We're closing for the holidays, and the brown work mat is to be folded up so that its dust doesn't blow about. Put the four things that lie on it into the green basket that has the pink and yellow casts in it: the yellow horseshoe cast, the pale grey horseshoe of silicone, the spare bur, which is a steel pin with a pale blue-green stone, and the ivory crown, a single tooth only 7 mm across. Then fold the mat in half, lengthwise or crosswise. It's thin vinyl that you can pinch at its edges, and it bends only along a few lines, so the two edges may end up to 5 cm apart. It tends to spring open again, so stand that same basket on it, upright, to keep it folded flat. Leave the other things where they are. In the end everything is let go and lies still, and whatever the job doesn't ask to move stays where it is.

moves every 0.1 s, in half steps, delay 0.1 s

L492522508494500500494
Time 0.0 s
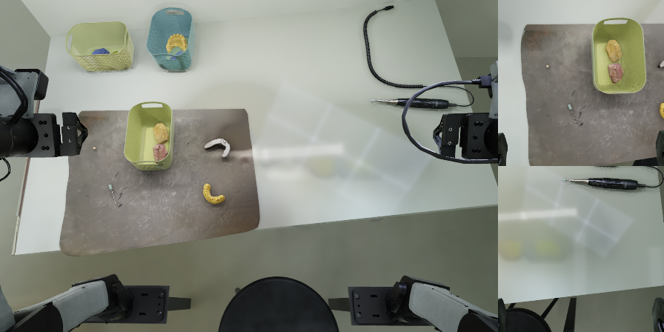C569 R588637318501588547600499499098 L411639321501586551600500498098

L485544517490500501494
L472586536480500501483
L458614548472500501486
L449636553466500502480
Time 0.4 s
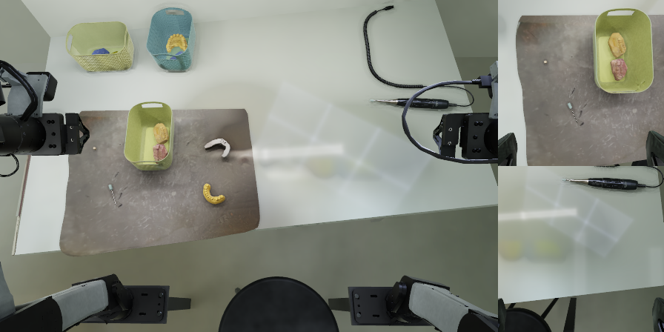C569 R588637318501588547600499499098 L409651326502591542600498498079

L445644555464502502486
L443642553466502504479
L443642553466502504485
L442638549466502504480
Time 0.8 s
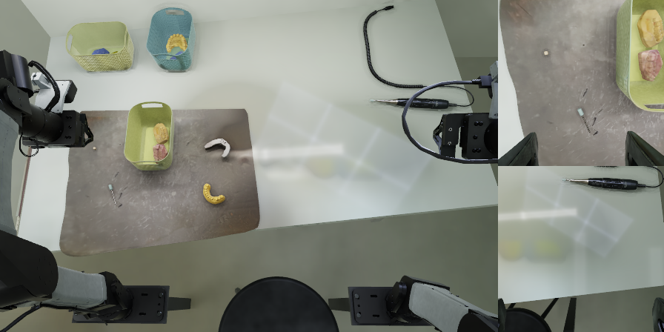C569 R588637318501588547600499499098 L403673334503597524600497499054

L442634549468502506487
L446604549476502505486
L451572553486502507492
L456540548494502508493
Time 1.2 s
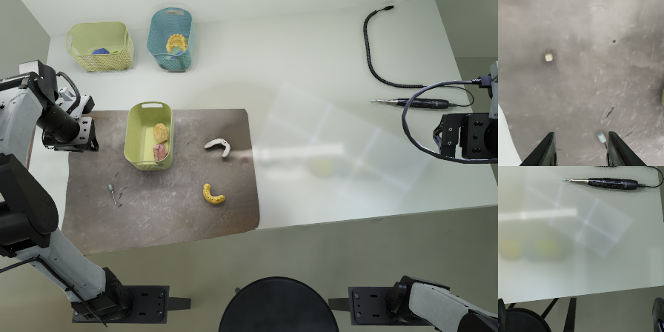C569 R588637318501588547600499499098 L397697339505600502600495499032

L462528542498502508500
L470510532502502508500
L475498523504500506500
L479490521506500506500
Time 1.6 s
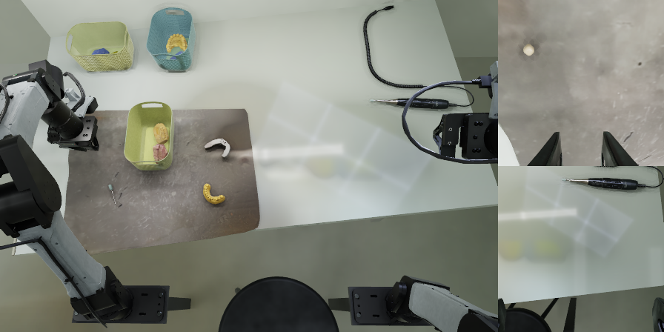C569 R588637318501588547600499499098 L394704342504600496600496498027

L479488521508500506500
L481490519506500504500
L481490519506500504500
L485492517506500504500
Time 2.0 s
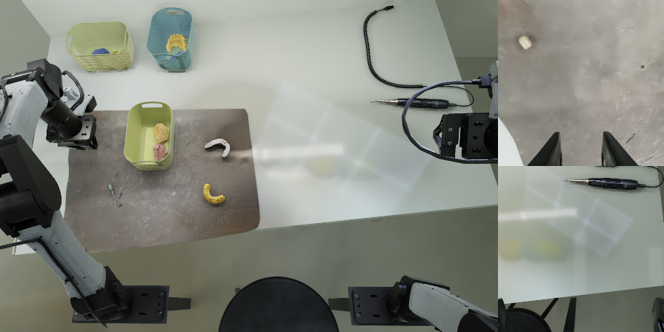C569 R588637318501588547600499499098 L392703344502600498600497498027

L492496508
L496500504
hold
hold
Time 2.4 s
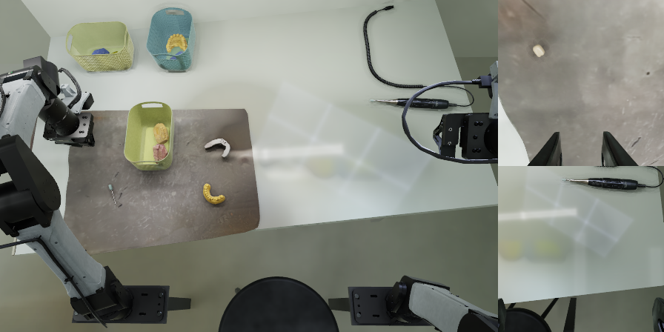C569 R588637318501588547600499499098 L391703344501600499600498498027

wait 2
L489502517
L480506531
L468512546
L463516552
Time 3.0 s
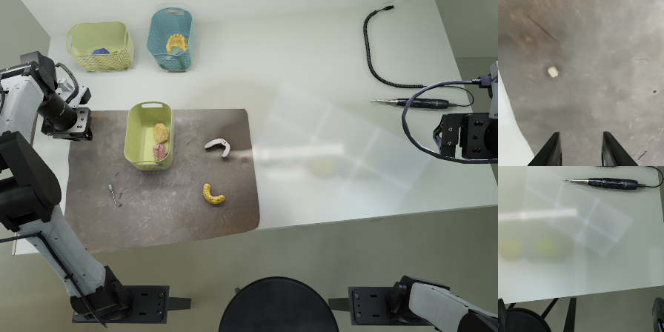C569 R588637318501588547600499499098 L389703350501600502600499498027

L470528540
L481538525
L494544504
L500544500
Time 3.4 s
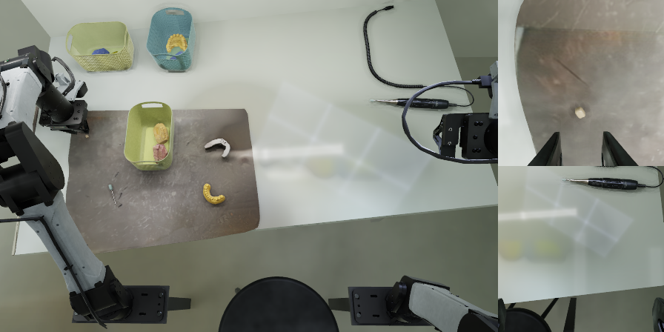C569 R588637318501588547600499499098 L384708356501600501600499498027

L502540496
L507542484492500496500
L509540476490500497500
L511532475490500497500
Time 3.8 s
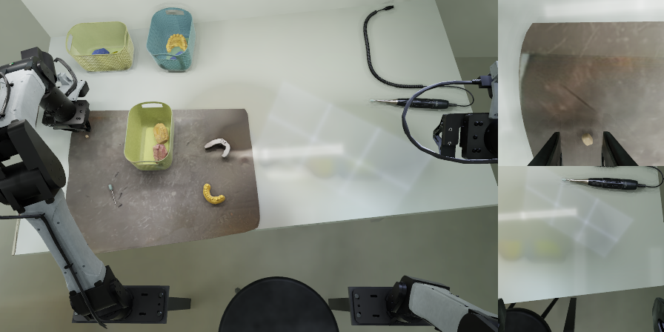C569 R588637318501588547600499499098 L383712359500600504600500498027

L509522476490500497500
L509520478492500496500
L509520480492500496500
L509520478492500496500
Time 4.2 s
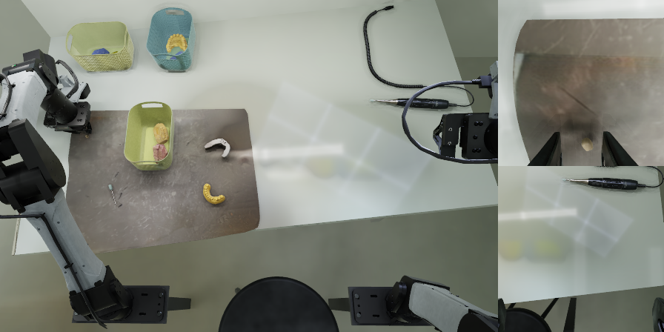C569 R588637318501588547600499499098 L383713358500600502600500498027

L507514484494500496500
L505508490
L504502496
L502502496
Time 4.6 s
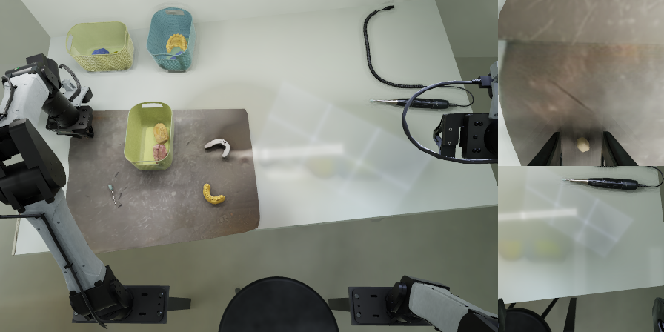C569 R588637318501588547600499499098 L383715356501600500600499498027

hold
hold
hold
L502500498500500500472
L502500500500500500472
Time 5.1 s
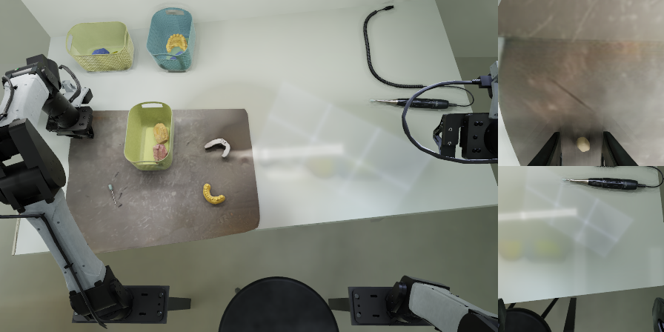C569 R588637318501588547600499499098 L383715356501600500600499498008

L500498500500500500492
L500496502500500500494
L500496502500500500494
L498496504502500502494
L498496504
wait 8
L504474502
L504452502
L528408503
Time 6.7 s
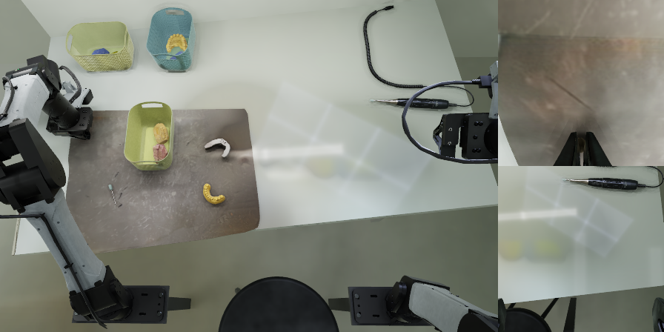C569 R588637318501588547600499499098 L384715355502600498600498498006

L549364513508500502494
L583348522514498505494
L616356528518498507494
L641384517516496505494
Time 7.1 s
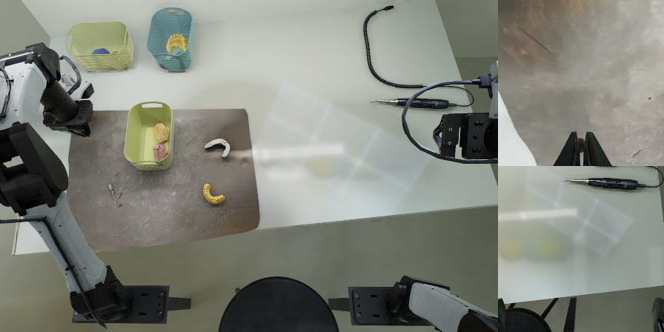C569 R588637318501588547600499499098 L392700352503600494600497497006

L649406508512492503494
L644428500508490502494
L640444497508488500494
L616474502510488499494
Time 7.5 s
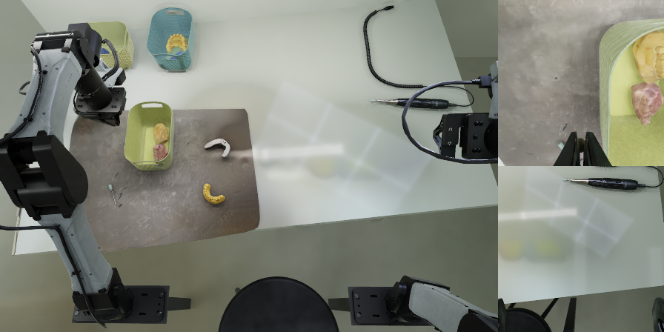C569 R588637318501588547600499499098 L420689352501600496600499495006

L594498501510488499494
L558542495506488500494
L532578494500490500494
L516590491498492500494
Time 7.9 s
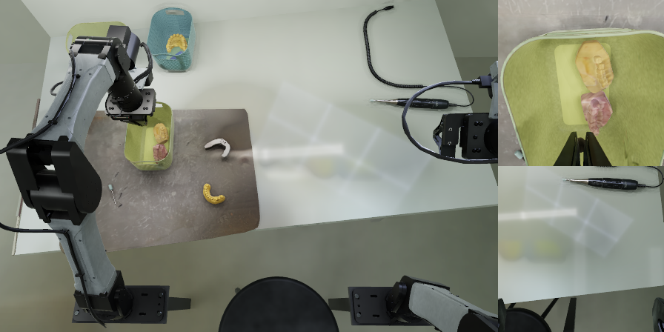C569 R588637318501588547600499499098 L431693352500600500600500497006

L510586491
L510566491
L510548491
L510528497
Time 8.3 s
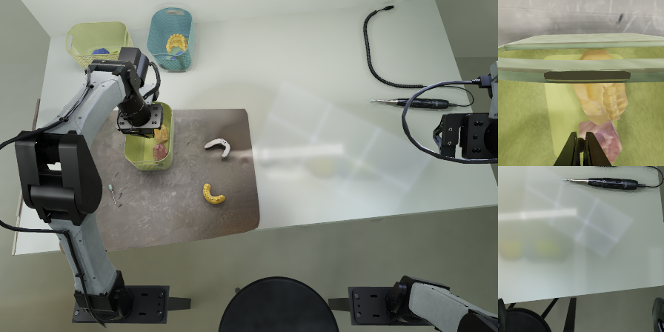C569 R588637318501588547600499499098 L431705351500600501600500500006

L510520497
L510514497
L510514497
L510514497
L510514499
L510512497
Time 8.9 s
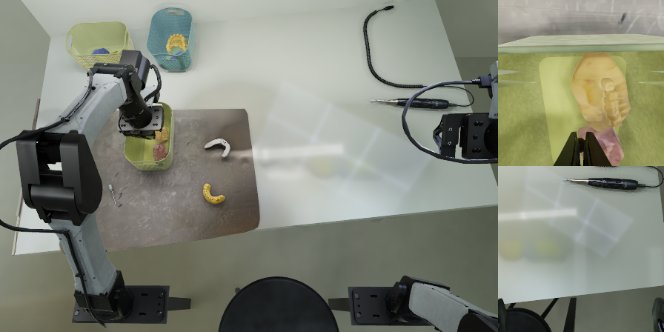C569 R588637318501588547600499499098 L431707351500600501600500500006

L506510500
L504504500
hold
hold
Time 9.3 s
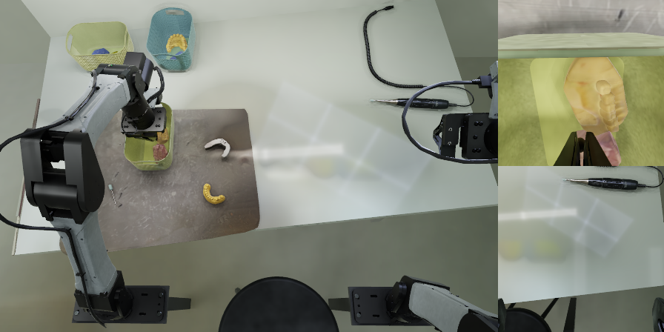C569 R588637318501588547600499499098 L432708351500600499600500500006

hold
L500500502500500500514
L500500502500500500511
L500500502500500500508
hold
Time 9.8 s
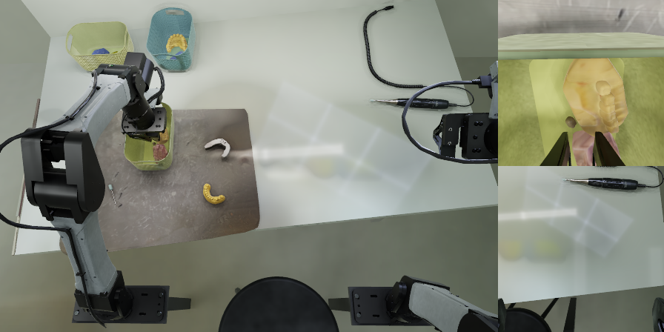C569 R588637318501588547600499499098 L432709351500600499600500500017

L500496502
L500496502
L500472502
L500448502
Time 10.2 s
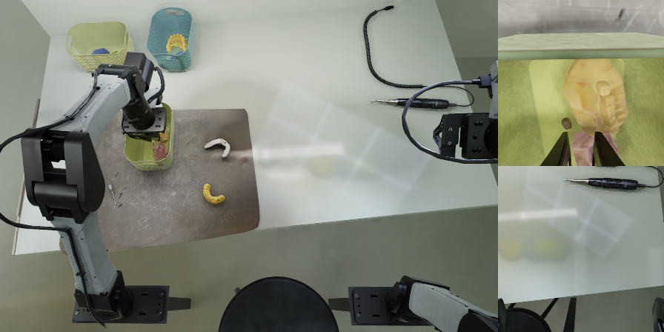C569 R588637318501588547600499499098 L432709350500600499600500500017

L498402506
L499366512508500500500
L484366499512494499500
L467382482514486499500
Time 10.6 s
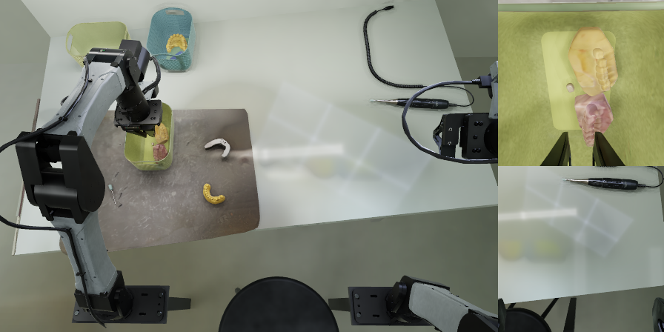C569 R588637318501588547600499499098 L432695349500600495600500500017

L435418437512474499500
L407444413512462499500
L386472382508454500508
L385490376504452500508
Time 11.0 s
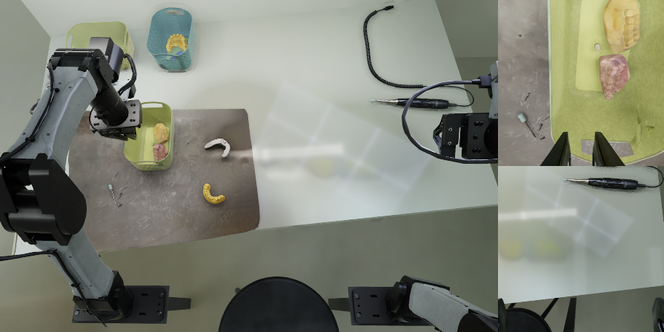C569 R588637318501588547600499499098 L420686337500600498599500516021

L404526389502460500505
L421554406504466500500
L451576434502480500500
L472582453498488500500
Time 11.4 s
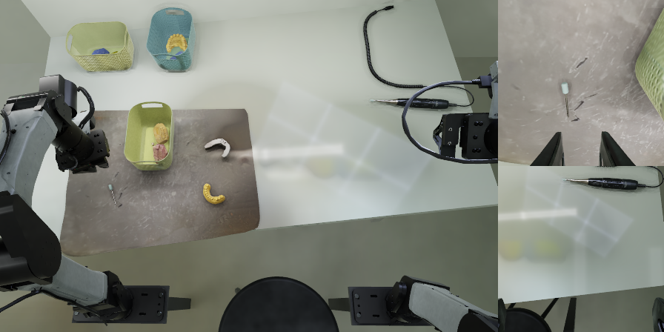C569 R588637318501588547600499499098 L407693323500600500594500534025

L489560475
L493542480
L493524486
L493514486
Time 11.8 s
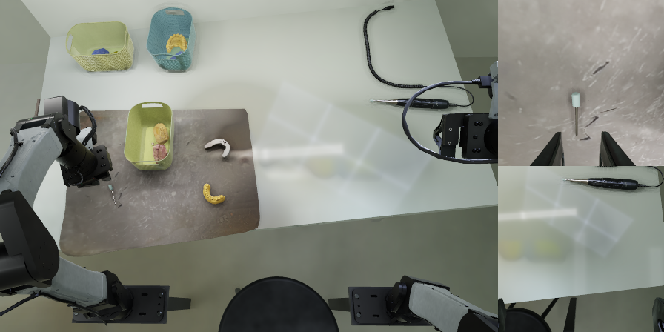C569 R588637318501588547600499499098 L406702321500600501593500537025

L493508486
L493506488
L493506488
L493506486
L493504490
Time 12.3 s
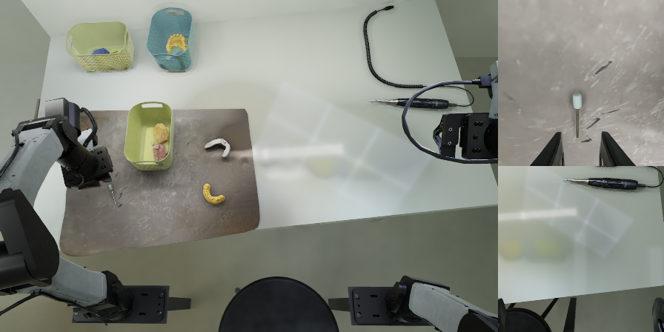C569 R588637318501588547600499499098 L406704319500600499593500538025

L496502494
hold
hold
hold
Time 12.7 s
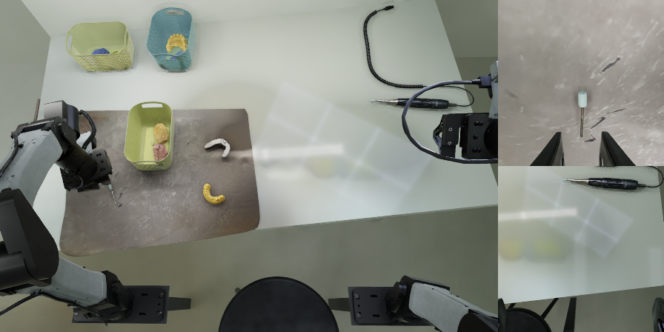C569 R588637318501588547600499499098 L405704319501600499592500538025

hold
L500496502
hold
L500496502
L500496502
L500496502
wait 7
L500516504502502500500
L500534506502506500500
L502550502498506500500
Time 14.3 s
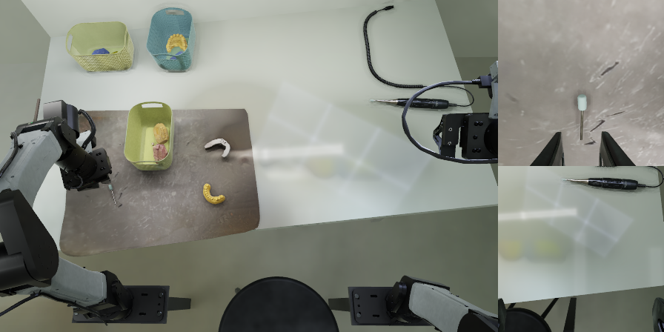C569 R588637318501588547600499499098 L405705321500600503593499537025

L504562492492506498500
L505562488490504499500
L505556484490504497500
L505538486492502498500
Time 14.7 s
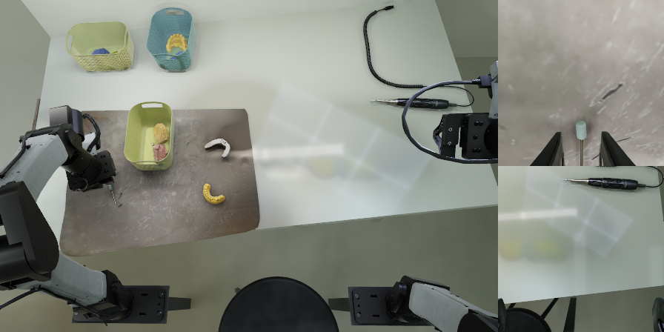C569 R588637318501588547600499499098 L404711321499600503593499536025

L505526488492502498500
L505522488492502498500
L505520490492502498500
L505520490492502498500
L505520490492500498500
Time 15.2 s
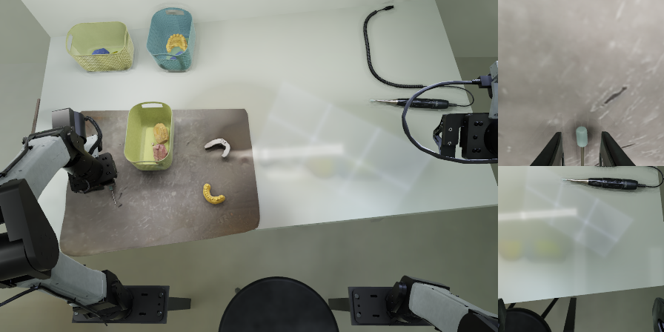C569 R588637318501588547600499499098 L405713321500600503594499535025

L505516490494500498500
L504510494
L502504498
hold
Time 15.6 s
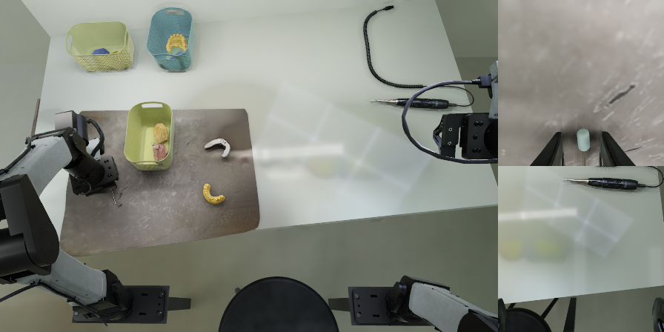C569 R588637318501588547600499499098 L405715319500600500594500535025

hold
hold
L500500500500500500474
L500500500500500500474
L500500500500500500493
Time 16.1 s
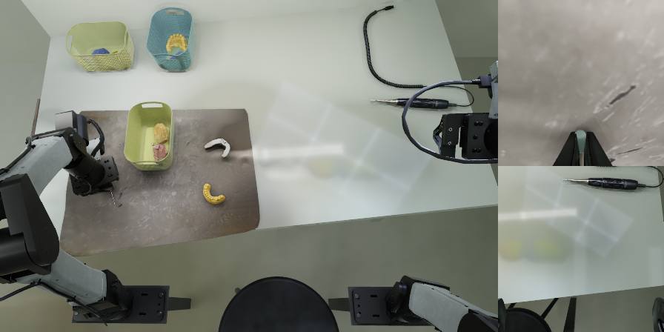C569 R588637318501588547600499499098 L405715319500600500594500535006

L500500500500500500494
L500500500500500500494
L500500500500500500494
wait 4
L500476500
L500452500
L498398506
L495346528512498501494
L507332566520490505494
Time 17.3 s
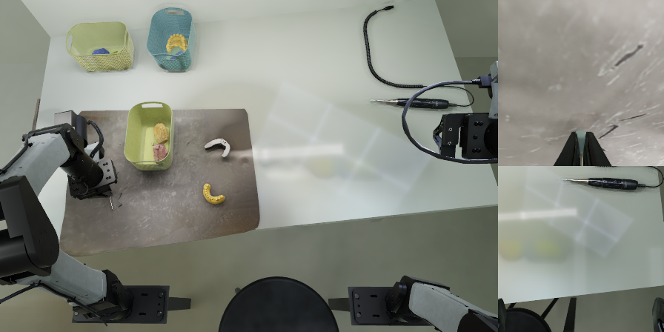C569 R588637318501588547600499499098 L406709315502600491594501535006

L524346583520482505494
L560394605514466505494
L580436622510450503495
L595470629504438502495
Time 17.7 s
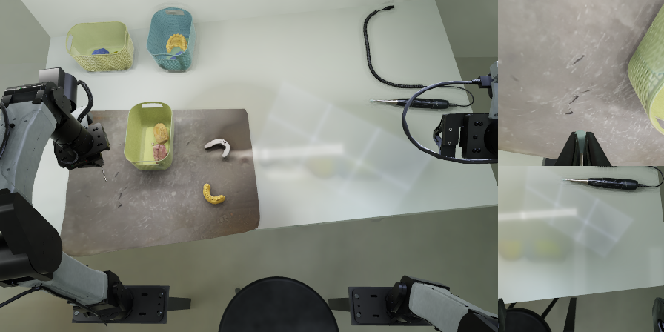C569 R588637318501588547600499499098 L411687328500600498591500542006

L599478629504430500495
L586494616506434502495
L573508600508438502495
L547546562504454500495
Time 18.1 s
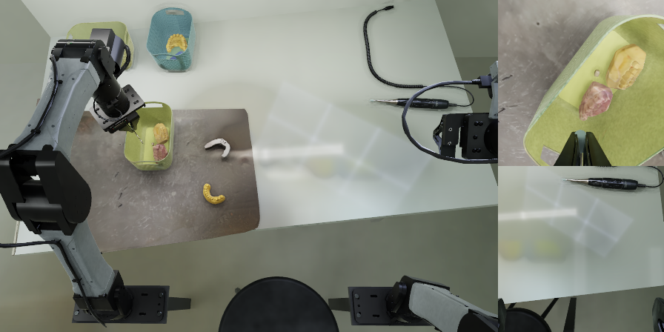C569 R588637318501588547600499499098 L427687349499600498577502564006

L528574537504468500495
L513586515502480500495
L506596494496488500495
L505578488494494500495
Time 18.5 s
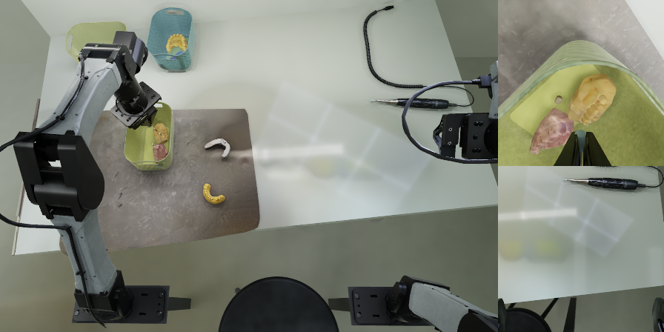C569 R588637318501588547600499499098 L431702356499600502565499576006

L505556488494498500495
L506526494
L506510496
L506504498
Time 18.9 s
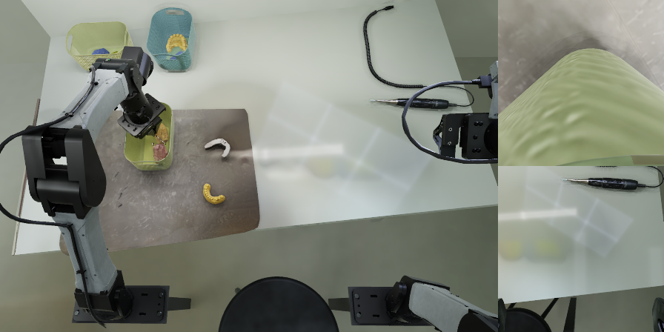C569 R588637318501588547600499499098 L431708355499600500565501576006

L506502498
L506502498
L506502498
L506502498
L504502498
hold
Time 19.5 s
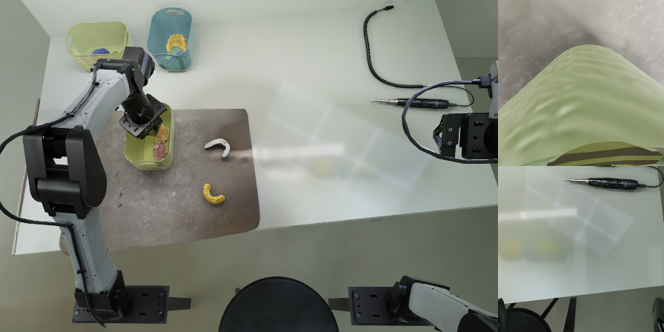C569 R588637318501588547600499499098 L432708355499600499565501576006

hold
hold
L500502498498500500514
L500502500500500500512
L500500500500500500508
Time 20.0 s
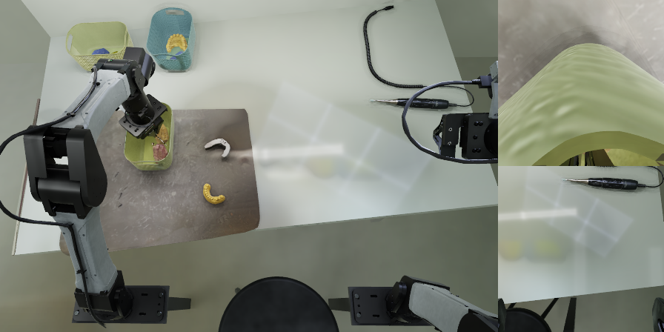C569 R588637318501589547600499499098 L432708355499600499565501576013

hold
hold
hold
L500472500
L500448500
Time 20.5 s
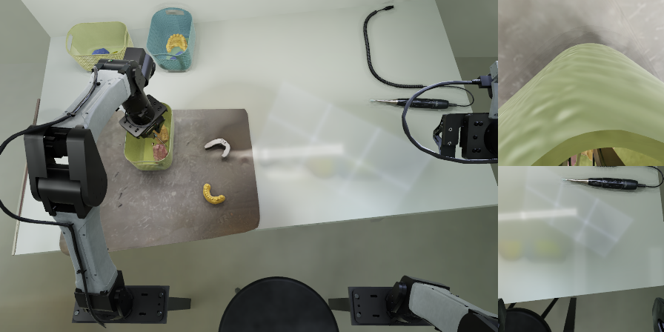C569 R588637318501589547600499499098 L432709354499600499564502576017

L502398506
L505354522512500497500
L522358509516500497500
L539380486518500497500
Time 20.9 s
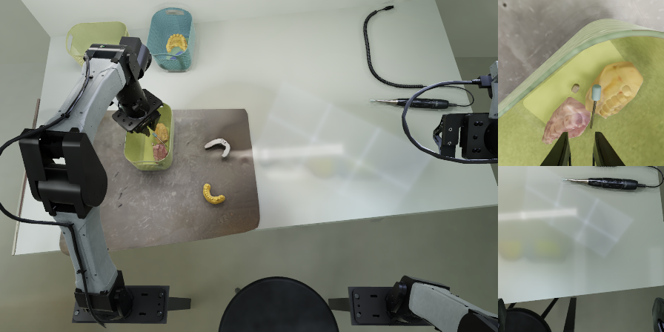C569 R588637318501589547600499499098 L432697352498600493564507576017

L571422440514500497511
L591446411514498497511
L602482386510496497511
L602506381508494498506
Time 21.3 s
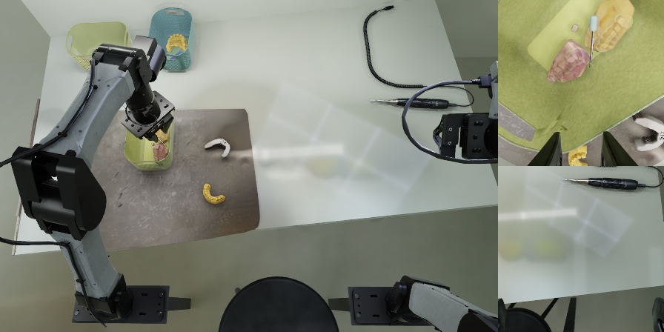C569 R588637318501589547600499499098 L446688338498600497568504574030

L594528385506490498506
L588538389504488498500
L573538410504488498500
L560536425504488498500
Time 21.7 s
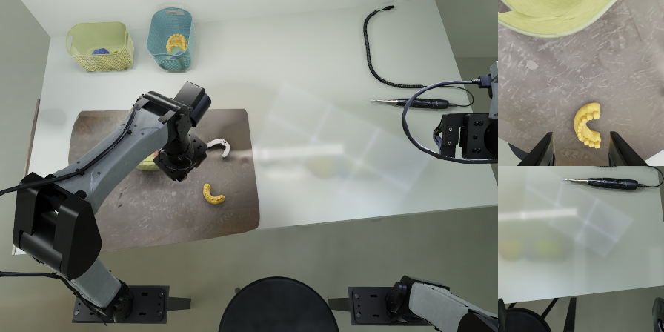C569 R588637318501589547600499499098 L461696321497600497569504573036

L540520452506488498500
L526508467506488496500
L513494489508490496500
L506486498506494496500
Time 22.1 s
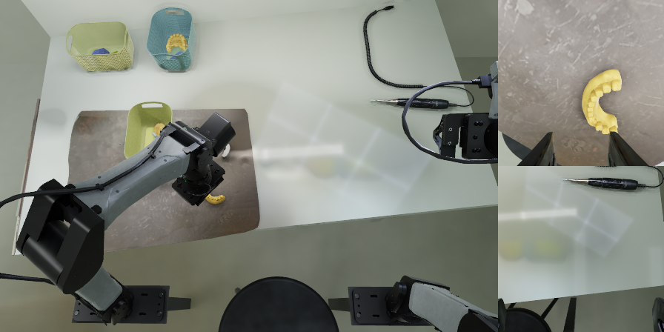C569 R588637318501589547600499499098 L468703311496600496566506575036

L504482504506496496500
L502482504506498496500
L502482504506498496500
L504482504508500496500
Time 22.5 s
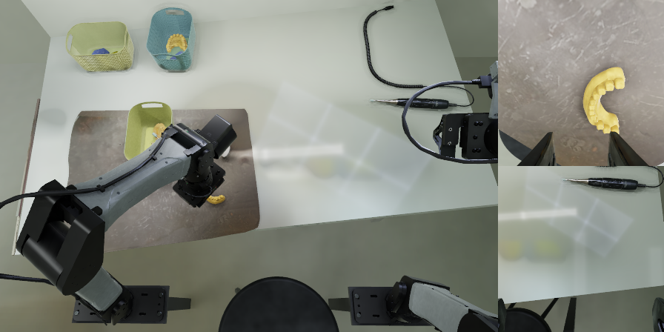C569 R588637318501589547600499499098 L468703311496600496565505576036

L502484504506500496500
L502490502
hold
hold
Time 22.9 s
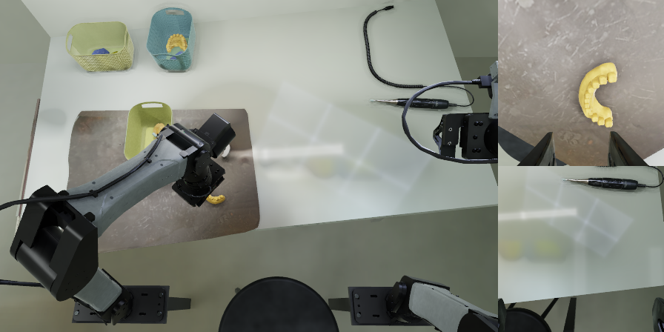C569 R588637318501589547600499499098 L468701311498600499565502576036

hold
L500524506
L501546512500502500500
L498562506
L494572500494502504500
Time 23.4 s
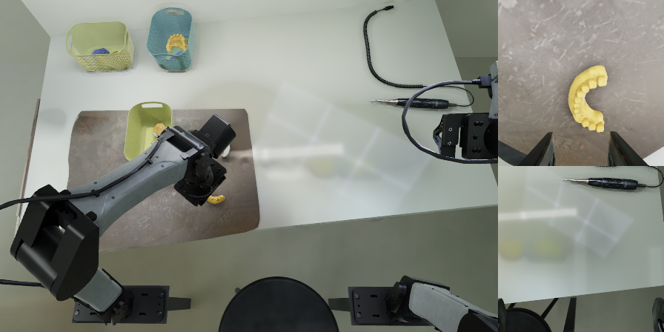C569 R588637318501589547600499499098 L470703313501600502565498576036

L490568495492502506500
L490560495492504506500
L492540494494504504500
L492528494494504504500
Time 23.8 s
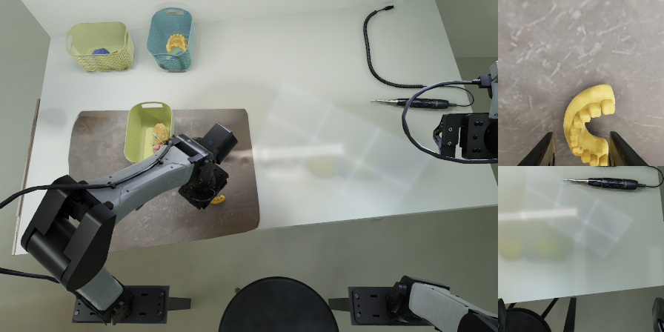C569 R588637318501589547600499499098 L470712313500600502565499576036

L492518496494502504500
L494516498496502504500
L494516498496502504500
L494516498496502504500
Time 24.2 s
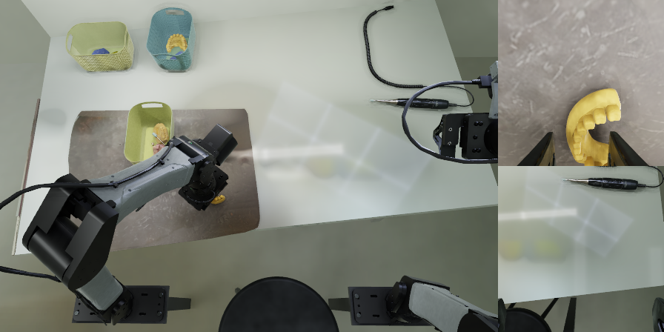C569 R588637318501589547600499499098 L470713313500600501565499576036

L494514498496502504500
L496508500
L498504500
hold
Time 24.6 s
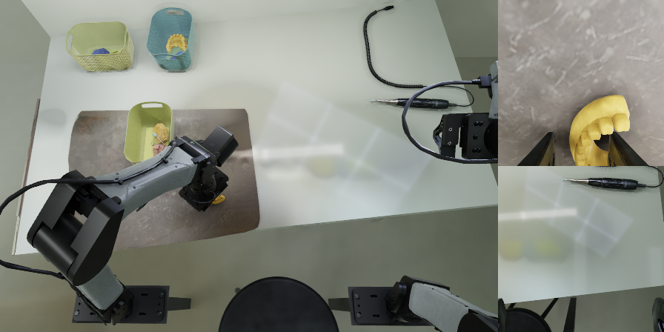C569 R588637318501589547600499499098 L469714312498600499566502575036

hold
hold
L498500502500500500473
L498500502500500500473
L498500502500500500488
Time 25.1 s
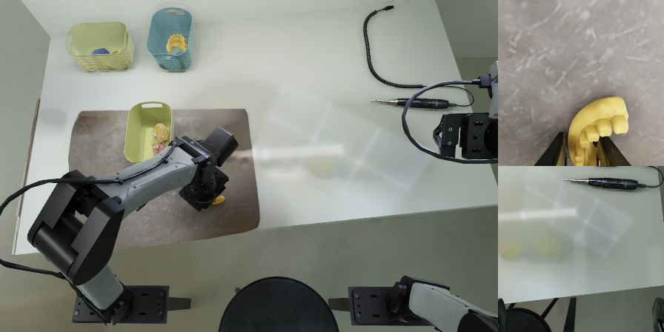C569 R588637318501589547600499499098 L469715312498600499566502575018

L498500502500500500493
L498500502500500500493
L498500500500500500492
hold
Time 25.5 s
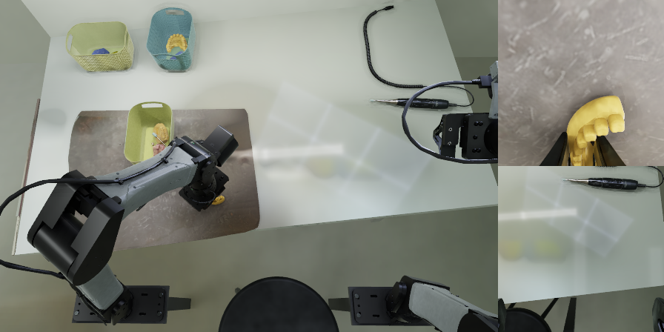C569 R588637318501589547600499499098 L469715312498600499566502575018

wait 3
L498476502
L496452504
L483408525502516500490
L481366557508530494490
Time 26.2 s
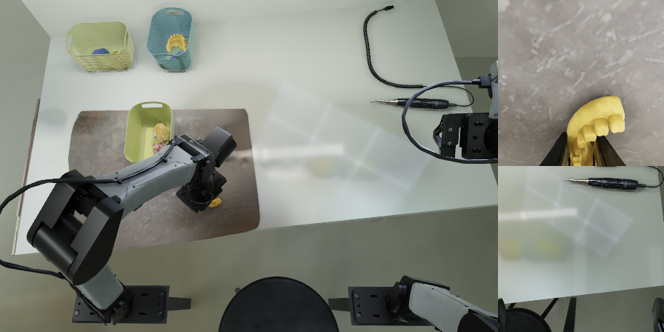C569 R588637318501589547600499499098 L466713310495600494566508574018

L467352596515556487490
L448362615517576485490
L428390622513592489490
L416412625510600491490
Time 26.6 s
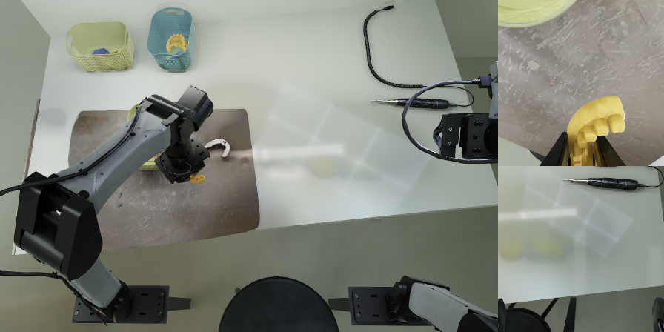C569 R588637318501589547600499499098 L456691326498600497583503555018

L413446627506606496490
L408462625506608498490
L422484612506600498490
L431500600508590498490
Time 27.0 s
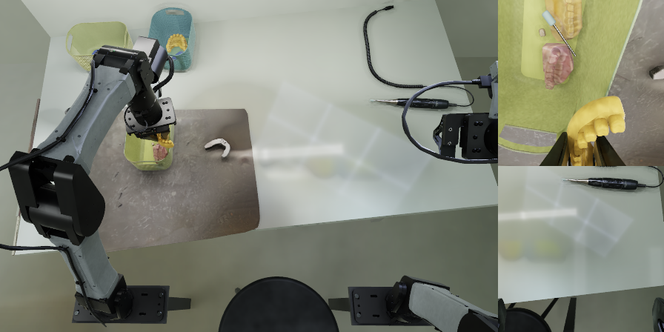C569 R588637318501589547600499499098 L441686343500600497598501519018

L458538568506568498490
L478566541504548498490
L497580520504530498490
L504590498498516498490
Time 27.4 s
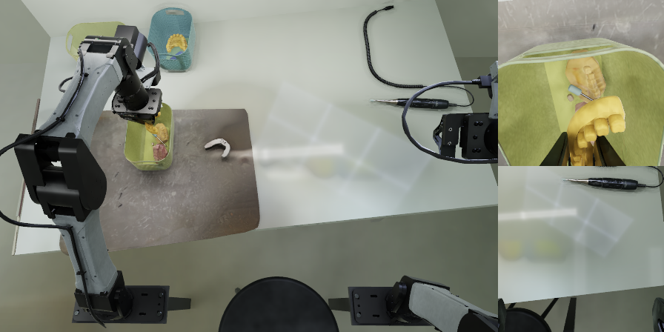C569 R588637318501589547600499499098 L433694355500600501599500488018

L504572492496508498490
L504550492496504498490
L504522496
L504508500
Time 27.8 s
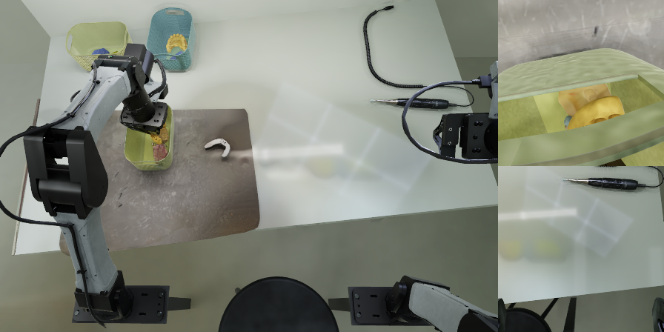C569 R588637318501589547600499499098 L433706354500600499598500483018

L506502500
L506500502
L506500500
L506500500
L506500500
L504500500
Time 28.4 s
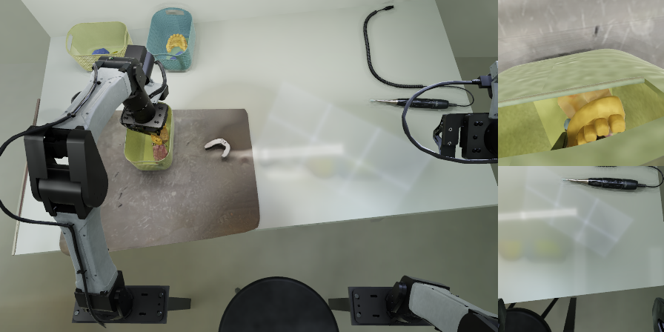C569 R588637318501589547600499499098 L433707354500600499598500482018

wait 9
L502498500500500500514
L502498500500500500513
L502498500500500500509
hold
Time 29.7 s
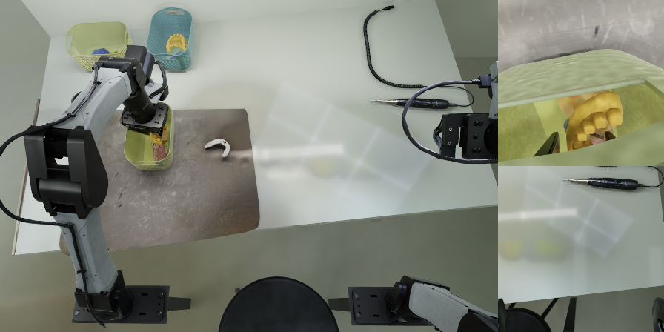C569 R588637318501589547600499499098 L433707354500600499598499482029

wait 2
L502478500
L500456502
L502414506
L505376520508502500500
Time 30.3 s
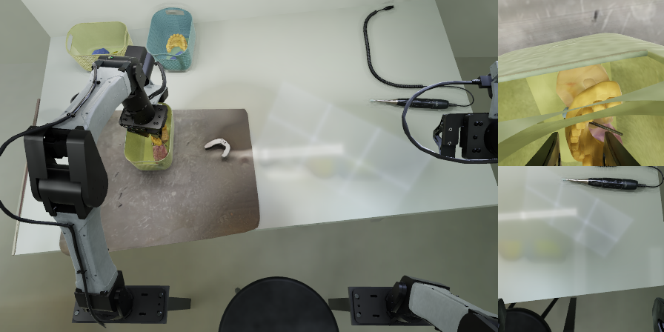C569 R588637318501589547600499499098 L432703351500600494598499482029

L523374521512516499500
L543390516514530497500
L578432500510558497500
L606458490508580498500
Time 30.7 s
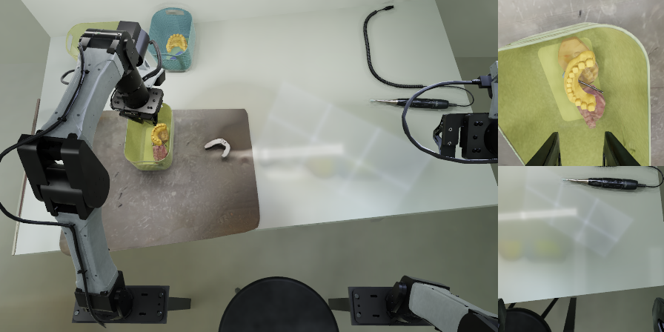C569 R588637318501589547600499499098 L437687352500600497596499472029

L621478482506596498500
L623486480506602498500
L611510484506596498500
L601534487506590498500
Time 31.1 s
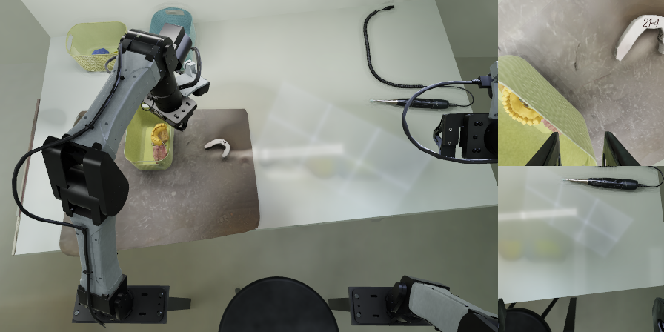C569 R588637318501589547600499499098 L457687347500600497571498430029

L568560492504566498500
L537580484496546502500
L513570487494526504500
L504552492494516502500
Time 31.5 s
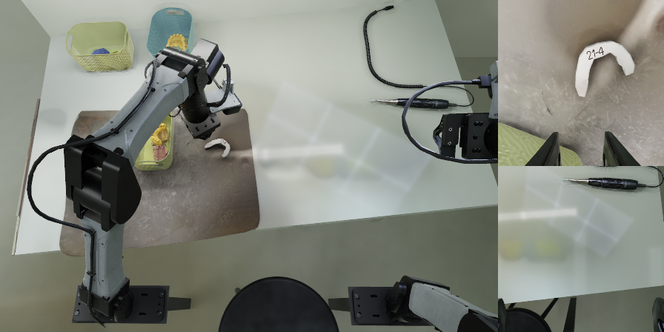C569 R588637318501589547600499499098 L466695346502600500550499414029

L502532496496510502500
L502518496498506502500
L502512496
L502510496
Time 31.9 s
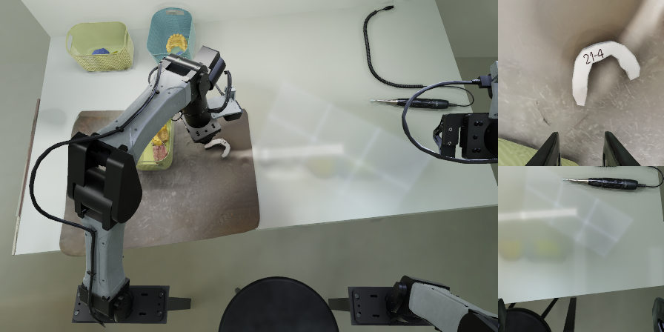C569 R588637318501589547600499499098 L466699346501600499548499412029

L504508498
L504506498
L504506498
L502506498
L500506500
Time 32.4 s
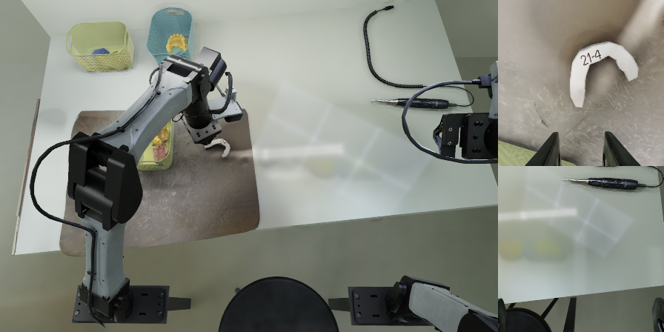C569 R588637318501589547600499499098 L466699346501600499547499412029

L498506500
L498504500
hold
hold
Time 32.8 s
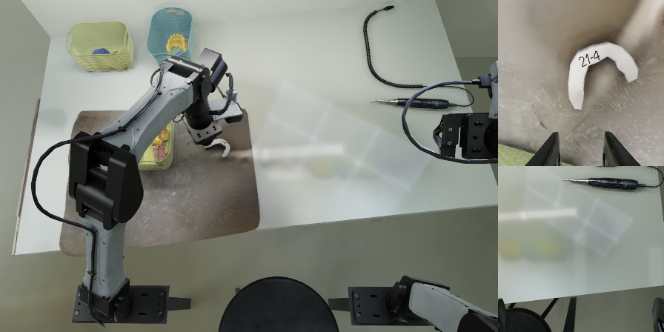C569 R588637318501589547600499499098 L466700345501600498546498411029

hold
L504522506500502500500
L511544511
L508562508
L504566500
L500552496
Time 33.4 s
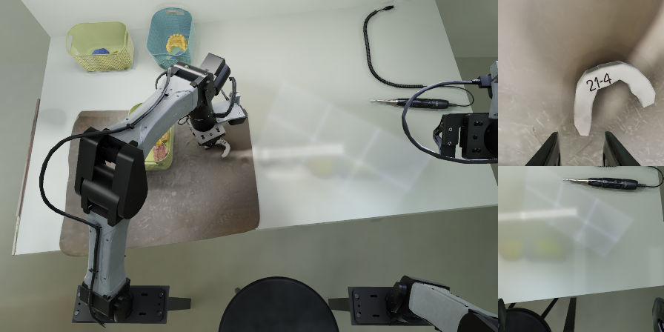C569 R588637318501589547600499499098 L468708347501600499545499411029

L500540496
L500522496
L500510498
hold
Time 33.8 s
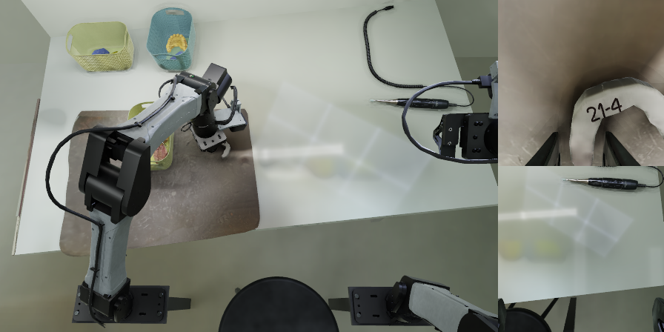C569 R588637318501589547600499499098 L467714347501600498545498411029

hold
hold
L502500500500502500478
L502500500500502500478
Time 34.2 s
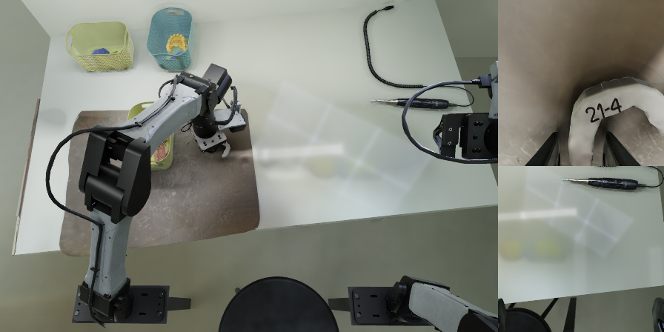C569 R588637318501589547600499499098 L467714347501600498545498411023

L502498500500502500490
L500498500500500500495
L500498500500500500495
L500498500500500500495
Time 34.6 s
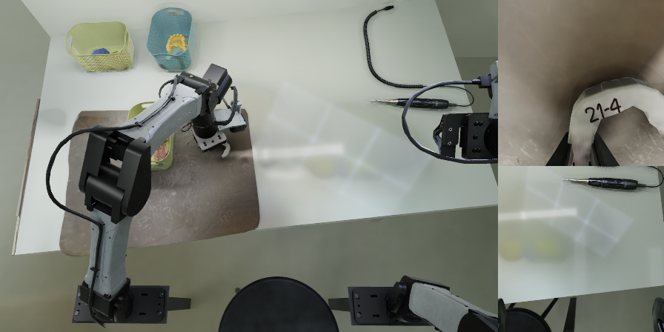C569 R588637318501589547600499499098 L468714347501600498545498411013

L502498502
L500498502
L502498502
hold
L500476502
L502456502
L502408508
L505368516508498498490
L489354521512470495490
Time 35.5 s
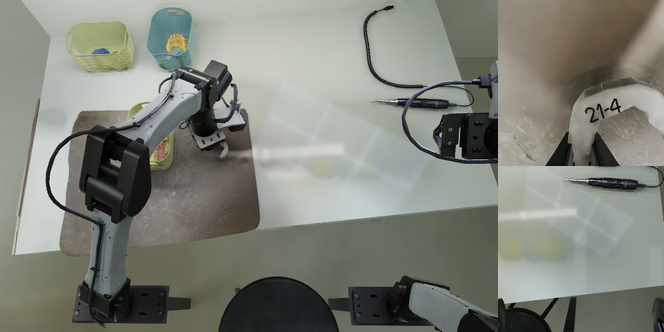C569 R588637318501589547600499499098 L467708345498600493545495411013

L471358522516444495490
L451388519514416497490
L435406521516398497490
L425426520516386497490
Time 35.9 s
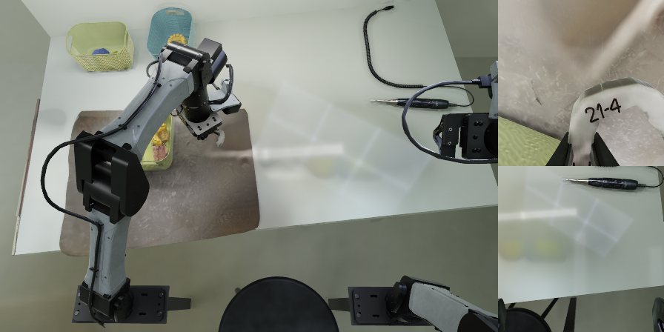C569 R588637318501589547600499499098 L464693345498600493563496423012

L423438516516382497490
L424448506514382499490
L424462498508382500490
L424470500508380500490
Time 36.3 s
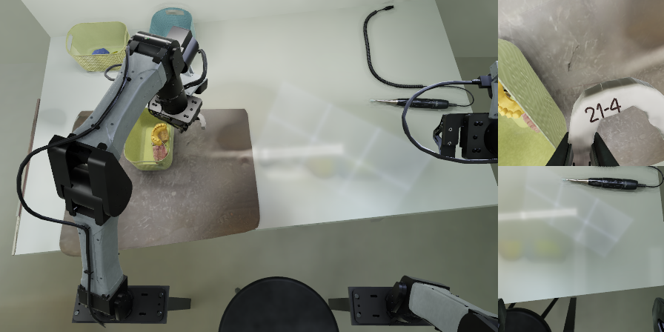C569 R588637318501589547600499499098 L453687347499600496596500473012

L422474502508380500490
L422478500508380500490
L424482500510382499490
L436510497508394500490
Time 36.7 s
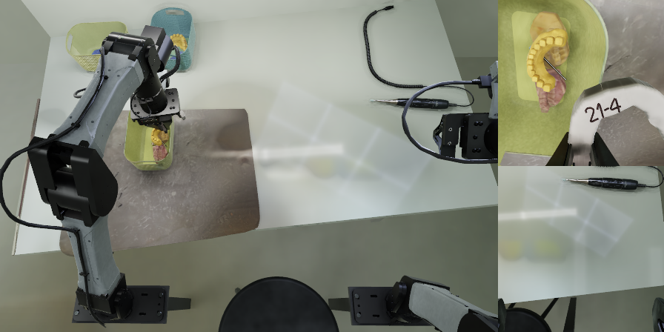C569 R588637318501589547600499499098 L443688348499600496598502521012

L444534495508408500490
L462552492506436500490
L473558489504460500490
L469564488496474504490
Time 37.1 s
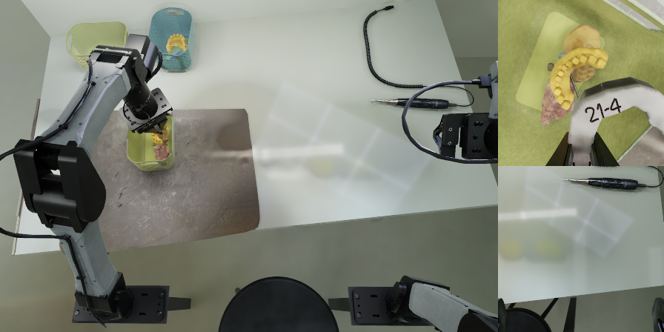C569 R588637318501589547600499499098 L440693350502600502583497555012

L463566480490480509490
L455558474485482513490
L448548471483484517490
L463522484491488511490
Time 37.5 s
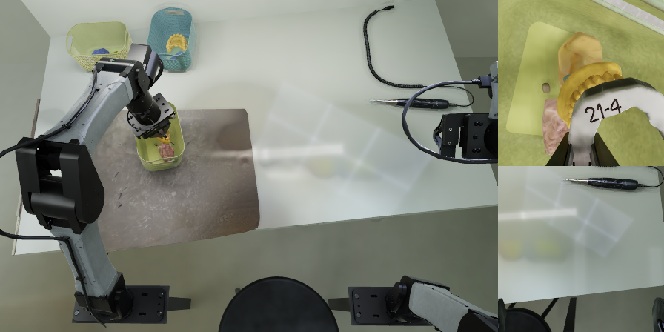C569 R588637318501589547600499499098 L438702350502600501580498560012

L476504491498490506490
L482502491498492504490
L481502489498492504490
L486498493498494502490
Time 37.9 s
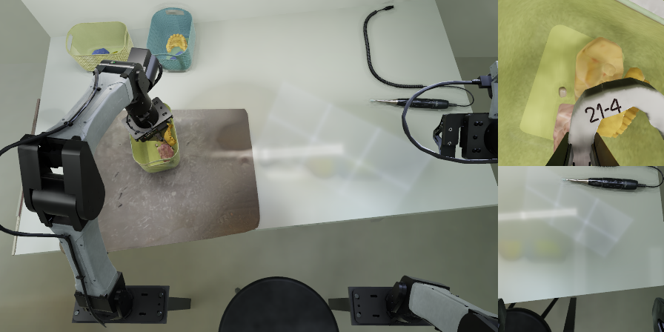C569 R588637318501589547600499499098 L437703349500600500579500561012

L490496499
L492492502
L496492502
L498494502
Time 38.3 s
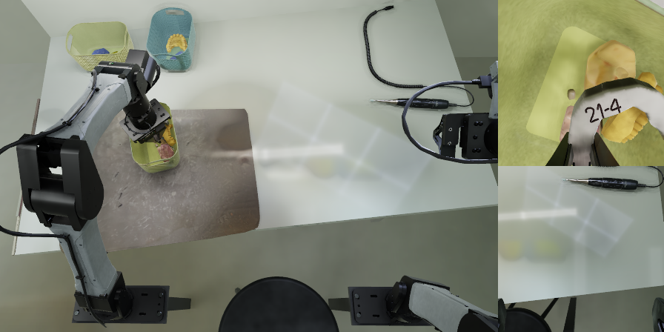C569 R588637318501589547600499499098 L435703349499600499577501563012

L500494502
L500494502
L500494502
L500494502
L500494502
L500494502
L500494502
L500494502
L500494502
L500496502
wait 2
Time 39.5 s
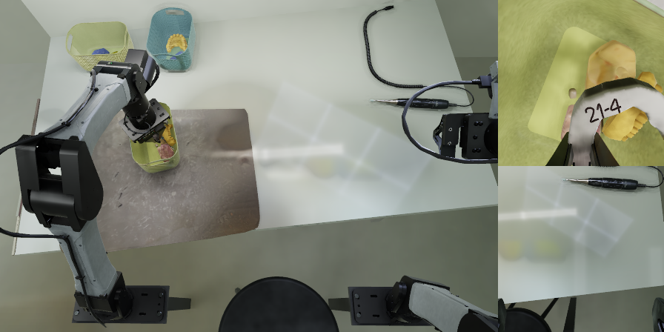C569 R588637318501589547600499499098 L435703349499600499577501563012

hold
L500498502502500500514
L500498502502500500513
L500500502502500500510
hold
L500504498
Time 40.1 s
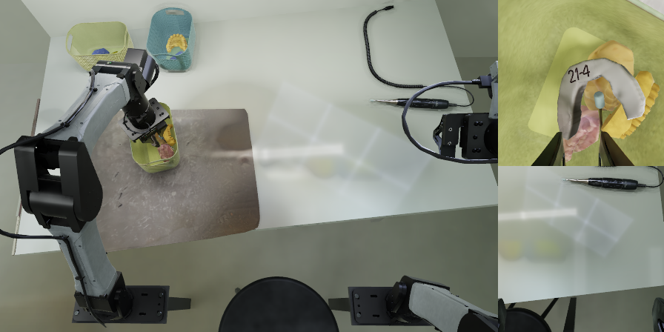C569 R588637318501589547600499499098 L435702349499600500577501563024

L500504498
L500480498
L500456498
L496418502504504500500
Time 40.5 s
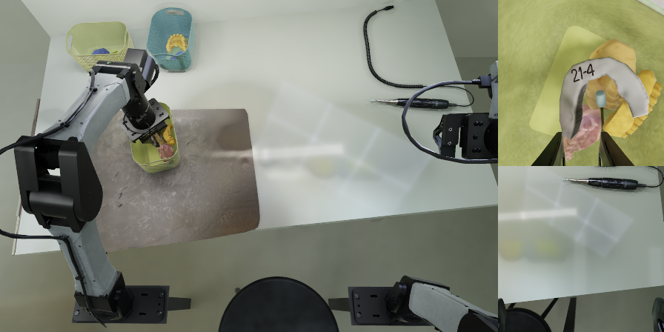C569 R588637318501589547600499499098 L435702347499600498577502563024

L493388514514510499500
L472404509526532501508
L454436500536554500508
L443476485532564504509
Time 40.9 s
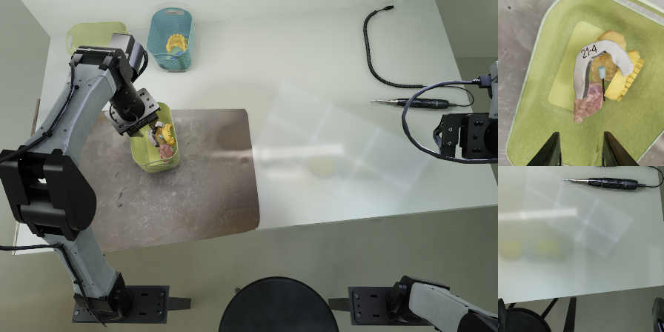C569 R588637318501589547600499499098 L432687347500600505581497558030

L446508471522568507506
L465522474512558507505
L479524479506548506500
L495516490502534502500
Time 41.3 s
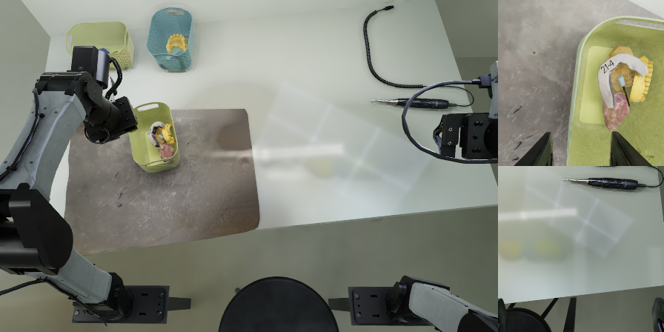C569 R588637318501589547600499499098 L422685344500598521594493535039

L504512496500522500500
L510508499498514498500
L510508499498510496500
L510508499500506496500
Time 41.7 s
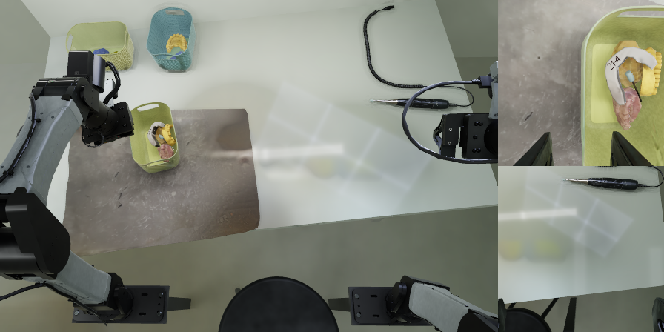C569 R588637318501589547600499499098 L421686343500598522597495525039

L510508499500506496500
L510508499498504496500
L508506500
L506504500
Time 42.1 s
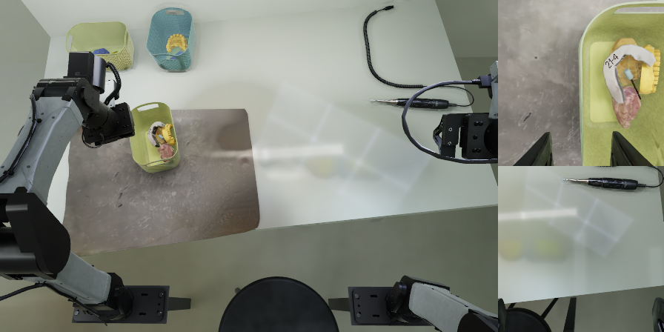C569 R588637318501589547600499499098 L422686343501598522597494523039

L504504500
L502504500
L502504500
hold
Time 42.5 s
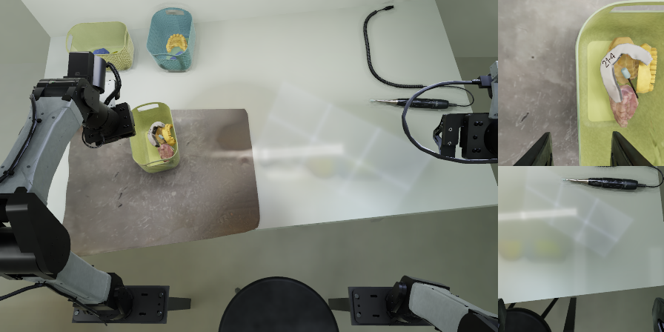C569 R588637318501589547600499499098 L422686343502598522597493523039

hold
hold
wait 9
L502520502
L506542502
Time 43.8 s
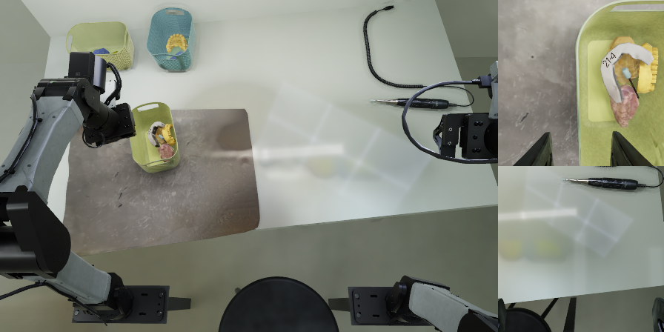C569 R588637318501589547600499499098 L422687344502597522597493523039

L504564504
L504574504
L504562504
L504548502
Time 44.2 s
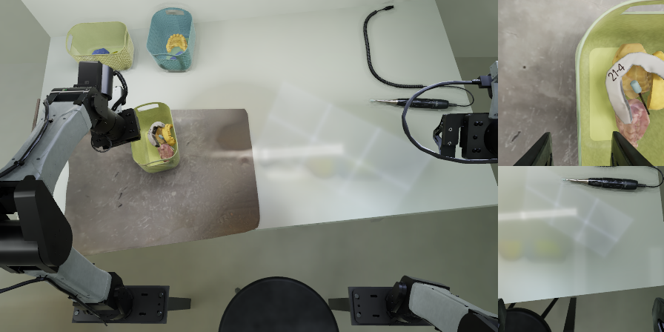C569 R588637318501589547600499499098 L422696345502597522597493523039

L506526500
L506512500
L504504500
L504504500
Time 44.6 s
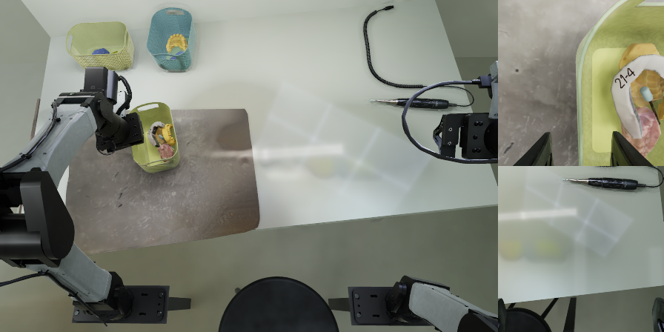C569 R588637318501589547600499499098 L422700345502598521597493523039

L504504500
L504504500
L504504498500500500460
L502502498500500500460
L500500498500500500485
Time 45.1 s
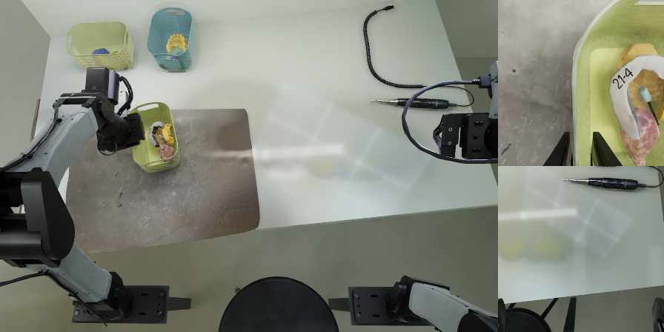C569 R588637318501589547600499499098 L423701345502598522597493523008

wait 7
L506478498
L512454497
L548438495
L582426496506504498499
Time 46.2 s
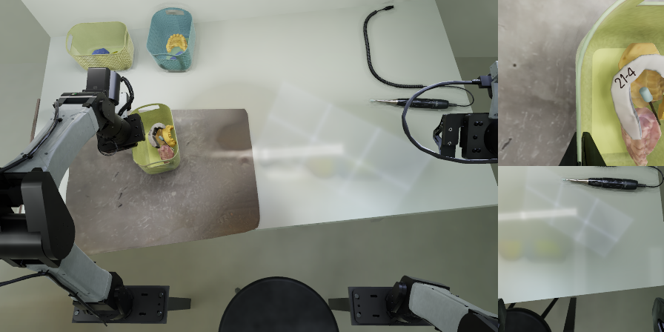C569 R588637318501589547600499499098 L424700343501598518597494523002

L614430502512506497499
L629434507518504497499
L631438511520500497499
L631438509520496495499
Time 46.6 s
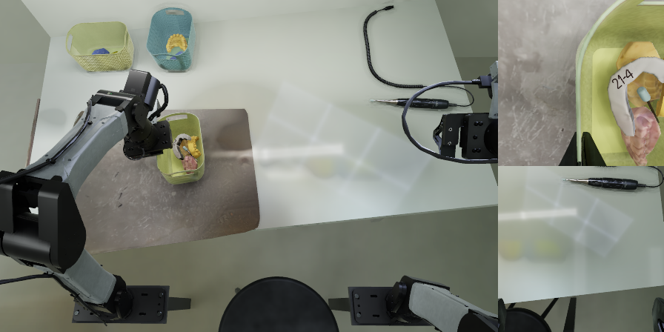C569 R588637318501589547600499499098 L443699337502599513599496516002

L629442511520494495499
L631448511518494495499
L633458509514494495499
L634466505512494497499
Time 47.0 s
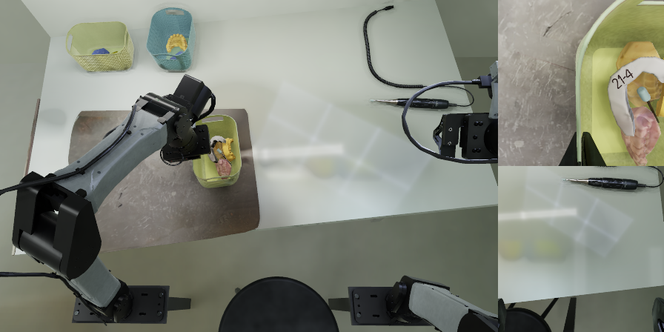C569 R588637318501589547600499499098 L465695334503599516599495511002

L634466505512494495499
L637462507512494495499
L639460509514494493499
L641462509514496493499
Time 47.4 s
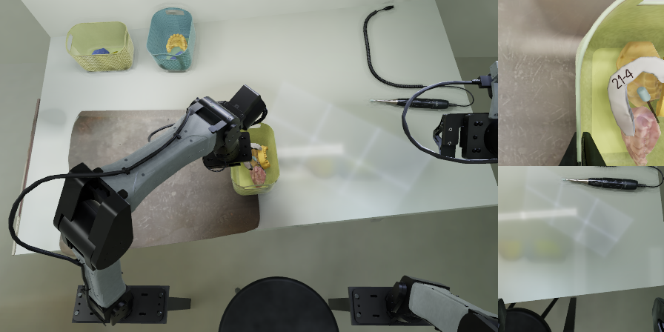C569 R588637318501589547600499499098 L487696329502599515600497508002

L636468505514496493499
L634472505514496493499
L605496509512496493499
L579514516514494491499
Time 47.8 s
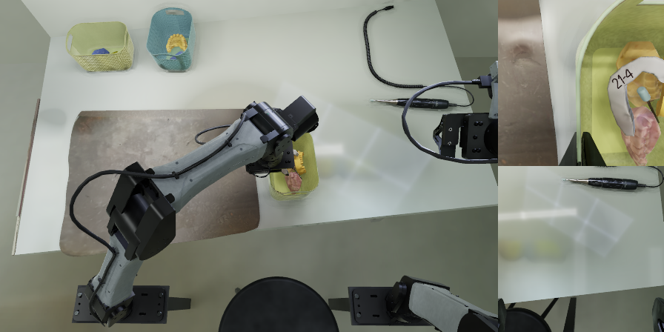C569 R588637318501589547600499499098 L508697326502599516600498505002

L543518520512494493499
L527510527512494493499
L515504521510494495499
L509502518508496498499
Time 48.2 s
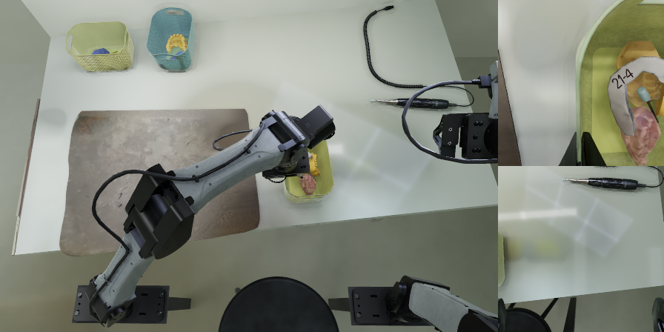C569 R588637318501589547600499499098 L516701326504598518600495506002

L503500514506498500499
L501500512
L501500512
L501500512
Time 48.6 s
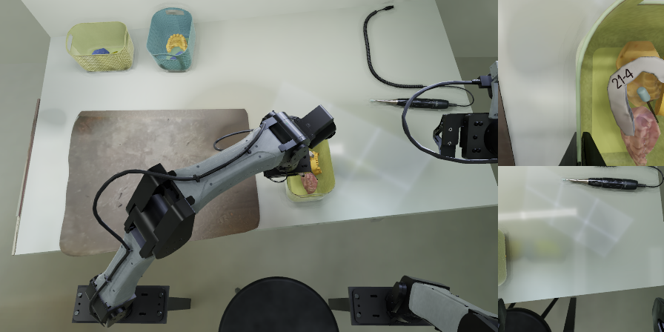C569 R588637318501589547600499499098 L516701327505598519600494507002

L501500510
L500498508
L500498506
L500498506
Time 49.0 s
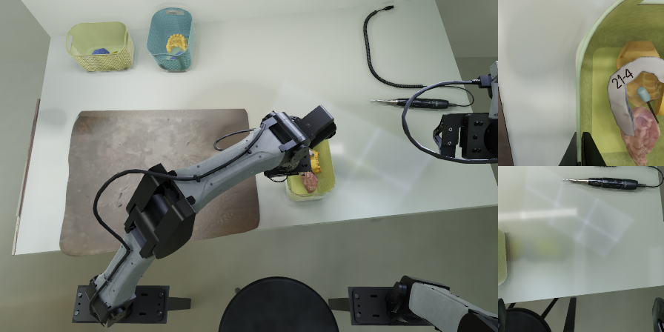C569 R588637318501589547600499499098 L516701327505598520600494507002

L500498506
L500498506
L500498506
L500498506
L500498506
L500498506
L500498506
L500498504
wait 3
L500500502500498500540
L500500502500498500540
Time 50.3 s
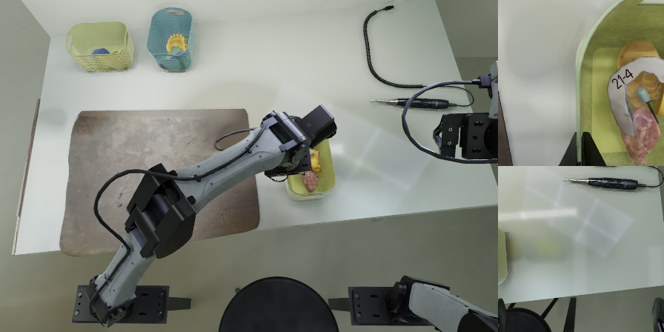C569 R588637318501589547600499499098 L516701328505598521600494507009

L502498496498500500526
L504496492
L504498492
L501500490
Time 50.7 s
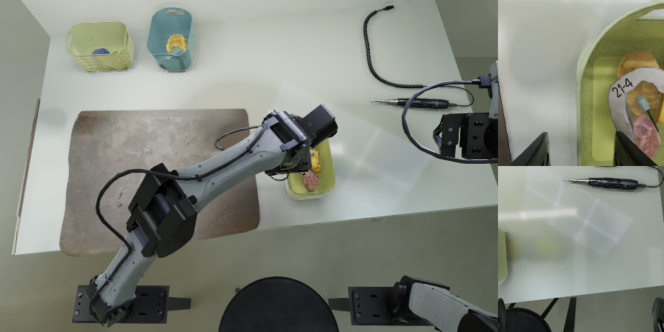C569 R588637318501589547600499499098 L516701329503597524600495507043

L501500490
L502500492
L499474488
L499450484
L497422484
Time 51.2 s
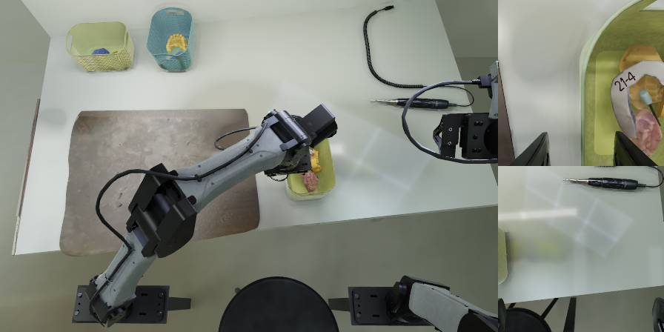C569 R588637318501589547600499499098 L515699328502598520600497507043

L497404482
L468418492498500496500
L440432501494502498500
L418474508490502501500
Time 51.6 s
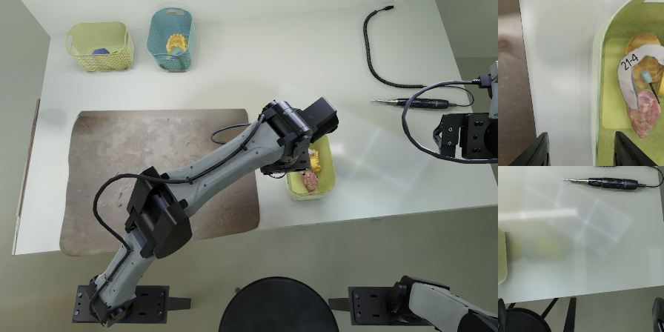C569 R588637318501589547600499499098 L512692325500598517600499508043

L401514517486502503500
L420558508488504505500
L454582498492506502500
L477566489496508502500
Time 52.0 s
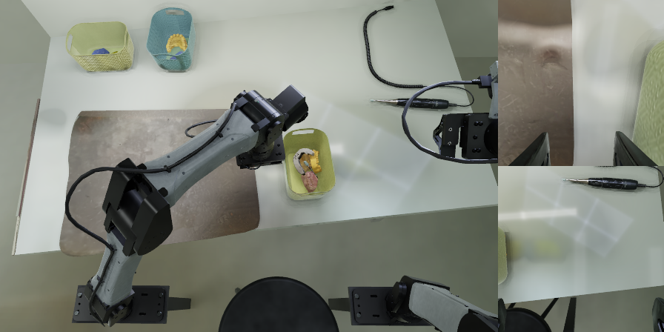C569 R588637318501589547600499499098 L500696329497599512599501510043

L485542487496506500500
L491516490
L491506490
L490500493
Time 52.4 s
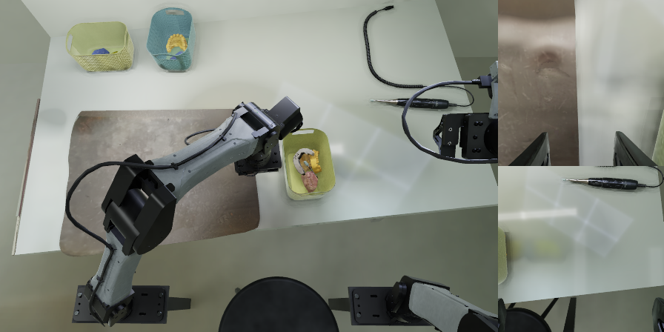C569 R588637318501589547600499499098 L499704328498599510600501509043

L490500493
L492498494
L492498494
L494494496
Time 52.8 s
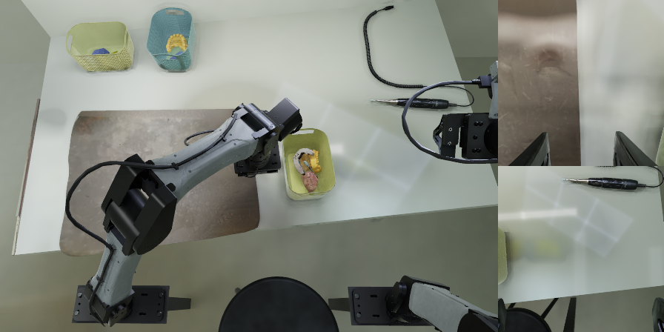C569 R588637318501589547600499499098 L498705327497600509600502508043

L494492498
L498490502
L498492502
hold
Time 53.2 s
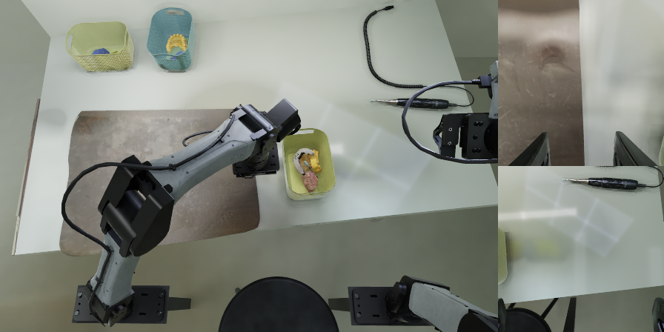C569 R588637318501589547600499499098 L498704327498599510600501507043

hold
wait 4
L498518502
L496536504
L494552502
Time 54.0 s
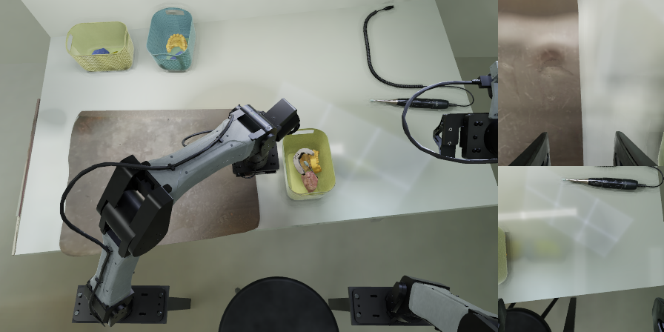C569 R588637318501589547600499499098 L498705327499599511600500507043

L492560500
L494558498496502504500
L492556494494502506500
L494546494494502506500
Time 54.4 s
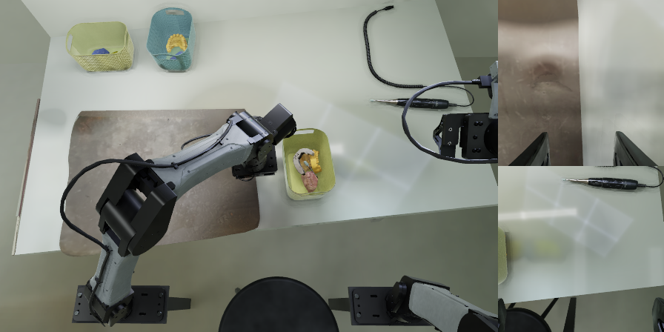C569 R588637318501589547600499499098 L498710328501599513600498507043

L492540492494500508500
L494536492492500508500
L494536494494500508500
L494534494494500508500
L494534494494500506500
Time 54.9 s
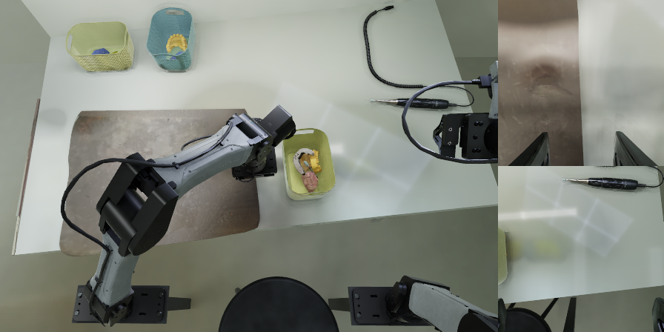C569 R588637318501589547600499499098 L497712328500599512600499507043

L496526494494500506500
L498514496
L500506500
hold
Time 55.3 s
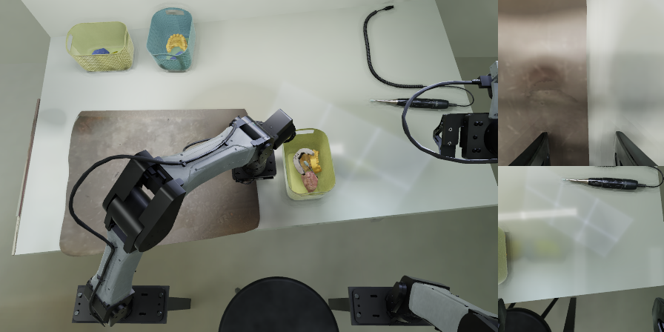C569 R588637318501589547600499499098 L497715327498599510600501507043

hold
L502500502500500500460
L502500502502500500460
L504500502500500498480
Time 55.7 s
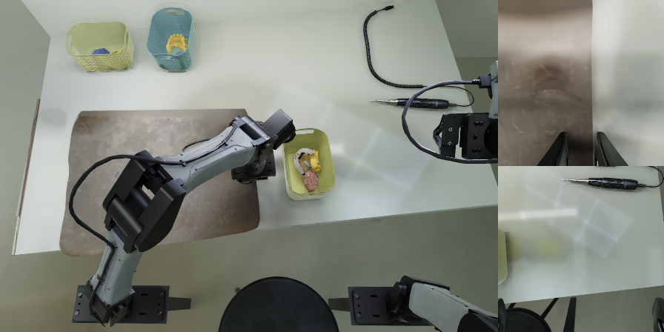C569 R588637318501589547600499499098 L496715327497599510600502507014

L504500502500500498492
L504500502500500498492
L504500502500500498492
L504500502
L504500502
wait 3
L500476502
L496452500
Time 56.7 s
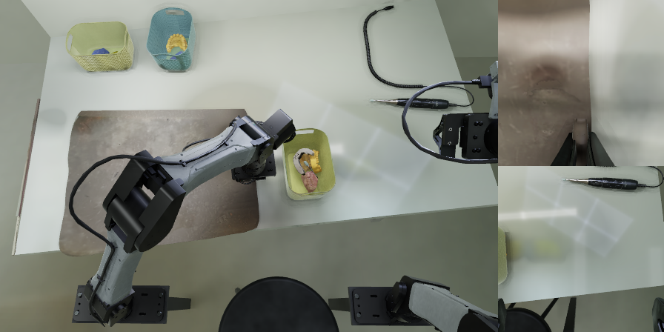C569 R588637318501589547600499499098 L496715327497599510600502508009

L486406501
L476366503
L458338504508502492492
L448320507511500485492
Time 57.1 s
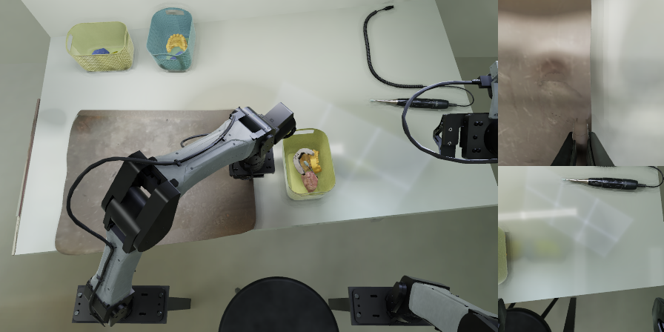C569 R588637318501589547600499499098 L494707326494600506600506506008

L428324506513498481492
L420334502513500479492
L404352493511502481492
L393366490509502482492
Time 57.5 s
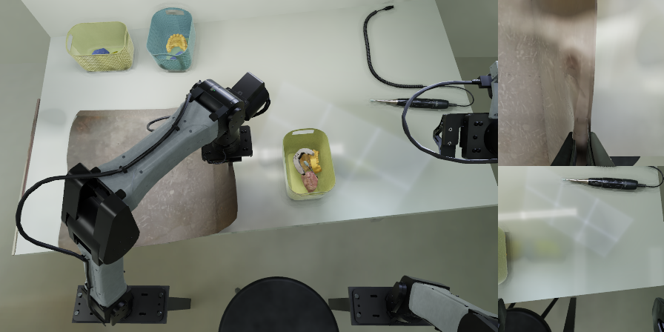C569 R588637318501589547600499499098 L482685327499600508600500508009

L381384486509504483492
L371400481507504488492
L362422473506506494492
L356442467504508500492
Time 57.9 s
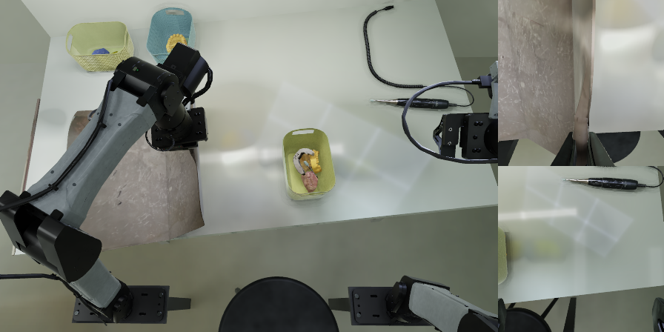C569 R588637318501589547600499499098 L459667328507599509599492511009

L352464466503510510492
L350480464503510518492
L350500464501512528492
L346514462500510538492
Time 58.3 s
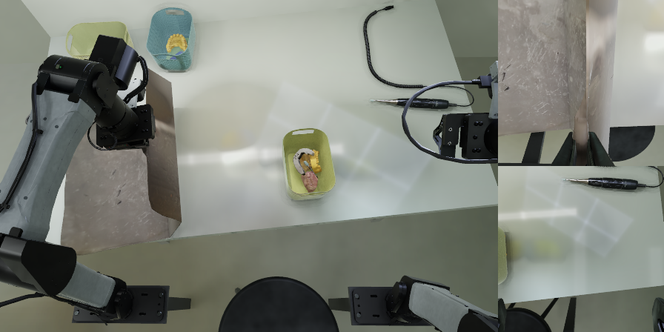C569 R588637318501589547600499499098 L436665326504600509599495511009

L346534464498510546492
L348546464499510550492
L356562465497508550492
L362570463495508552492
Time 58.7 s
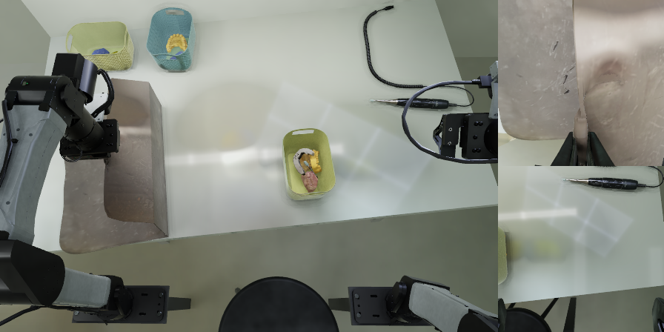C569 R588637318501589547600499499098 L414675323486599508599513509009

L376582462495506550492
L386590462495506548492
L402596461492504542492
L414600460492504536492
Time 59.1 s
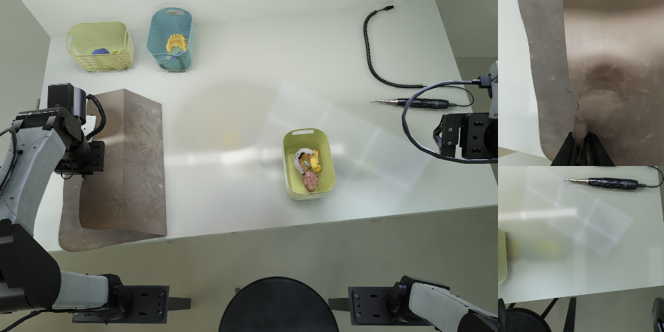C569 R588637318501589547600499499098 L395692322464593509593535507009

L442598463491502524492
L458594464491500517492
L472566467493498512492
L480544467493498510492
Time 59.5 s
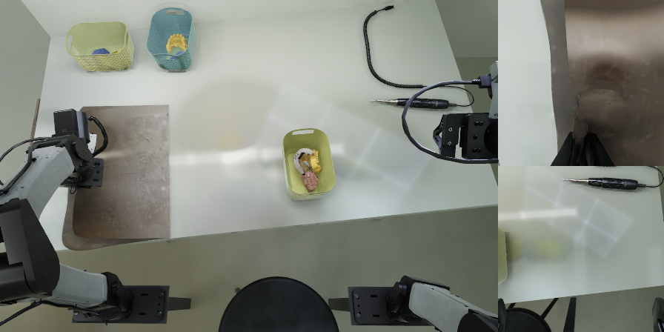C569 R588637318501589547600499499098 L388709321457590510590542506009

L484518471492498508492
L487506473492498508492
L489500475494498508492
L489498475494498508492
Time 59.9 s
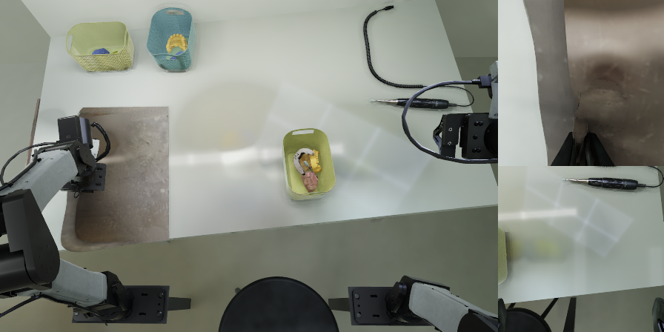C569 R588637318501589547600499499098 L388712320457590509590542505009

L489498475494498508518
L489498475494498508518
L491496478496498508513
L495492490
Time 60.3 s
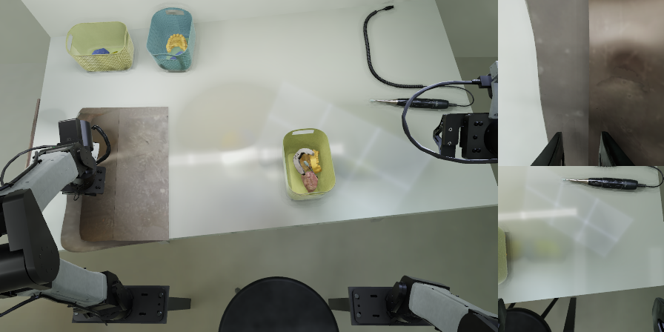C569 R588637318501589546600499499098 L387713318455589506589545504025

L498490496
L498492500
L498494500
hold
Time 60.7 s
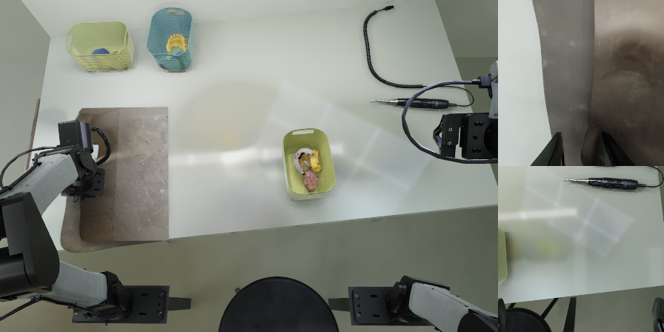C569 R588637318501589546600499499098 L386712317454588506589546504025

hold
hold
hold
hold
L512478499
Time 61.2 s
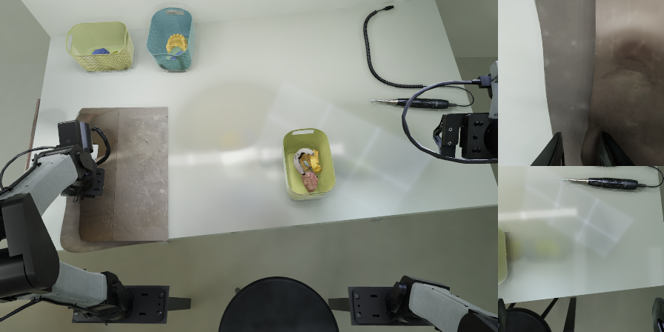C569 R588637318501589546600499499098 L386711317454588506589546504025

L522458499
L550416503504500496500
L573384522512500493500
L610384542523500483500
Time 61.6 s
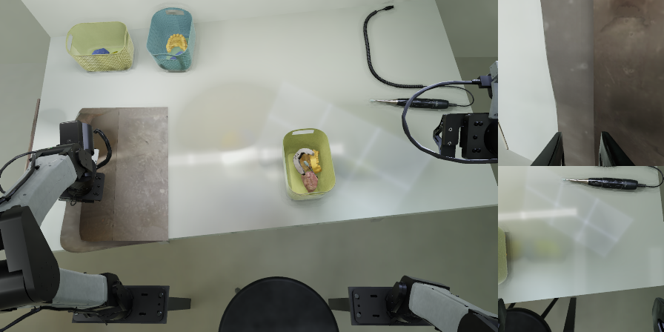C569 R588637318501589546600499499098 L390705311454589500589546500025

L637404549528496470500
L664442541526496455507
L680462539523494443507
L690468532521494437507
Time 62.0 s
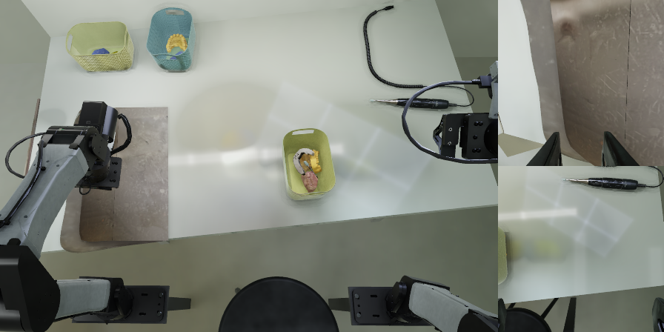C569 R588637318501589546600499499098 L409690316463592509593538501030

L696468528519494435500
L698470524515494439505
L699470520511494443500
L699476516505494452500
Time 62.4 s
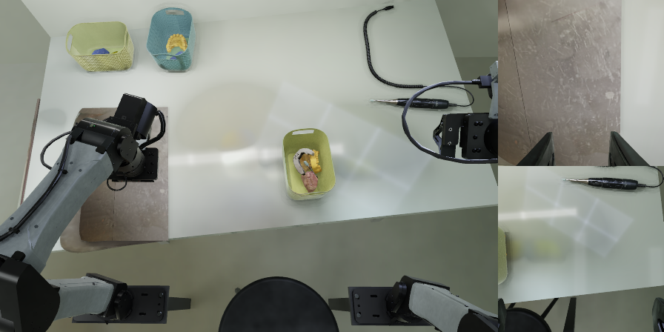C569 R588637318501589546600499499098 L436686320487597519599513502037

L699484516500492460500
L697490514496492470500
L695492514497492478500
L691492510497490484500
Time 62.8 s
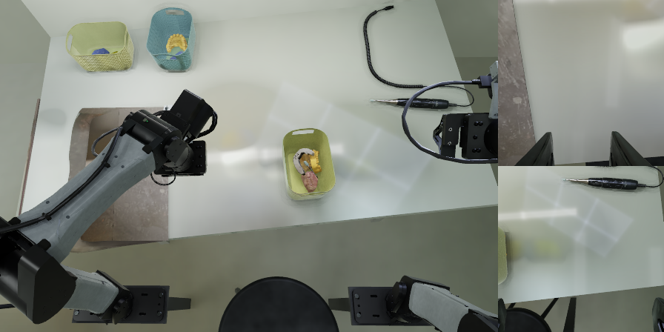C569 R588637318501589546600499499098 L469683323501597523600498501038

L687494506495490488500
L678500505495490490500
L671504507498492492500
L644514504498492494500
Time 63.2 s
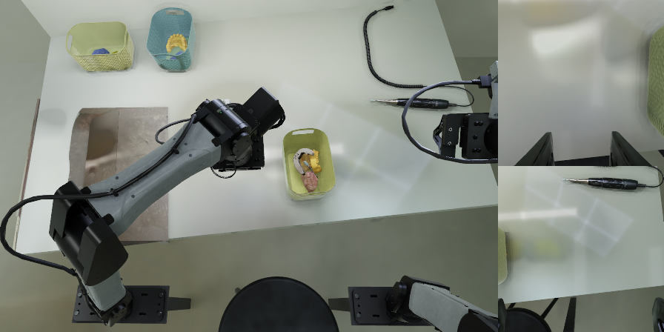C569 R588637318501589546600499499098 L494683324504597522600495502038

L624522504498494496500
L590522499498494496500
L570520496
L544512494
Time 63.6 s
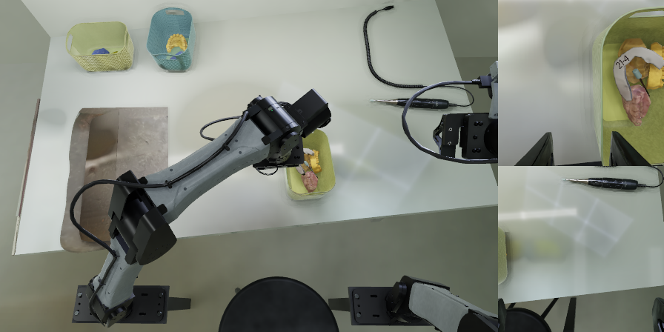C569 R588637318501589546600499499098 L512685326505597523600494504038

L532508492
L524508491
L521510489
L521512489
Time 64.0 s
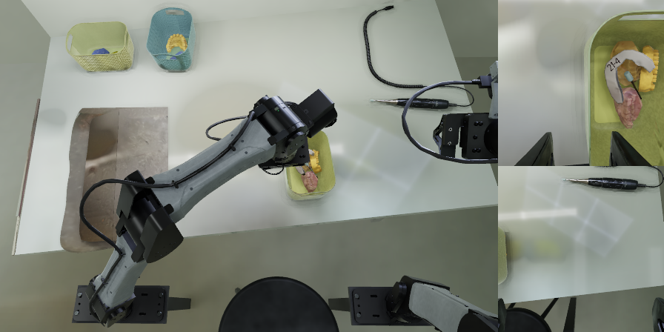C569 R588637318501589546600499499098 L513685327505597523600494506038

L521512489
L517512489
L512506491
L506500496
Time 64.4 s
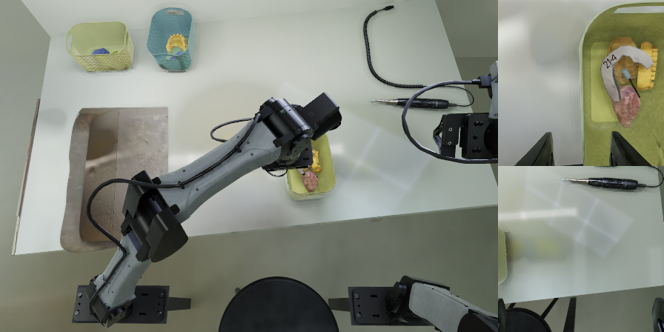C569 R588637318501589546600499499098 L515687326504597523600495505038

L504498498
L504500496
L502502496
hold
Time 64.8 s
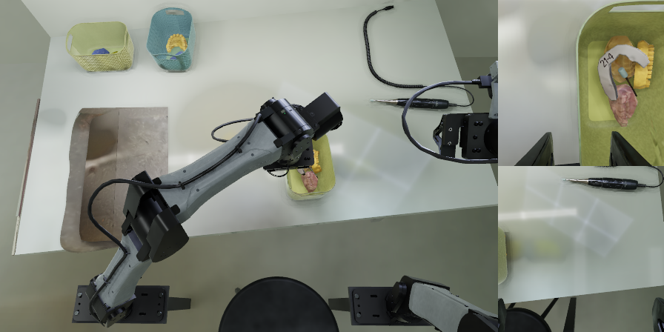C569 R588637318501589546600499499098 L516686326505597522600494505038

hold
hold
hold
L502524502
L502546502498498502500
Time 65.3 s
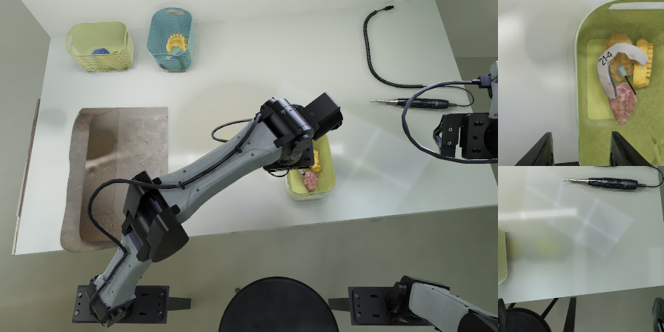C569 R588637318501589546600499499098 L516686326506597522600493505038

L500572506
L494588506496498506500
L492582504496498506500
L488566505496498506500
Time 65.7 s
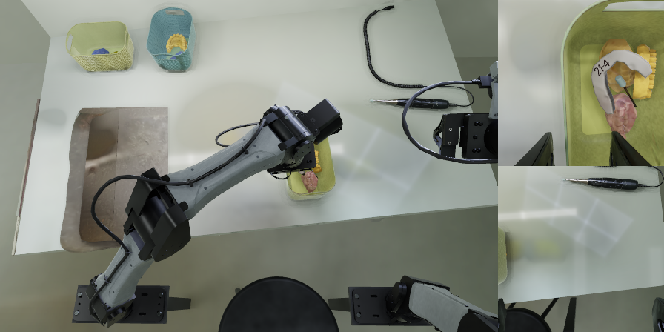C569 R588637318501589546600499499098 L518696327506597522600492505038

L486540503
L486524501
L488518501
L488516501
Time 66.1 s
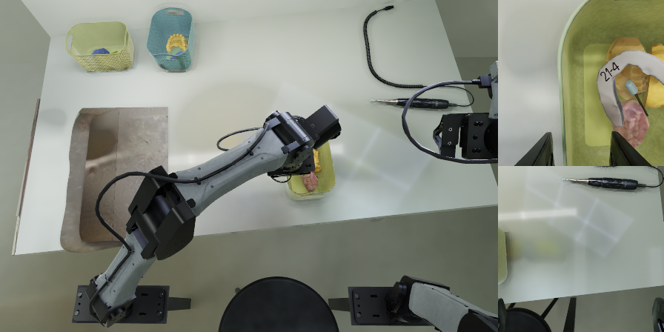C569 R588637318501589546600499499098 L518699327506597522600493506038

L488516501
L488516503
L490510501498500502461
L494504502500500500461
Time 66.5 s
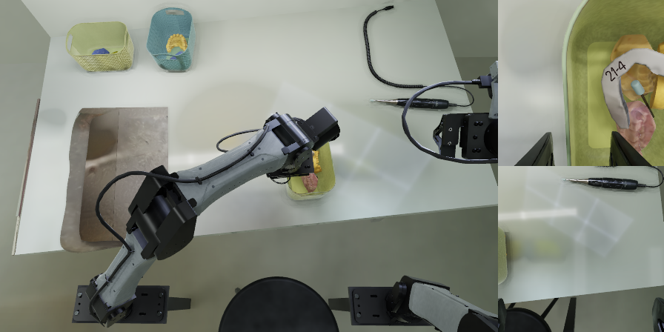C569 R588637318501589546600499499098 L518701327505598521600494506026

L496502502500500500486
L496500502
L496500502
L496500502
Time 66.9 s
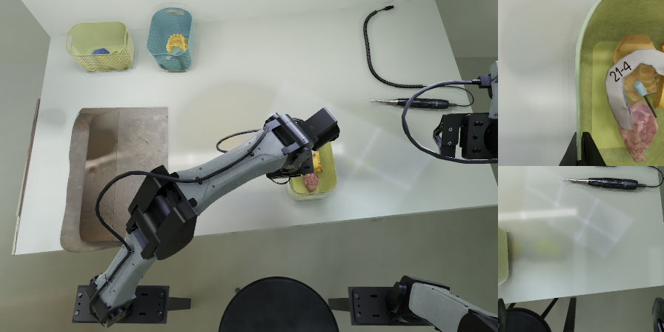C569 R588637318501589546600499499098 L517701326505598521600494506002

L496500502
L496500502
L496500502
L496500502
L496500502
L496500502
L496500502
L496500502
L496478502
L496454502
L482422505
L473396511
L447398519507500490499
L419398524511500485499
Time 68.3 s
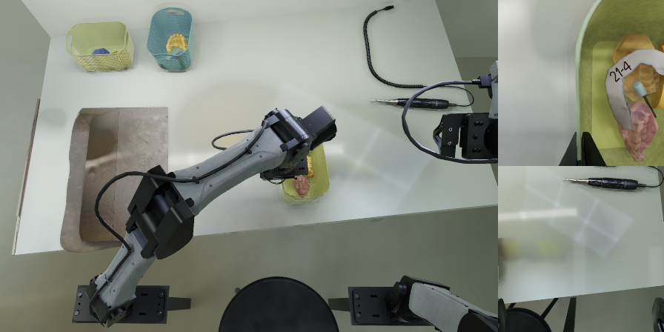C569 R588637318501589546600499499098 L512698324498599515600502506002

L391408520513500483499
L379424514513502485499
L376442508511504489499
L376452504508506492499
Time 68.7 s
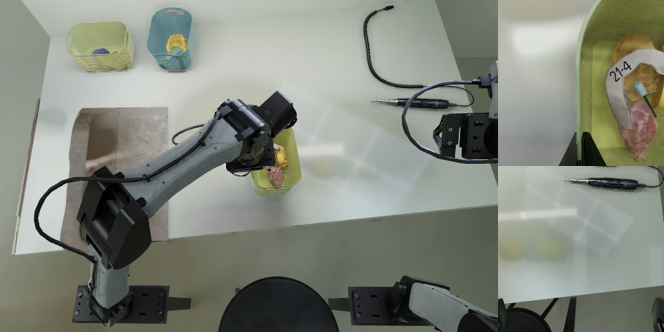C569 R588637318501589546600499499098 L490691326500598517599498510002

L380456506508508492499
L380456508510508491499
L382456506511510489499
L382458506512510491499
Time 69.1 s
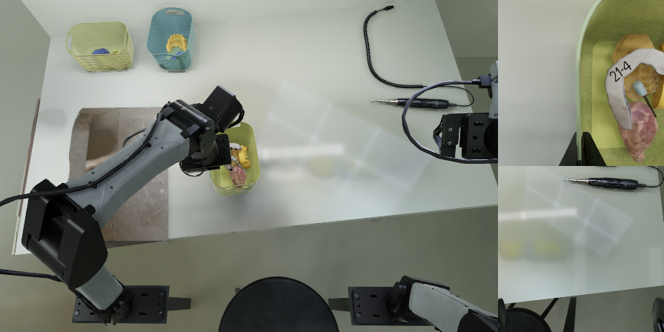C569 R588637318501589546600499499098 L470691326500599516599498512002

L384460506512512491499
L384464508512512491499
L384466506510512491499
L384466506510514493499
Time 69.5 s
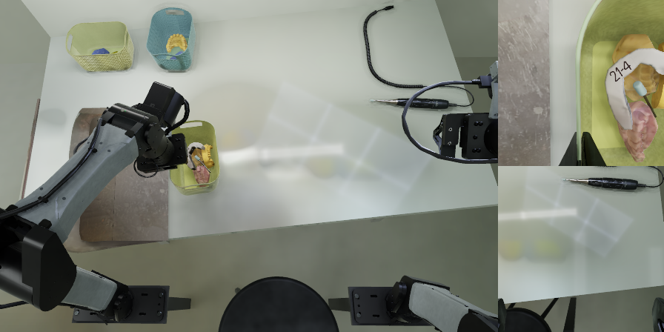C569 R588637318501589546600499499098 L445690326501599516599497514002

L386468506512514493499
L386470506512516493499
L386470504512516493499
L386470506512516495499
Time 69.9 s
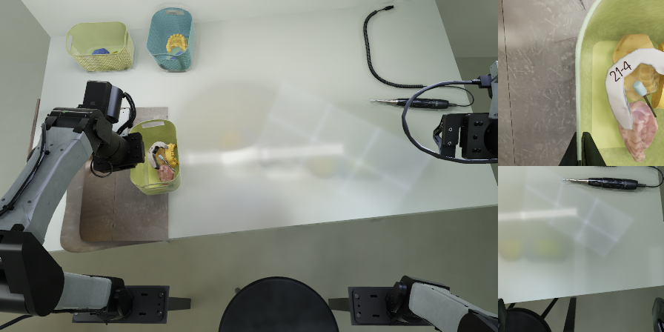C569 R588637318501589546600499499098 L426689327502599516599495515002

L392476504512518495499
L396480505512518495499
L422502510510518495499
L445524517510516495499
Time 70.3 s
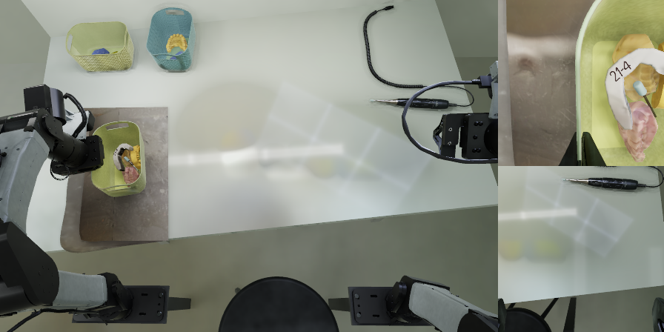C569 R588637318501589546600499499098 L405690325503599516599494515002

L475536521512516495499
L494546508508512496499
L506540502504510494499
L508530502504506494499
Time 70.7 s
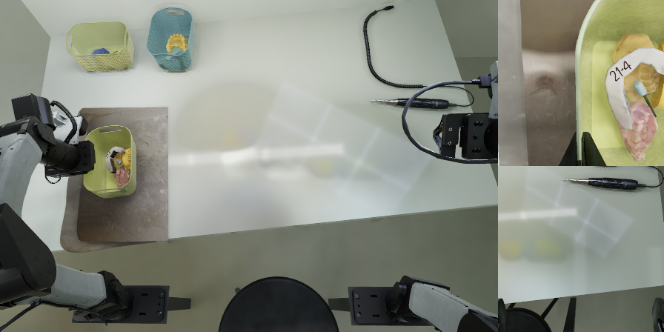C569 R588637318501589546600499499098 L399699327503598519599495510002

L506512506506506494499
L508508502502504496499
L508506498
L506506498
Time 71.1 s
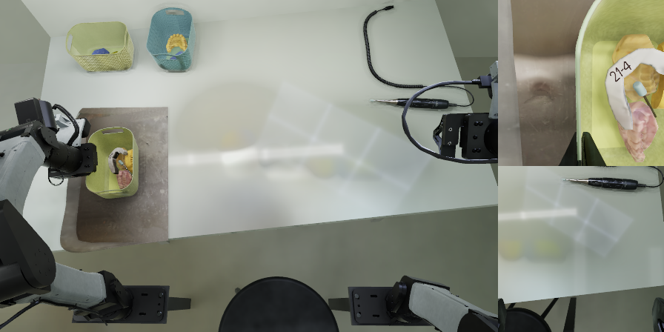C569 R588637318501589546600499499098 L399700328504598521599494509002

L508506498
L508506498
L508506498
L506506498
L506506498500504496540
L508506498500502496540
L506502500500504496526
L504496504
L502496504
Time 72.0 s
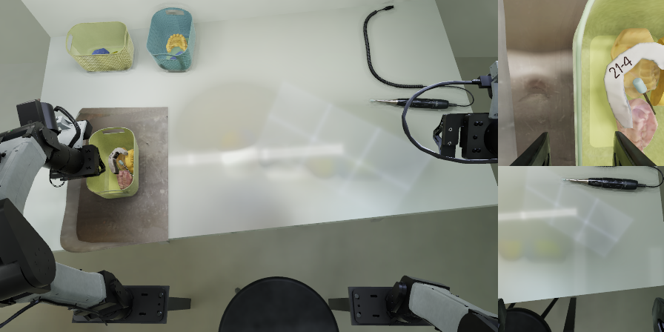C569 R588637318501589546600499499098 L400701327506598520599492509043

L500496504
L498496504
L498496502
L496474498
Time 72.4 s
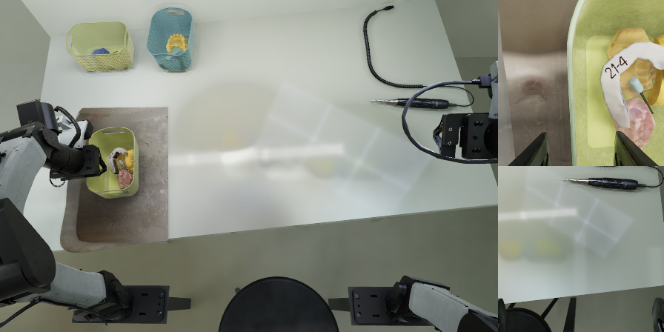C569 R588637318501589546600499499098 L401701327507598520599491507043

L496454494
L491416488
L485382491512498503500
L493378472516498507500
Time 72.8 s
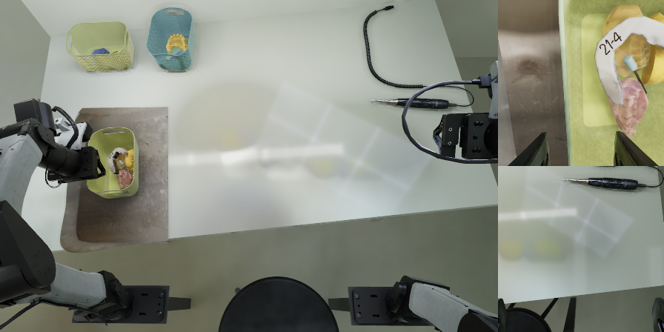C569 R588637318501589546600499499098 L401694322509599514599490508043

L505394450516498507500
L515420435510500505500
L515438433508500504500
L511462445
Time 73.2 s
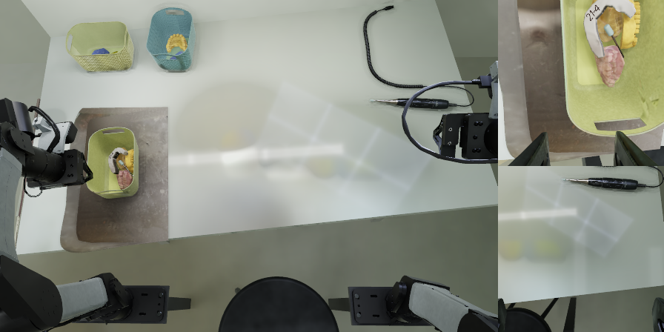C569 R588637318501589546600499499098 L403680313507598520599491508043

L510478455
L507492472
L503498482
L501500488
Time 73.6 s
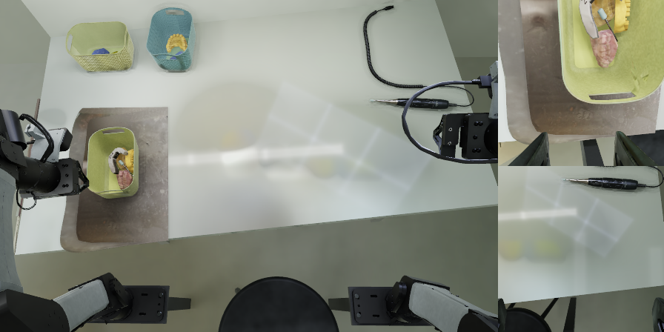C569 R588637318501589546600499499098 L404677309507597521599492507043

L501502488
L501502488
L503502488
L501500490
L502498494
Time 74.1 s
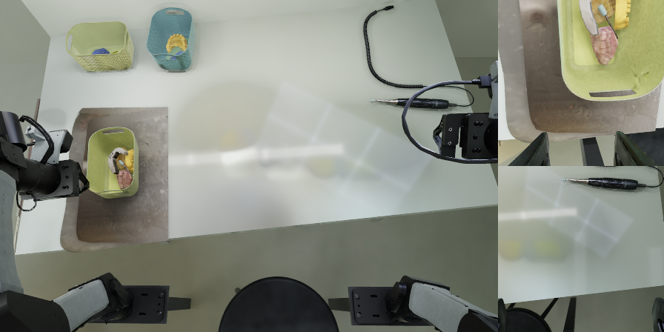C569 R588637318501589546600499499098 L404677308507598521599492507043

hold
hold
hold
hold
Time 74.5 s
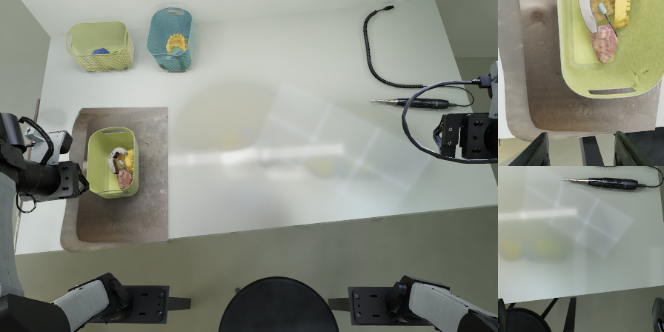C569 R588637318501589546600499499098 L404677308507598521599492507043

hold
hold
hold
hold
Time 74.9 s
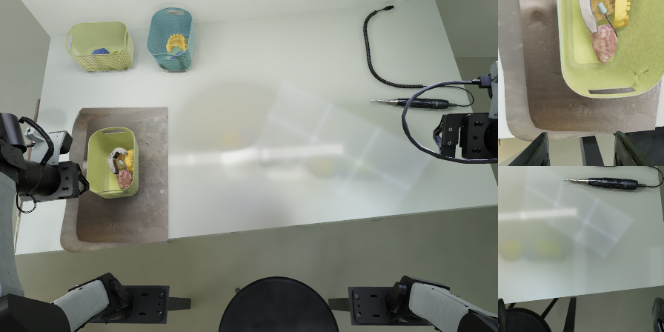C569 R588637318501589546600499499098 L404677308507598521599492507043

hold
hold
hold
hold
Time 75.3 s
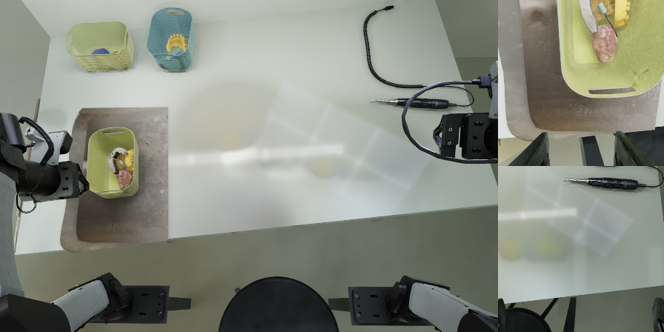C569 R588637318501589546600499499098 L404677308507598521599492507043

hold
hold
hold
hold
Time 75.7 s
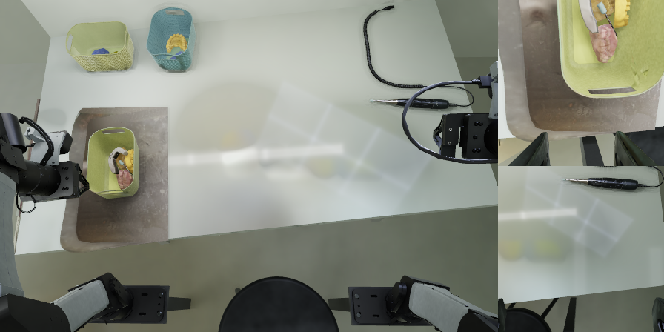C569 R588637318501589546600499499098 L404677308507598521599492507043

done
